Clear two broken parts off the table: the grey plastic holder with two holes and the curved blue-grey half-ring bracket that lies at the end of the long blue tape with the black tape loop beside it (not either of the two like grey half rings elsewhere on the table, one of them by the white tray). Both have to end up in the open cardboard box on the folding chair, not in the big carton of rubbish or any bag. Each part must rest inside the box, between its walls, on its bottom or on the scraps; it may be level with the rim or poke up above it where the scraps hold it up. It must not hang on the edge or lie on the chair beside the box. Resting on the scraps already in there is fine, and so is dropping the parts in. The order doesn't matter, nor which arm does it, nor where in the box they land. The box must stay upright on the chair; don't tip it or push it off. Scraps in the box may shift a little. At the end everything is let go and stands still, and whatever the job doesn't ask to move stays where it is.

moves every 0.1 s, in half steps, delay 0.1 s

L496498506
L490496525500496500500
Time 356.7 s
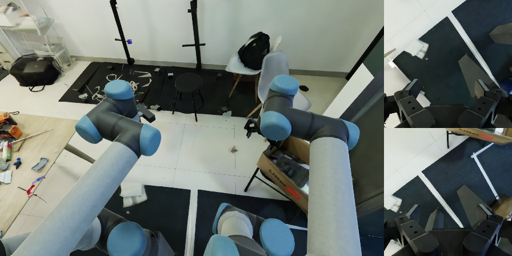C551 R564662359500600500574500433085 L440663358497600498573501431085

L476490552500492500500
L458488581500488500500
L434490607500484498500
L405498627500482498500
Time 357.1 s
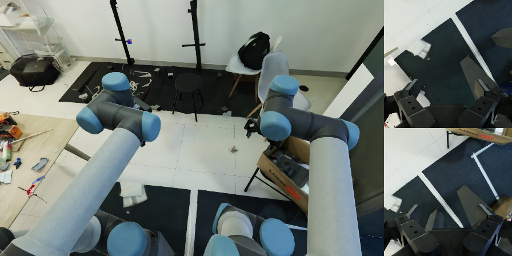C551 R564662359500600500574500433085 L435662369498600498576500435085

L370510642502478498500
L332524649502476500500
L294544647502474500500
L255564632500474500500
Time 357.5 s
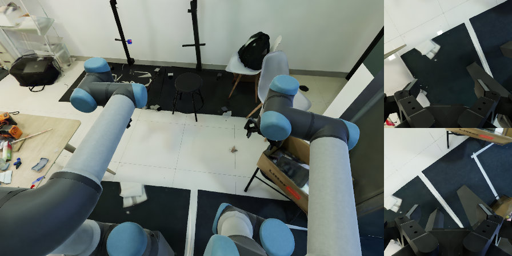C551 R564662359500600500574500433085 L410664394499600498585500447085

L219588605500474498500
L310562556500484498500
L296576533500484500500
L260598512502480500500
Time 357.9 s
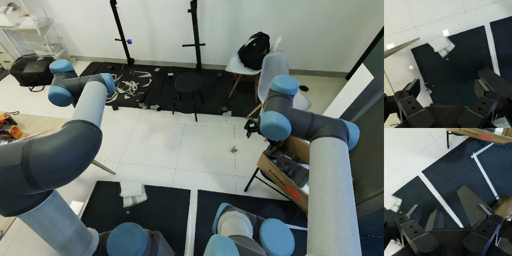C551 R564662359500600500574500433085 L368677411500600498591500459085

L288588506500482500500
L292594477500484500500
L272610451500482500500
L300598452502484500500
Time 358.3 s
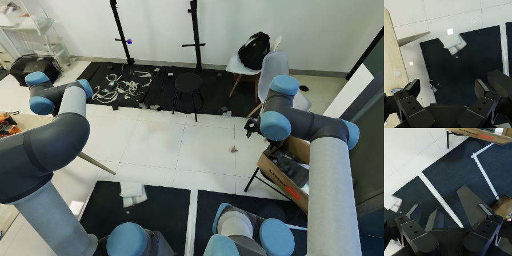C551 R564662359500600500574500433085 L328694411500600499595500469085

L321598433502486500500
L317606415500486500500
L275638380500482500500
L325616386500486500500
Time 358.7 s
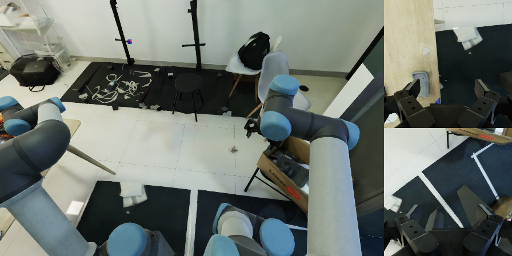C551 R564662359500600500574500433085 L290714397500600500598500480085

L375590405500490500500
L425556437500494498500
L468526472
L491508493
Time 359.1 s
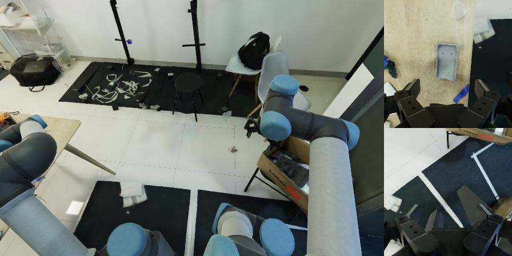C551 R564662359500600500574500433085 L269729382500600500599500486085

hold
hold
hold
hold
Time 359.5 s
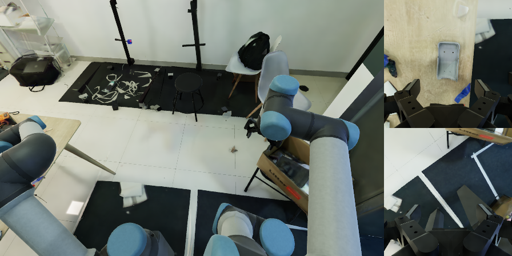C551 R564662359500600500574500433085 L268730382500600500599500486085

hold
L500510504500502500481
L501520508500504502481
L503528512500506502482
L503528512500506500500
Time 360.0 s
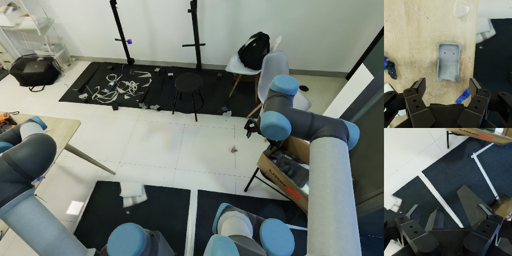C551 R564662359500600500574500433085 L268731382500600500599500484067

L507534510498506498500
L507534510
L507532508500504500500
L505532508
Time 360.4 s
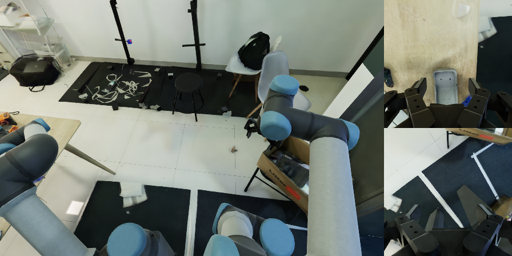C551 R564662359500600500574500433085 L268737384500600500598500482066

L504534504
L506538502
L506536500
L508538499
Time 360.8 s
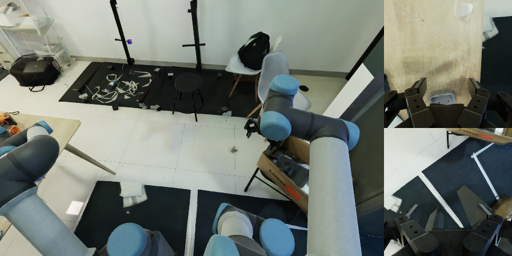C551 R564662359500600500574500433085 L268741385499600501598501481066

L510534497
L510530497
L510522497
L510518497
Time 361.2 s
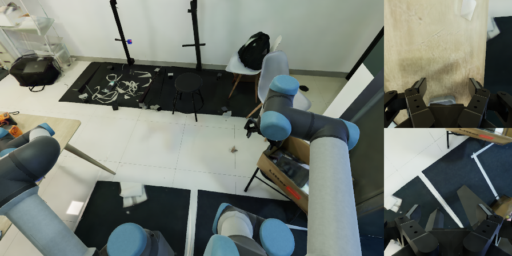C551 R564662359500600500574500433085 L268745385499600501598501481066

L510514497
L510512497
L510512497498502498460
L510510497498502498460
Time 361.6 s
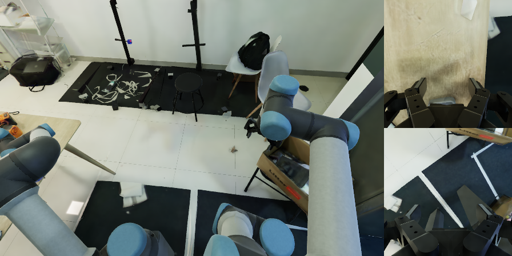C551 R564662359500600500574500433085 L268746385499600501598501481065

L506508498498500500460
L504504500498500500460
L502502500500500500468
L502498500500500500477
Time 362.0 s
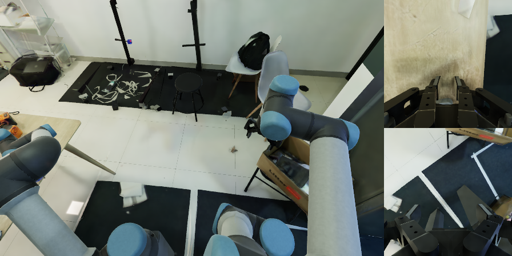C551 R564662359500600500574500433085 L269748385500600500598500480016

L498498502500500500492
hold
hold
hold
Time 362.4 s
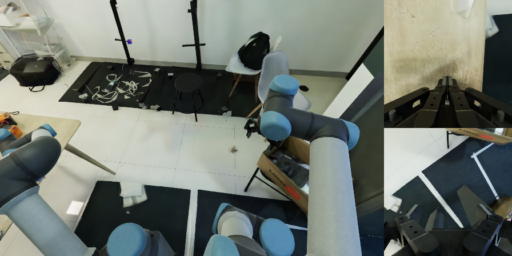C551 R564662359500600500574500433085 L269748385500600499598500480001

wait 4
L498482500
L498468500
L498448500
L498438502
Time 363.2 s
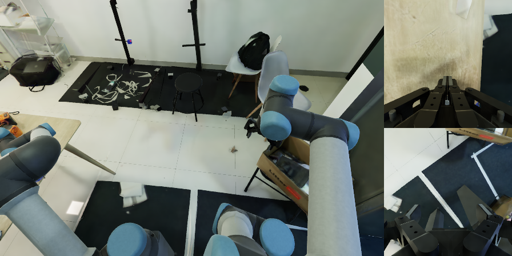C551 R564662359500600500574500433085 L269745384500600499598499480001

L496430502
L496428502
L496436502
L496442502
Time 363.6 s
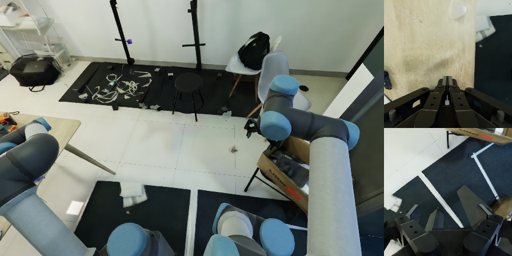C551 R564662359500600500574500433085 L269735384500600499598499480001

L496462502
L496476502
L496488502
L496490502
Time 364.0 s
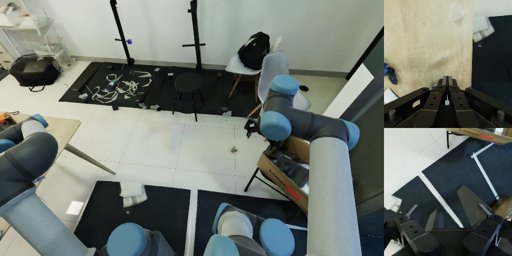C551 R564662359500600500574500433085 L269730384500600499598499480001

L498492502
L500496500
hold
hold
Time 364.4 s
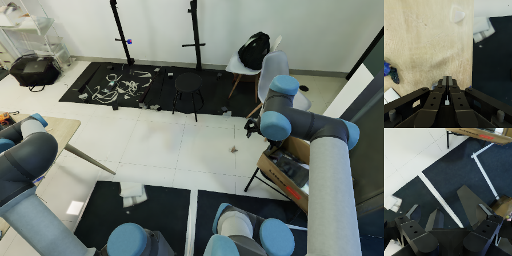C551 R564662359500600500574500433085 L269729385500600499598500480001

hold
hold
L497502490500496500540
L495504482500494500540
L494506472500490500540
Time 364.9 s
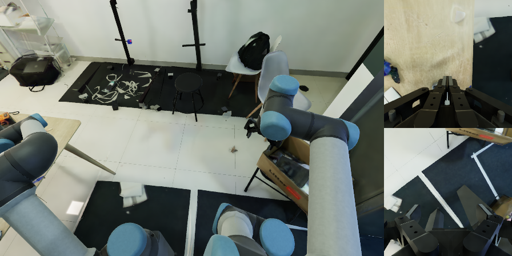C551 R564662359500600500574500433085 L268729384500600500598500481009

L494508468500490500540
L498508476500492498540
L498508474500492498540
L498510472500490498531
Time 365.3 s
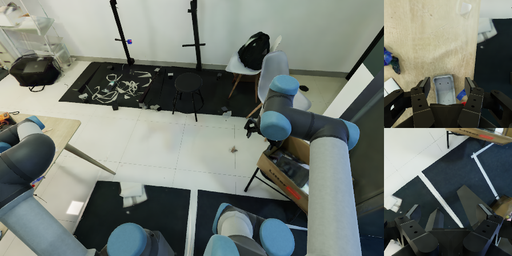C551 R564662359500600500574500433085 L267729380499600500599501486061

L496510472498492500518
L496510474498492500505
L498510472498492498500
L498510470500490498500
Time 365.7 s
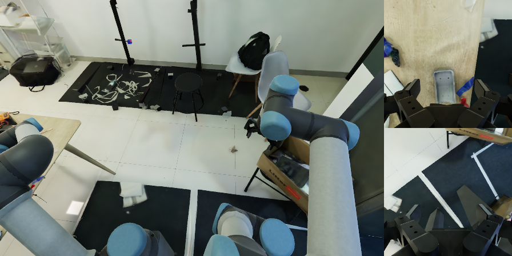C551 R564662359500600500574500433085 L266729376499600500600501492085

L500510478500494498500
L501510480500494500500
L501510480
L498510478498494498500
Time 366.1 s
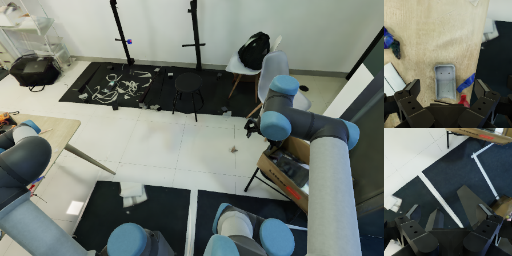C551 R564662359500600500574500433085 L265729373499600501600501496085

L498510478498494498500
L501510482498494498500
L501510484
L501510484500496498500
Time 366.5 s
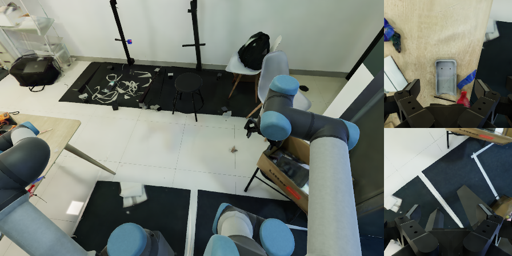C551 R564662359500600500574500433085 L264730371499600500600501499085

L501510482
L501508484498496498500
L501508486498496500500
L501508488
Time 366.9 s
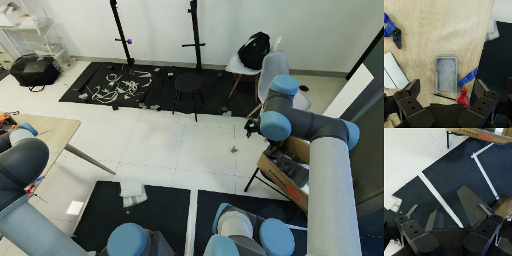C551 R564662359500600500574500433085 L264730369500600500600500501085

L501508488
L501508488498498498500
L503508490
L501508492
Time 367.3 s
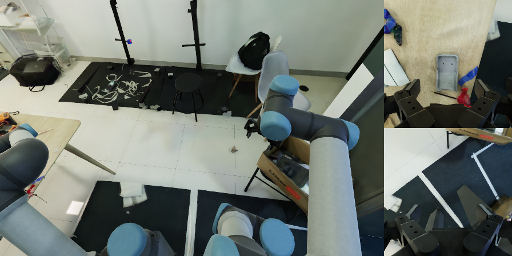C551 R564662359500600500574500433085 L263730368499600500600501502085

L501508492500498498500
L501508490
L501508490
L501508490498498500500
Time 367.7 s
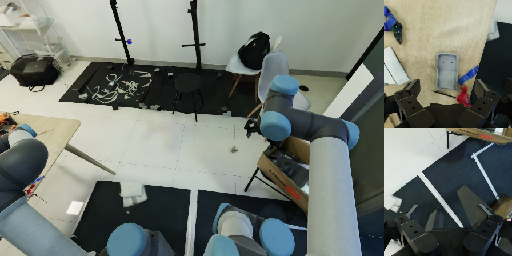C551 R564662359500600500574500433085 L263730367500600500600500503085

L501508490
L501508490498496500500
L501508490
L503510490
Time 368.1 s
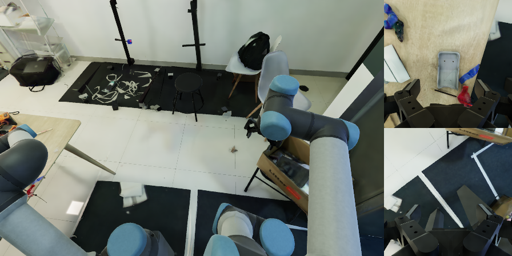C551 R564662359500600500574500433085 L263730366499600500600501505085

L503510490
L503508492
L503508492
L504508494
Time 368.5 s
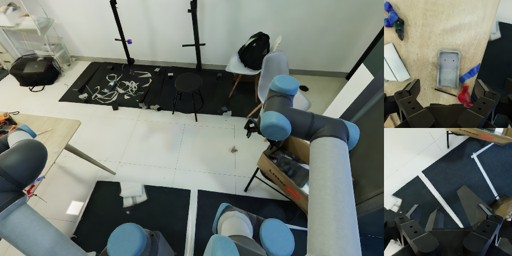C551 R564662359500600500574500433085 L263731365499600500600501505085

L502504496
hold
hold
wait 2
L502514498500502498481
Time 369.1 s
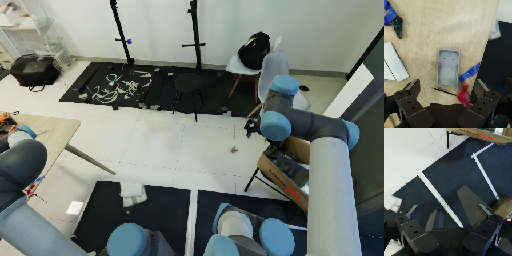C551 R564662359500600500574500433085 L263731365500600500600500505085

L502526498500504498481
L502534498500506498482
L502536500500506500500
L502538500
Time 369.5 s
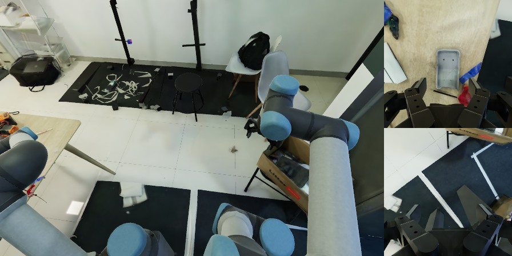C551 R564662359500600500574500433085 L263735365500600500600500503066

L502540500500504498500
L502540500
L502540500
L500536502
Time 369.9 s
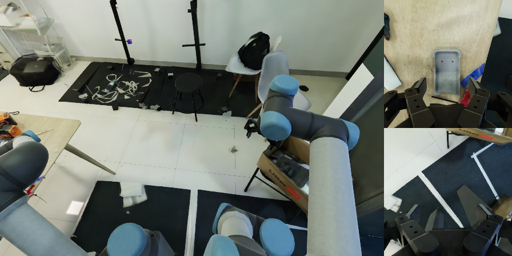C551 R564662359500600500574500433085 L263741364501600500600499500066

L502538502
L502532500
L502528500
L504520500
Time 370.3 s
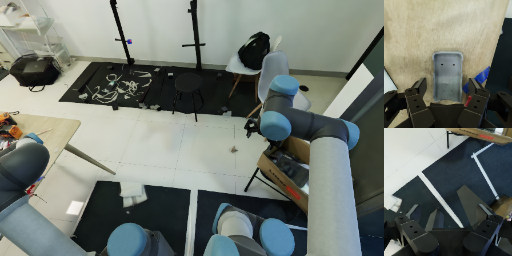C551 R564662359500600500574500433085 L263745364500600500600500500066

L504516500
L504512500
L502510502
L502510502500500500460
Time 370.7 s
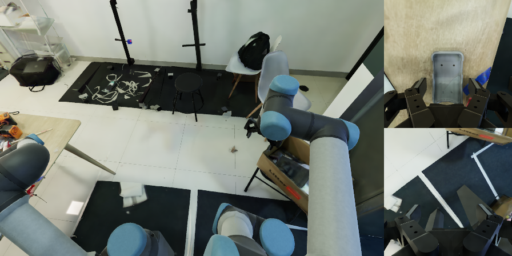C551 R564662359500600500574500433085 L263747364500600500600500500066

L502506502500500500460
L500502502500500500460
L500500502500500500460
L500502502500500500460
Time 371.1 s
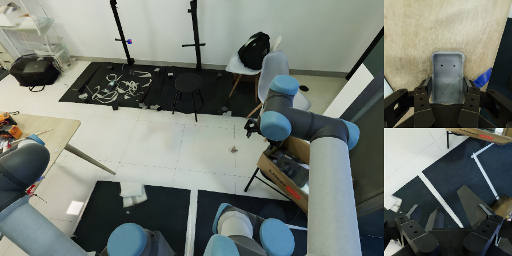C551 R564662359500600500574500433085 L263748364501600500600499500047

L500502502500500500460
L500502502500500500460
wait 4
L500486502
L500470502
L500450502
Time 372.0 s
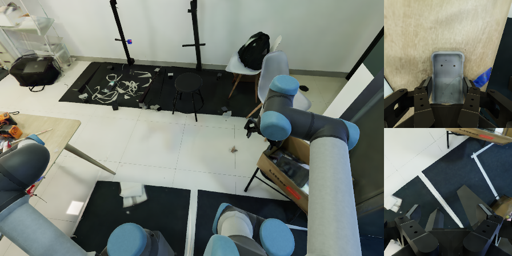C551 R564662359500600500574500433085 L263747364501600500600499500047

L498436504
L494426506
L492424507
L492428507
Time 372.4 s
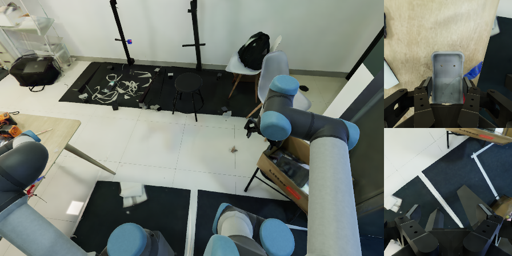C551 R564662359500600500574500433085 L264739363502600499600498500047

L492434507
L492454507
L491470509
L492480507
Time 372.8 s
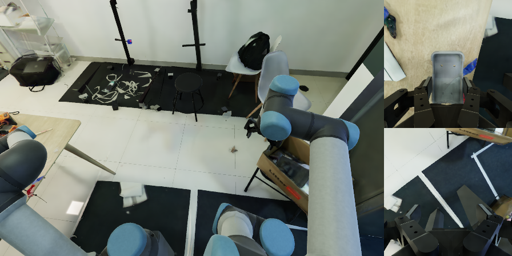C551 R564662359500600500574500433085 L264732364502600499600498500047

L492480507
L494484506
L494486506
L496488504
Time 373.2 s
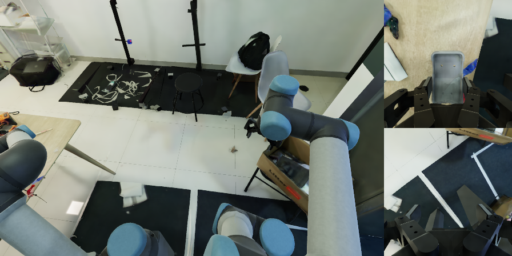C551 R564662359500600500574500433085 L264731364501600499600499500047

L496492502
L498494502
hold
hold
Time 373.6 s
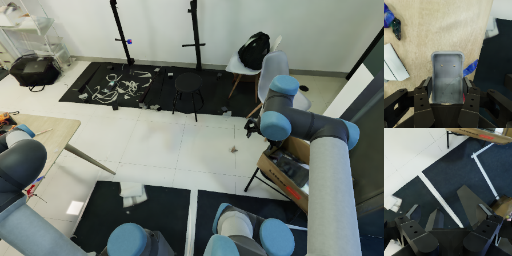C551 R564662359500600500574500433085 L263729364501600500600499500047

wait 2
L511498511502504498490
L543492543504516496490
L593484587505534492490
L650478625507552487490
L701474648509568481490
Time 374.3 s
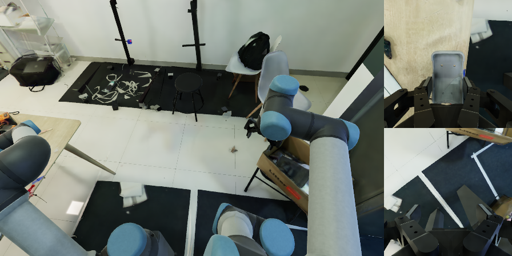C551 R564662359500600500574500433085 L273727375504600502599497487047

L748470656510580477490
L790466649512590475490
L697480588509558483490
L714478569509562481490
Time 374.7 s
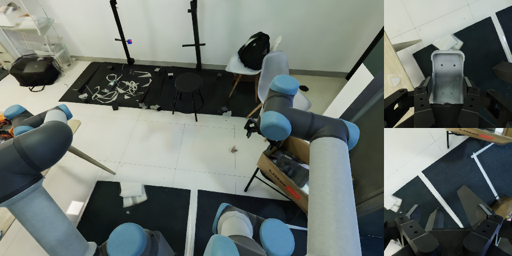C551 R564662359500600500574500433085 L317720403518598505580488441047

L755474560510572477490
L724478550509564479490
L723476528511564479490
L751474506510572475490
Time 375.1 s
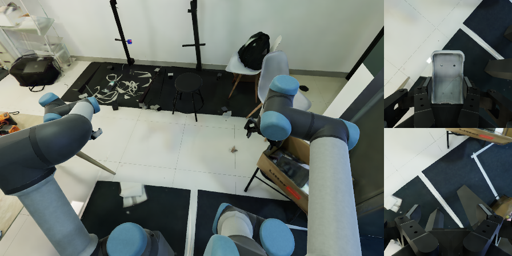C551 R564662359500600500574500433085 L356714414531595502550485414047

L721478502509562479490
L703480481509558479490
L712480462510562477490
L768472438514580469490
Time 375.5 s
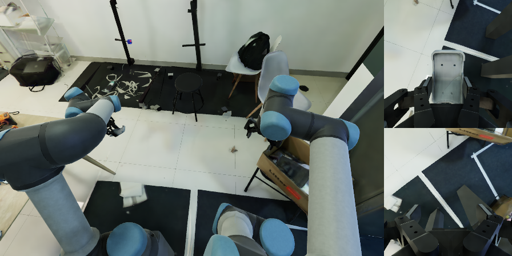C551 R564662359500600500574500433085 L395708415542590494510488401047

L725476427510568473490
L677484425508554477490
L628490436505540482490
L577498454503524488490
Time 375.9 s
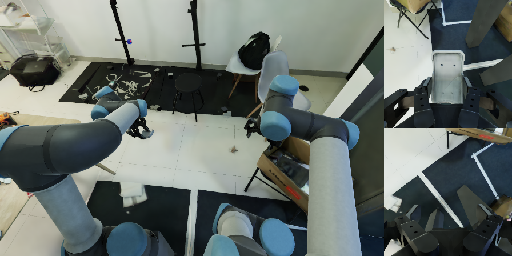C551 R564662359500600500574500433085 L435703404551584481468498405047

L532504474500512496490
L507508485
L499510490
L501508492
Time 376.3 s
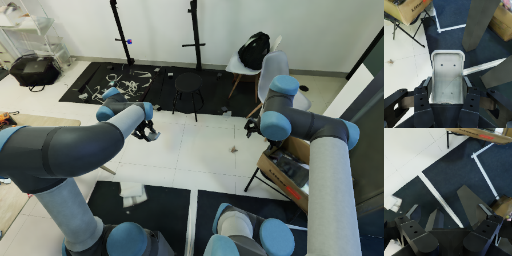C551 R564662359500600500574500433085 L441702401552582478461501408047

L501508492
L501508492
L500506494
L500504496
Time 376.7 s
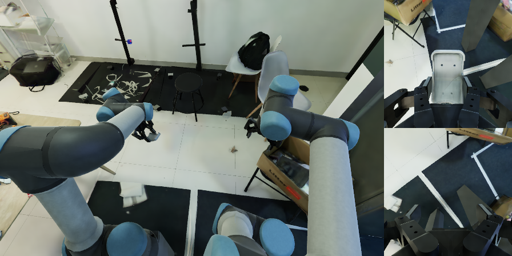C551 R564662359500600500574500433085 L442702400552582478461500408047

L500504496
L500504498
hold
hold
hold
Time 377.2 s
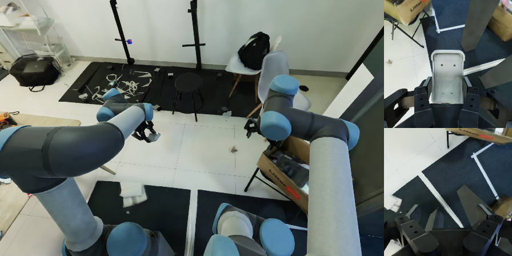C551 R564662359500600500574500433085 L442703400552582478461500408047

hold
R498502504
R493506519504500502500
R483512537508500503500
R472518558513498507500
R459526575517498509500
R446532588519498511500
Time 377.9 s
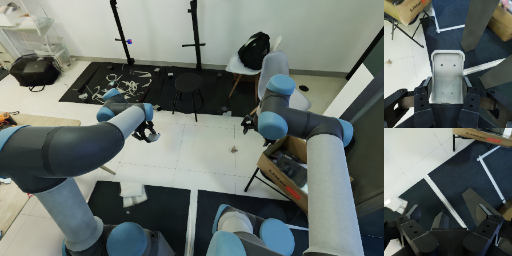C551 R560664367497600506575506434085 L442703400552582477461500408047

R431536597521498513500
R415540600521496516500
R399542602524494520500
R385544597524492524500
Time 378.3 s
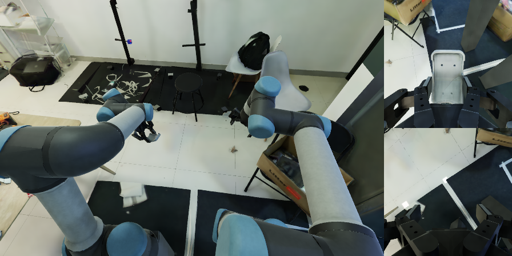C551 R548670385489597519575521437085 L442703400552582477461500408047

R372544590524492526500
R359544578524490528500
R348544563522488528500
R343542546518486531500
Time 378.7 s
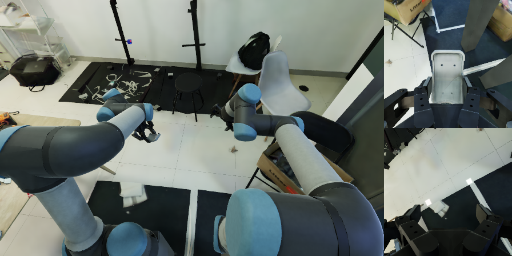C551 R524677401471590534572543446085 L442703400552582477461500408047

R340540528516484531500
R342536510514484531500
R345534493512482531500
R354532477510482529500
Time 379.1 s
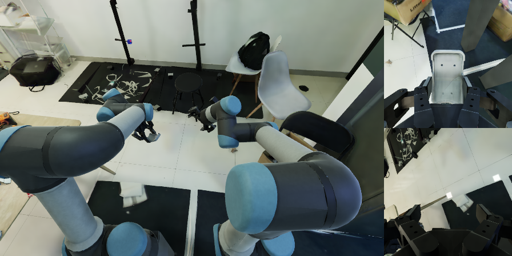C551 R495683407451578539567562459085 L442703400552582477461500408047

R363528466508482529500
R379526457506482526500
R394522454504484524500
R412520452501484518500
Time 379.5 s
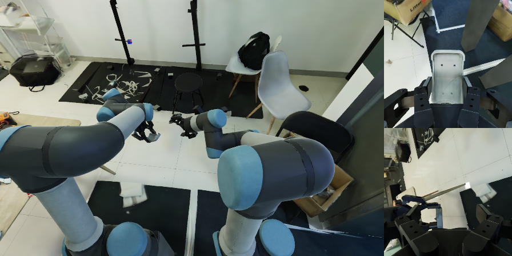C551 R471688401434565537558576470085 L442703400552582477461500408047

R429516455501488516500
R449512464499490512500
R468508476499494508500
R487506489
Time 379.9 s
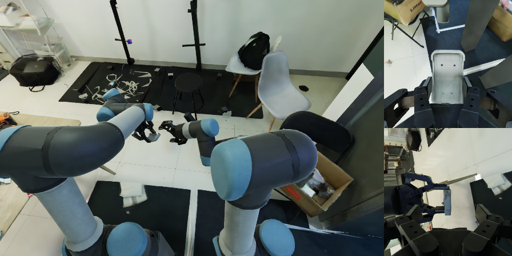C551 R459690394426558533553581475085 L442703400552582477461500408047

R496504494
R498504498
R498502498
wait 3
R480514505
R447538516500502504500
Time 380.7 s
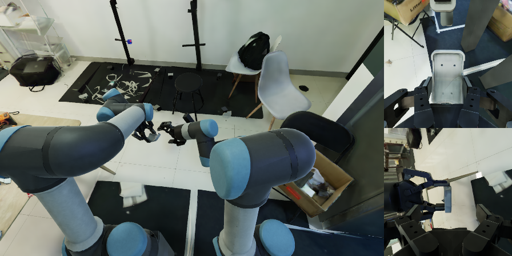C551 R458691393425558531552582475085 L442703400552582477461500408047

R431548521500504504500
R455532513
R486510505
hold
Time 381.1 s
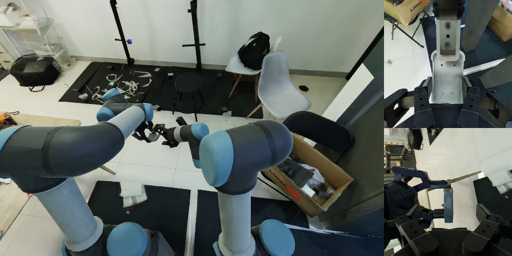C551 R449697395424557533550582474085 L442703400552582477461500408047

hold
hold
R500500502500500500460
R500500502500500500460
R500500502500500500460
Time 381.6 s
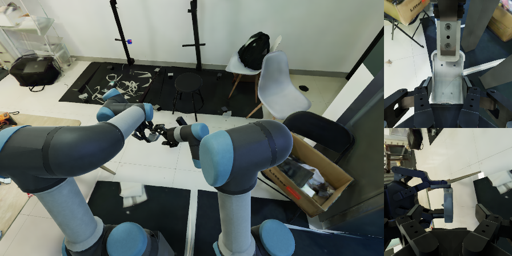C551 R449697395424557533550582474075 L442703400552582477461500408047

R500500502500500500460
R500500502500500500460
R500500500500500500460
R502500500500500500473
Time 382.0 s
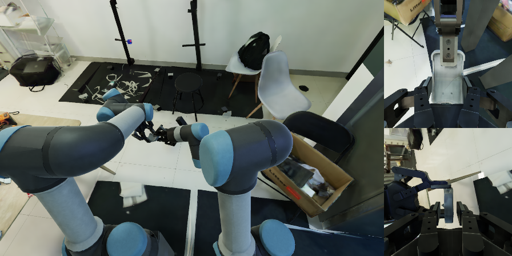C551 R449697396424557533551582474020 L442703400552582478461500408047

R500500500500500500487
R500500500500500500487
R500500500500500500487
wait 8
L500498498500500500539
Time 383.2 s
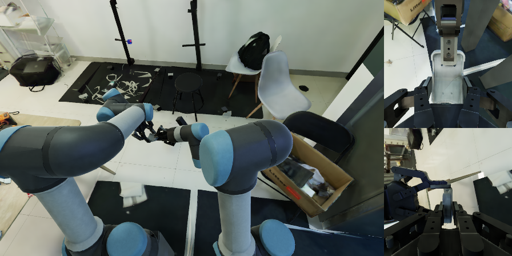C551 R449697396424557533551582475013 L442703400552582478461500408047

L500498498500500500539
L490484503500500500539
L482470507500500498530
L471454512500500500518
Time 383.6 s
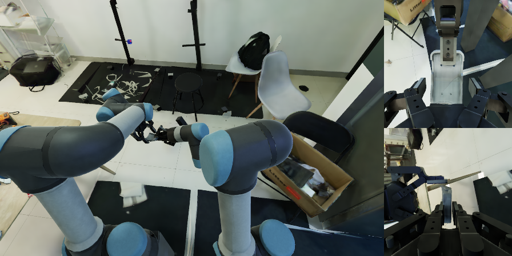C551 R449697396424557533551582475013 L441702400553582477461500408074

L467446516502500500505
L467446516
L471450516
L483466511
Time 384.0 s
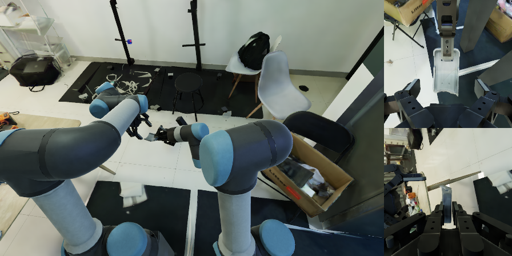C551 R449697396424557533551582475013 L436694402553582477461499408085

L491480509
L496490506
L496490506
L498494504
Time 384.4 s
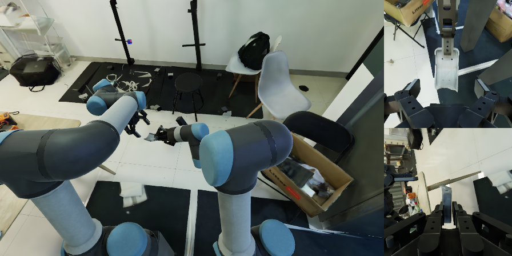C551 R449697396424557533551582475013 L434692403553582477461500408085

L498496502
hold
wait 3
R509502511500502500490
R537514545502506494490
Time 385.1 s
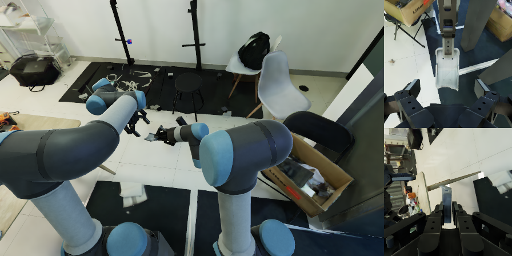C551 R449697396424557533551582474013 L434691403553582478461500408085

R581532592503514488490
R630552637504520478490
R683568667504526472490
R734582683501528464490
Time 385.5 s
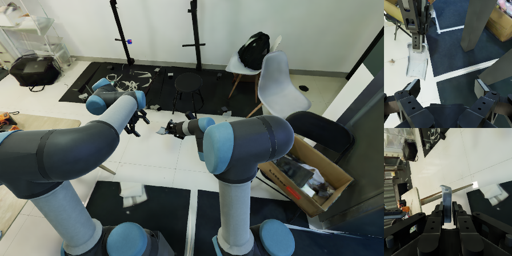C551 R466703414433562540555578471013 L434691403553582478461500408085

R665556618500520476490
R699564612498520472490
R761578613494522466490
R730570597494518470490
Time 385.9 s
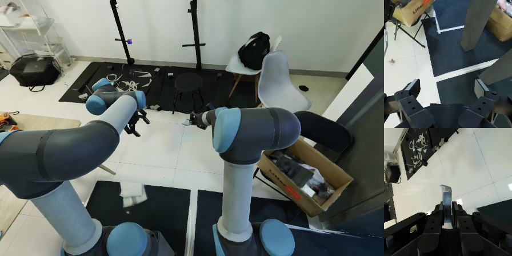C551 R503715438452573549564567462012 L434691403553582478461500408085

R750572572490518471490
R807586552484520469490
R772574542484518473490
R775574506480516475490
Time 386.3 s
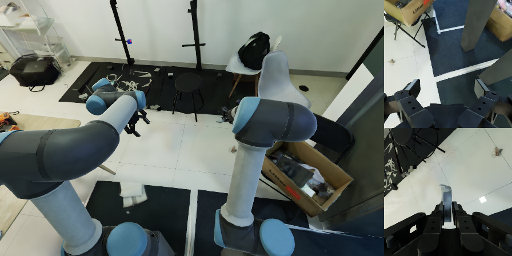C551 R555730453475584547570550449012 L434691403553582478461500408085

R813582471474516474490
R777572472478514478490
R762568439477510482490
R780574403471510484490
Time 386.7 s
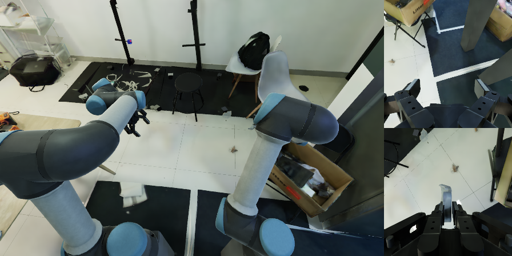C551 R604742449491593537571532437012 L434691403553582478461500408085

R744564412475508486490
R715558392475506492490
R717558364474506496490
R688550380476506496490
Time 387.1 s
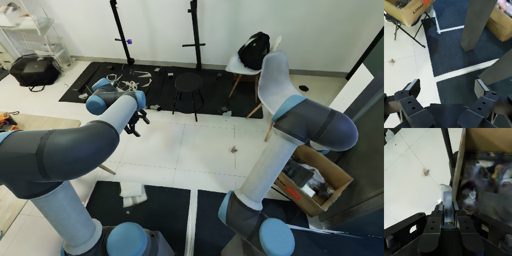C551 R648754432500598522570516430012 L434691403553582478461500408085

R654544380478504500490
R643542373478502502490
R667548341476504502490
R615536375482502503490
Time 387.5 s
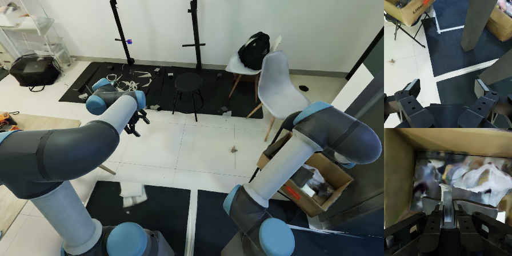C551 R681762407501600507567504426012 L434691403553582478461500408085

R566522421488502503490
R528512466
R505504492
hold
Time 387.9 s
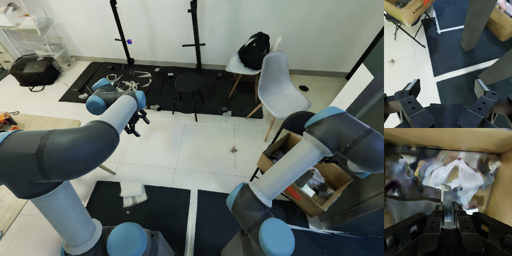C551 R693765394500600500567500425012 L434691403553582478461500408085

hold
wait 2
R500502498500500500533
R500500500500500500533
R490488501500500500533
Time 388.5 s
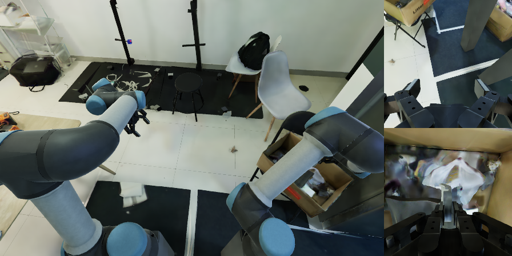C551 R693766394500600500567500425018 L434691403553582478461500408085

R480474501500500500522
R472458504500500500510
R468450506
R468452506
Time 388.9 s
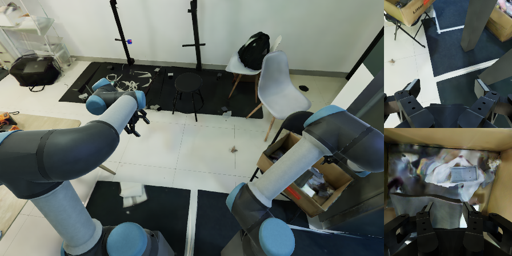C551 R689761394500600500566500425045 L434691403553582478461500408085

R470456506
R482472503
R490484503
R496494502
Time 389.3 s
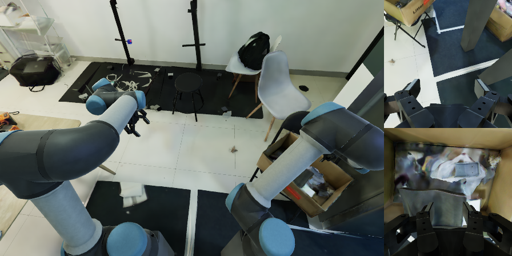C551 R686755394500600500566500425045 L434691403553582478461500408085

R496496502
R496496502
R498496502
hold
hold
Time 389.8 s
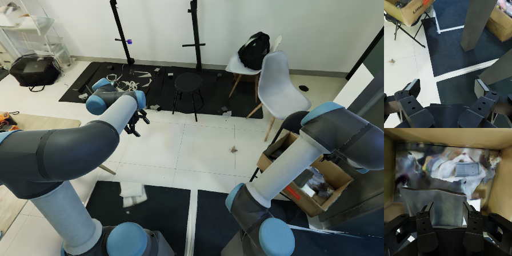C551 R685755395500600500566500425045 L434691403553582478461500408085

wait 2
L488502503500498500500
L452510507498490504500
L401524513499478510500
L343538514499466516500
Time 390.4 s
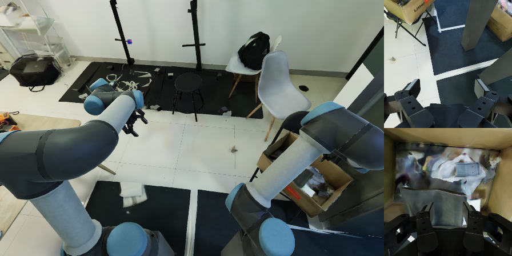C551 R685755395500600500567500425045 L429692404552583480464500407085

L292548505499454518500
L248556486498446522500
L214562459496438524500
L190566422494432529500
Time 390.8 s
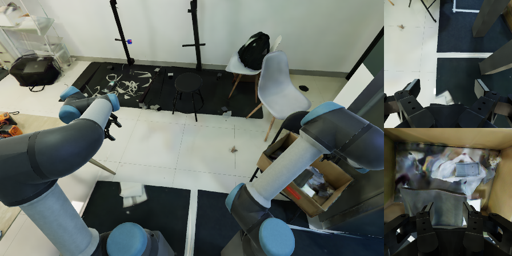C551 R685755395500600500567500425045 L390700403545589493493496400085

L297544441495454516500
L291546413493452519500
L262554371491442521500
L293548383493450519500
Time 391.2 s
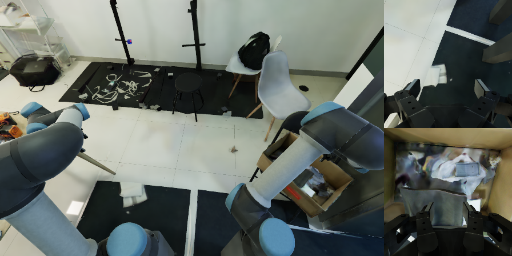C551 R685755395500600500567500425045 L346709389533594504528494404085

L307546358491450517500
L296550316489444519500
L324544336491450515500
L349542325491452515500
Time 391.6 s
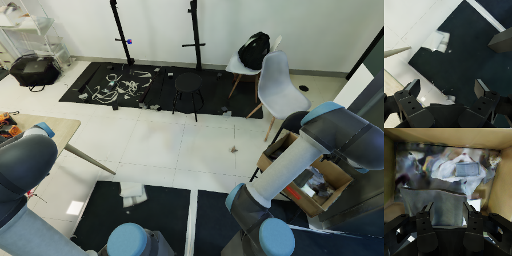C551 R685755395500600500567500425045 L306717359519598508560495420085

L353542296489448515500
L372538319489454513500
L403534329491460511500
L415534322491460511500
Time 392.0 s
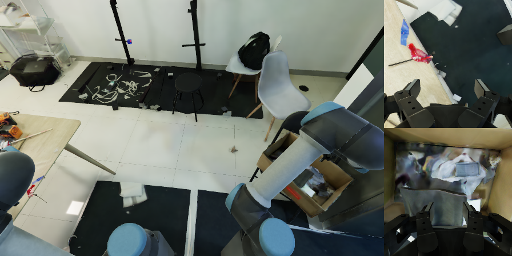C551 R685755395500600500567500425045 L282723327508599506580497441085

L404540278489452513500
L437530330491464509500
L466520394494478504500
L487512455496490502500
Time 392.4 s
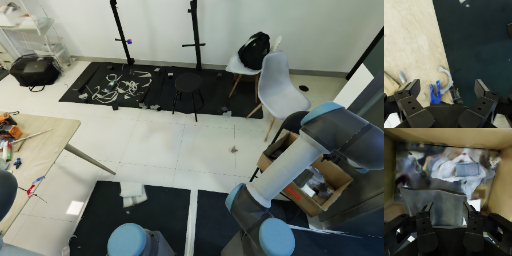C551 R685755395500600500567500425045 L268728294501600501593500462085

L495506490
L498506500
L502506502
L502506502
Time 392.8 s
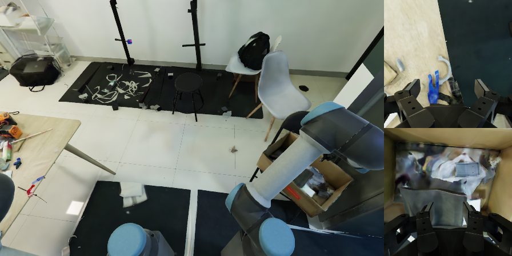C551 R685755395500600500567500425045 L267729290500600500594500465085

L502506502
L502506502
L502504502
L502504502
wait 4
L506512500498500504460
L510520497497500510460
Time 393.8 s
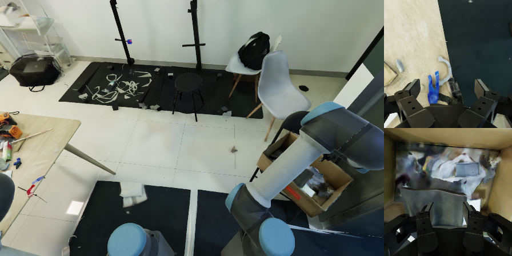C551 R685755395500600500567500425045 L267729291499600500594500465084

L510526497495498514460
L510524497497498512461
L508524499497500510477
L508524499497500510486
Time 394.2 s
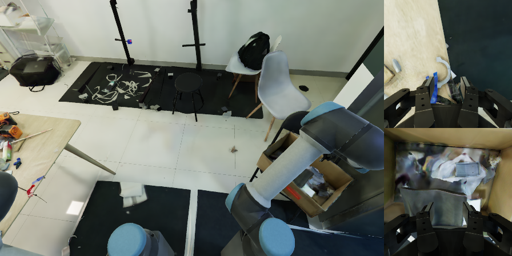C551 R685755395500600500567500425045 L269734290492600497594507466035

L506526498497500508500
L504528498
L502530498
L502530498
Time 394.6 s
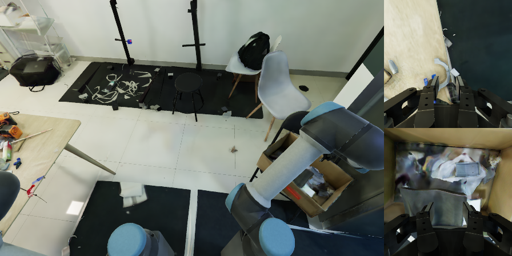C551 R685755395500600500567500425045 L269739290487599496593511466028

L502530498
L500530496
L500526496
L500522496
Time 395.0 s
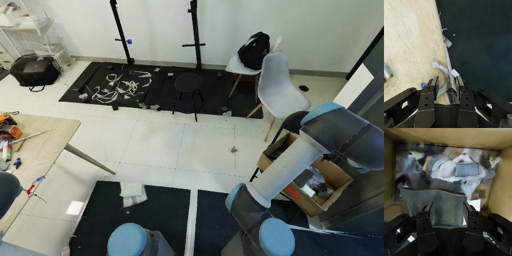C551 R685755395500600500567500425045 L269744290487599496593510465028

L500512496
L500508496
L500502496
L500502496
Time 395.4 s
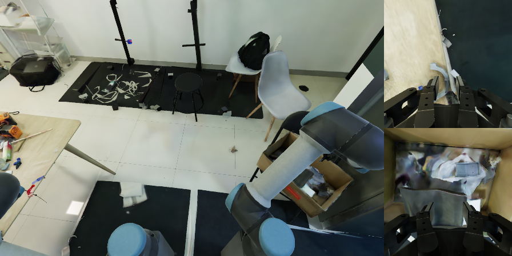C551 R685755395500600500567500425045 L269746290488599496593510465028

L500502496500500502472
L500502496500500502472
L500500498500500502473
L502500498500500500489
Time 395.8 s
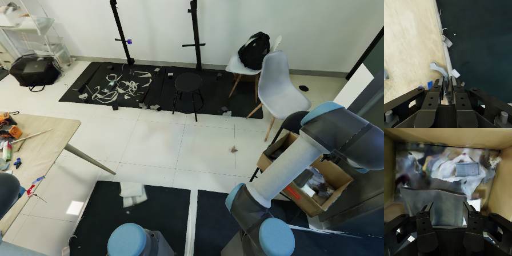C551 R685755395500600500567500425045 L269746290487599496593511465009

L500500498500500500493
L500500498500500500493
L500500500500500500493
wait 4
L500484500
L500470500
L500450500
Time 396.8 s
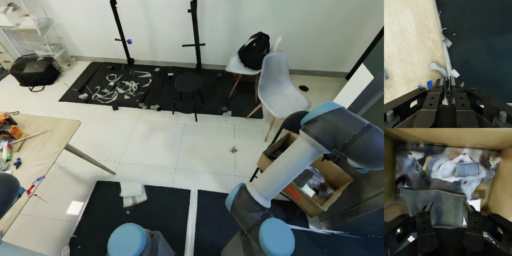C551 R685755395500600500567500425045 L269745290487599496593511465008

L498440500
L496432502
L492430503
L492436503
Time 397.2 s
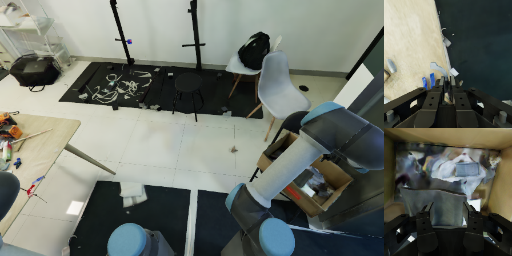C551 R685755395500600500567500425045 L270736289488599496593510465008

L490440503
L490460503
L490476503
L490488503
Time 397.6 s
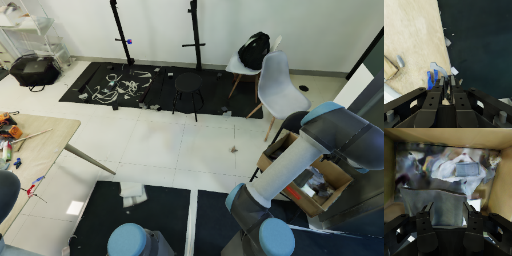C551 R685755395500600500567500425045 L270729289488599496593510465008

L490488503
L492488503
L492488503
L494492502
L496496502
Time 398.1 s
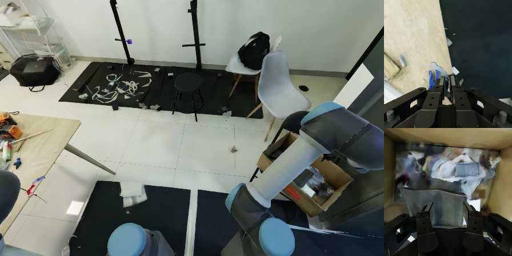C551 R685755395500600500567500425045 L269728290487599496593511465008

hold
hold
L503496516500502500493
L518496561504512496493
L541492625505526492493
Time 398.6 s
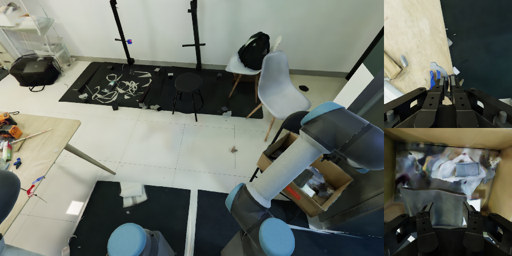C551 R685755395500600500567500425045 L269728291487599496593511464008

L576492689509542485493
L616488736511552481493
L660486767512562475493
L619494676507542483493
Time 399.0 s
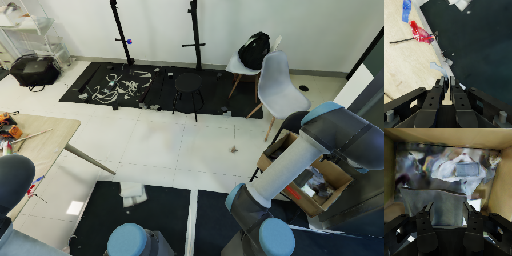C551 R685755395500600500567500425045 L283724326496600505581506442008

L647492678507548481493
L699486698508558475493
L677488672506550477493
L700486652506550477493
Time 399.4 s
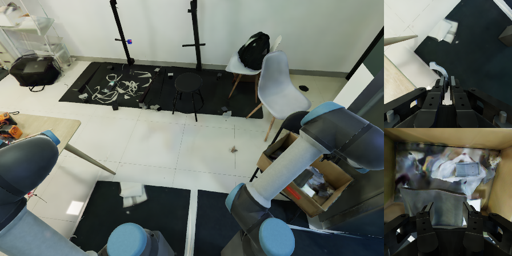C551 R685755395500600500567500425045 L312721364511599510558502418008

L746480652504560474493
L720482630504552478493
L726480600502552476493
L759476583502556474493
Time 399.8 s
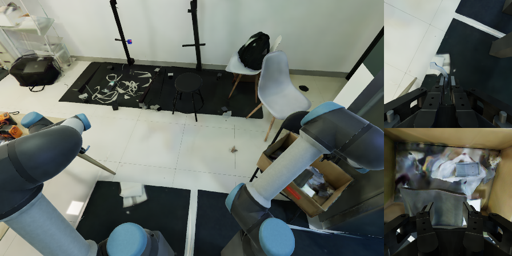C551 R685755395500600500567500425045 L348716389527596508529499404008

L728478570500550476493
L718478540498544478493
L732476521496548476493
L702478517499542480493
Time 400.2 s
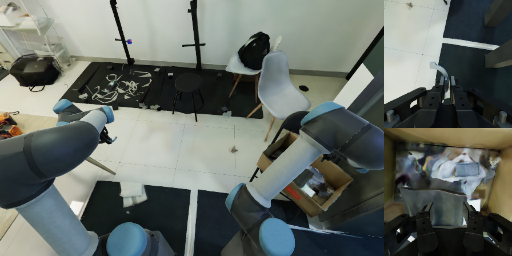C551 R685755395500600500567500425045 L389710402541591498499499400008

L676480495497538482493
L673480483497536482493
L709474473495544480493
L652482469495532484493
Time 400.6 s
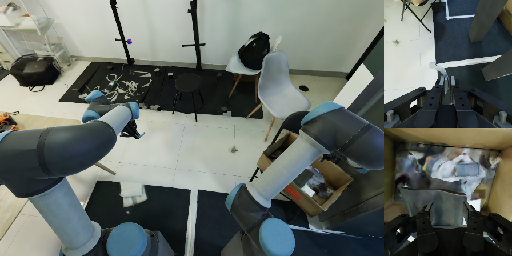C551 R685755395500600500567500425045 L426705404550585486472500404008

L592492473495520490493
L541502481496508496493
L511508487
L503510488
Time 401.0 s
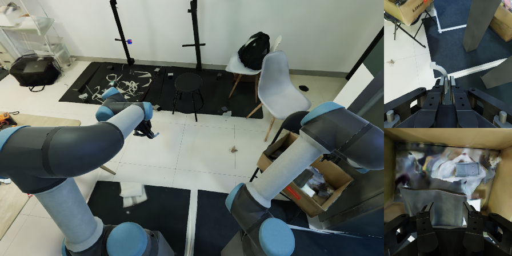C551 R685755395500600500567500425045 L441702401553582479461501408008

L503510488
L503510490
L503508490
L502506494
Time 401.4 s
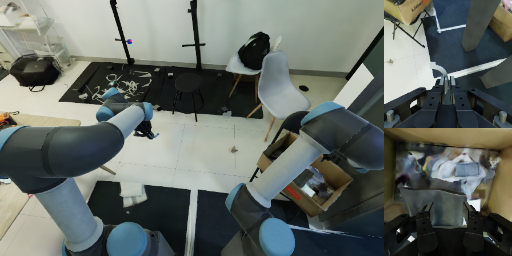C551 R685755395500600500567500425045 L441702401553582478461500408008

L502504494
L502504498
L500502498
hold
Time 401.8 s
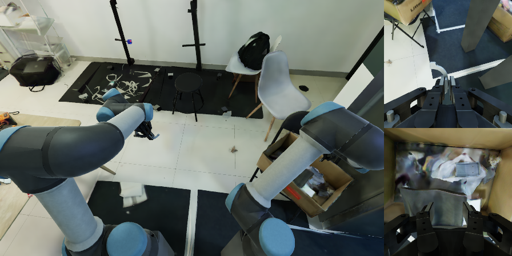C551 R685755395500600500567500425045 L442703400553582478461500408008

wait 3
R489498511502498500500
R457490545508498499500
R409478593516496499500
R352466637524496498500
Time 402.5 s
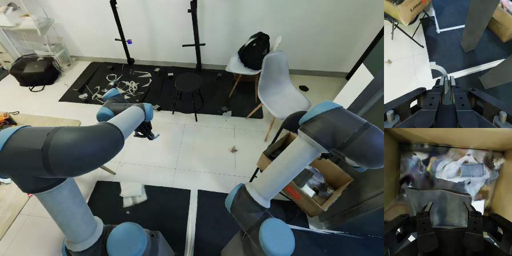C551 R681754400500600503567502426045 L442703400553582477461499408008

R294454666532492502500
R236440678536490505500
R316458614525492506500
R285450604527492510500
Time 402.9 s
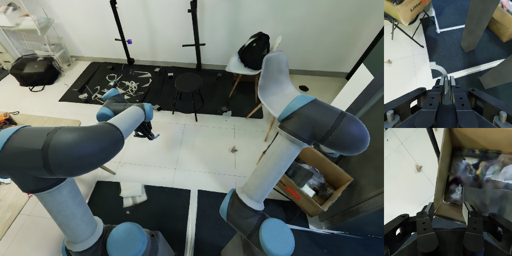C551 R643745429498598522571517431045 L442703400553582477461500408008

R223436601531488518500
R254442586527488516500
R235436557526484520500
R181424529528480528500
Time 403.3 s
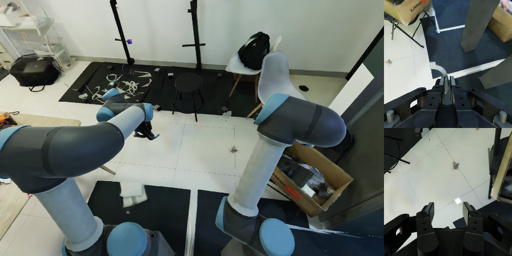C551 R600735445487592538573534440045 L442703400553582477461500408008

R221434520524484524500
R222430484518482529500
R193418446517476535500
R231428447514478531500
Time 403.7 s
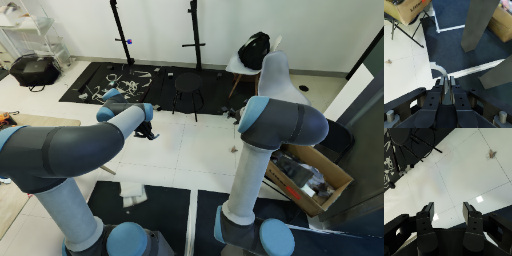C551 R548722446468582548571554455045 L442703400553582477461500408008

R255432418510478529500
R247428384506474534500
R282436396506476528500
R319442387502476526500
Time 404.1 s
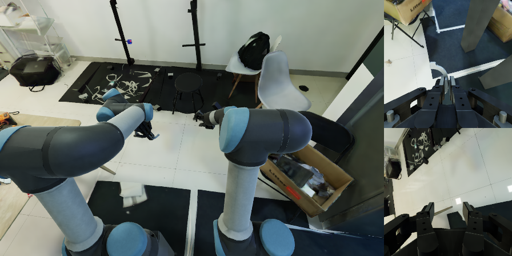C551 R497708429444569546564571471045 L442703400553582477461500408008

R330442372500476526500
R299430334498470532500
R362448368498478522500
R419470414499486514500
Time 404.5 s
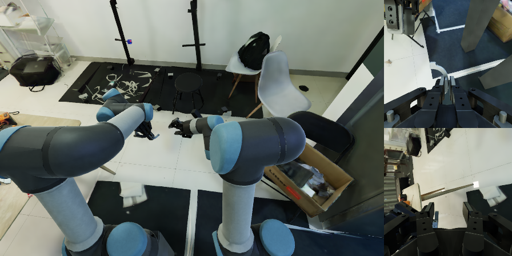C551 R466697406427558536555581480045 L442703400553582477461500408008

R467488462498494506500
R493498490
hold
hold
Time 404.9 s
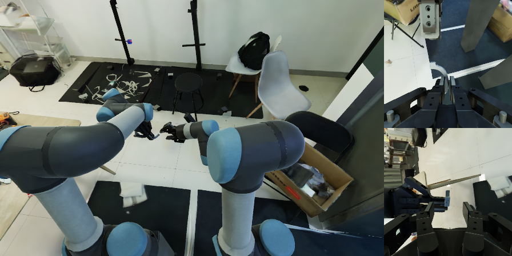C551 R459694398423555532552584482045 L442703400553582477461500408008

hold
R480512507
R443534520498498498500
R428546523498496498500
R451532514
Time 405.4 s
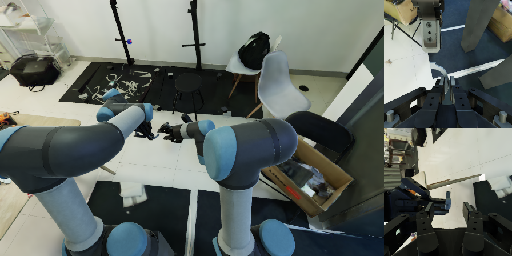C551 R453698400423555531552583482045 L442703400553582477461500408008

R484512503
hold
hold
hold
R500502502500500500460
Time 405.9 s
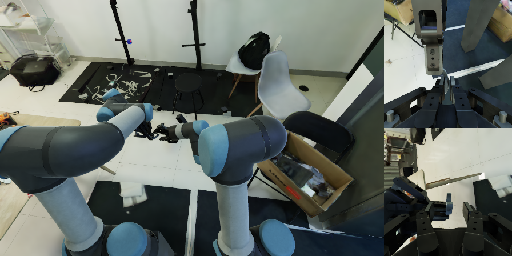C551 R449700401423556530553583482045 L442703400553582477461500408008

R500502502500500500460
R500502500500500500460
R500500500500500500472
R500500500500500500487
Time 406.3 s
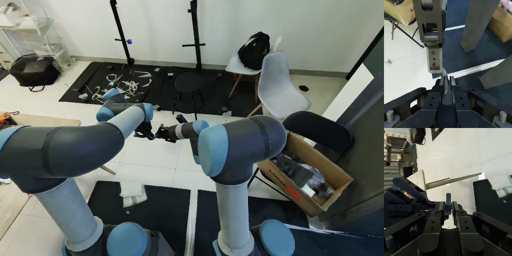C551 R449700401423556530553583482012 L441703400553582477461500408008

R500500500500500500489
R500500500500500500489
R500500500500500500489
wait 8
L500500500500500500540
L500500500500500500540
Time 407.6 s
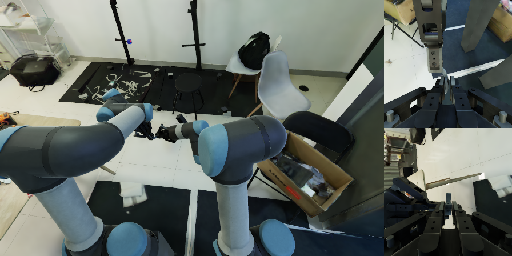C551 R449700401423556530553583482011 L441703400553582477461500408008

L492486505500500500540
L482472507500500500540
L471456512500500500540
L467448514502500500539
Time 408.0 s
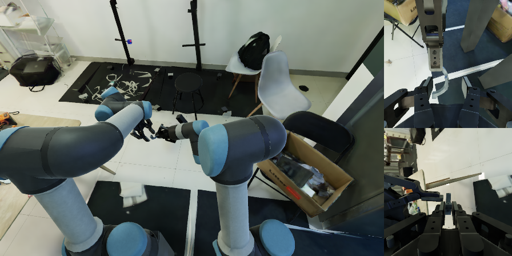C551 R449700401423556530553583482011 L440700400553582477461499408053

L469450516502500500526
L471454514502500500513
L483472509
L490486505
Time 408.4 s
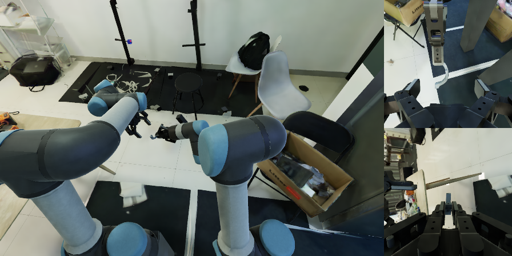C551 R449700401423556530553583482011 L435692402553582477461500408085

L498496502
L498496502
L498496502
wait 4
R509504511500502498490
R537516543502506494490
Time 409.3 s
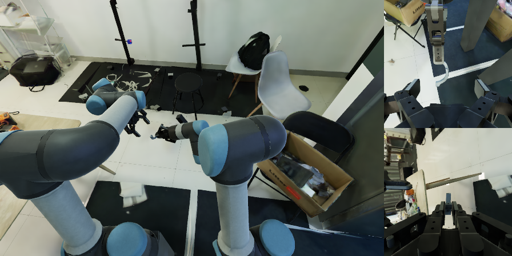C551 R449700401423556530553583482011 L434691403553582478461500408085

R583534588503514486490
R636552632503522480490
R690568663502528472490
R744584677502532466490
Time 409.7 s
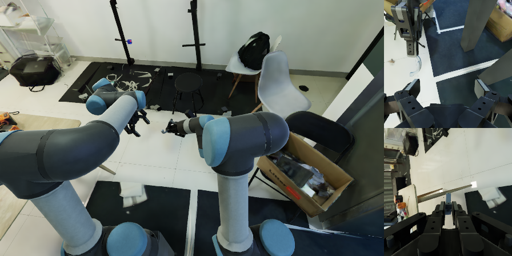C551 R466707418431562538559578478011 L434691403553582478461500408085

R671558614500520476490
R702566607496522474490
R765580607492524469490
R735570593494522472490
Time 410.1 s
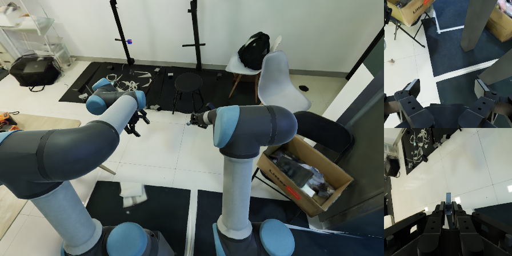C551 R503720442450573546567566468011 L434691403553582478461500408085

R757572565490520473490
R810586545484524469490
R773574534486520473490
R777574500482518475490
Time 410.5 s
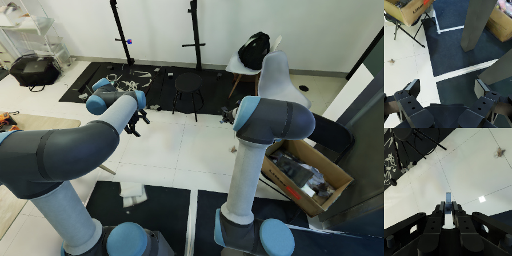C551 R556734455473584546573549453011 L434691403553582478461500408085

R816584465476518474490
R778572466478516478490
R762568433477514482490
R779572397471514484490
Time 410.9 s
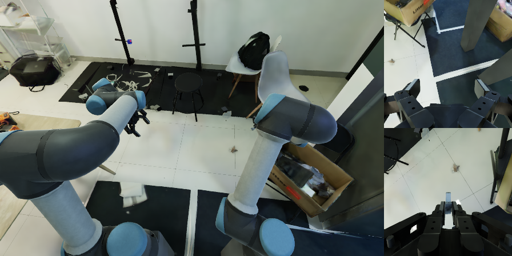C551 R605747451490592537574532441011 L434691403553582478461500408085

R744562406475512488490
R714556388475510492490
R716558362473510494490
R688550378475508494490
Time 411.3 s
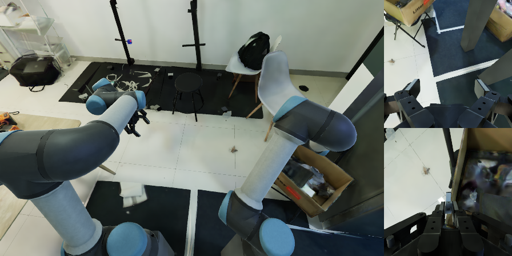C551 R649759432499598522571516432011 L434691403553582478461500408085

R653542376478506498490
R641540369480506501490
R667548337476508502490
R615534373482504503490
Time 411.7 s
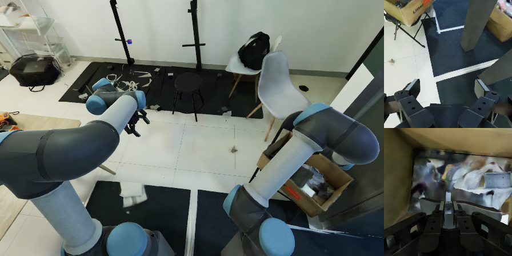C551 R680767407501600507568504427011 L434691403553582478461500408085

R568522419488502503490
R529510464
R509504489
hold
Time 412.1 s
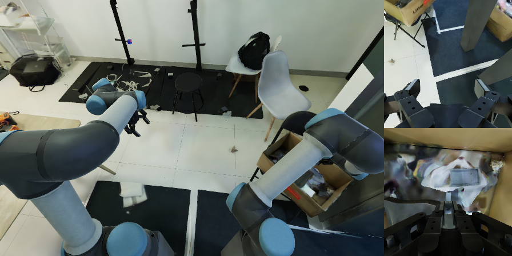C551 R692771394500600500567500426011 L434691403553582478461500408085

hold
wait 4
R500500500500500500540
R500500500500500500540
R494486500500500500540
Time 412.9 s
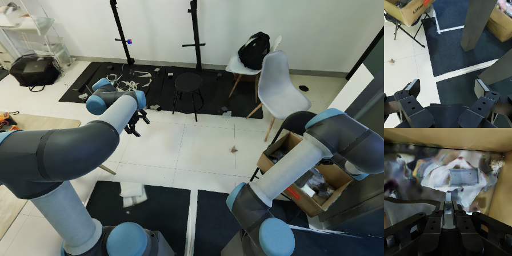C551 R693771394500600500567500426017 L434691403553582478461500408085

R488470501500500500540
R480452503500500500540
R474444506500500500539
R472440506500500498527
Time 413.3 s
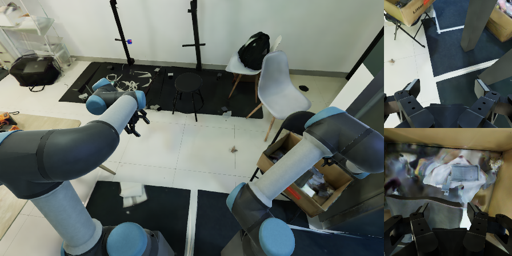C551 R691766394499600500567500426064 L434691403553582478461500408085

R472440506500500498515
R474446506
R476452506
R484470503
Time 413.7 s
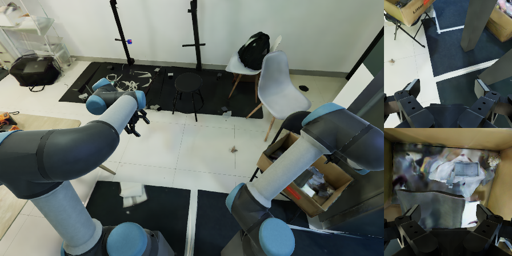C551 R687756394500600500567500425085 L434691403553582478461500408085

R490484503
R494494502
R494494502
R496496502
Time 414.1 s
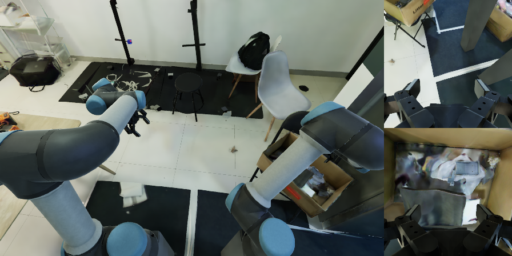C551 R685754395500600500567500425085 L434691403553582478461500408085

hold
hold
hold
hold
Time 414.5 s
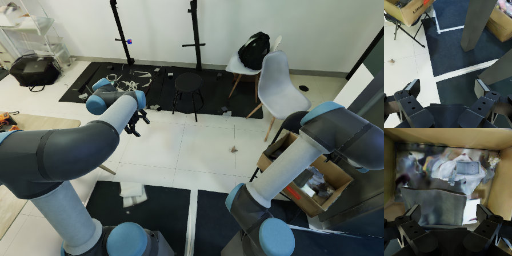C551 R685753395500600500567500426085 L434691403553582478461500408085

hold
hold
hold
hold
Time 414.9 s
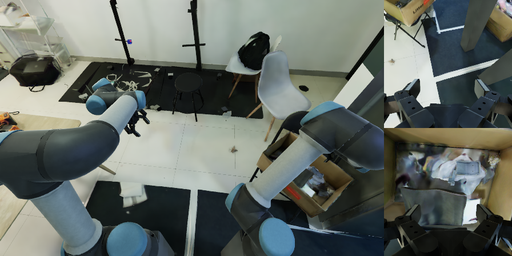C551 R685753395500600500567500426085 L434691403553582478461500408085

hold
hold
hold
hold
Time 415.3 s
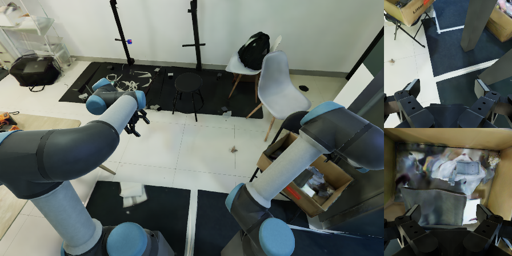C551 R685753395500600500567500426085 L434691403553582478461500408085

done
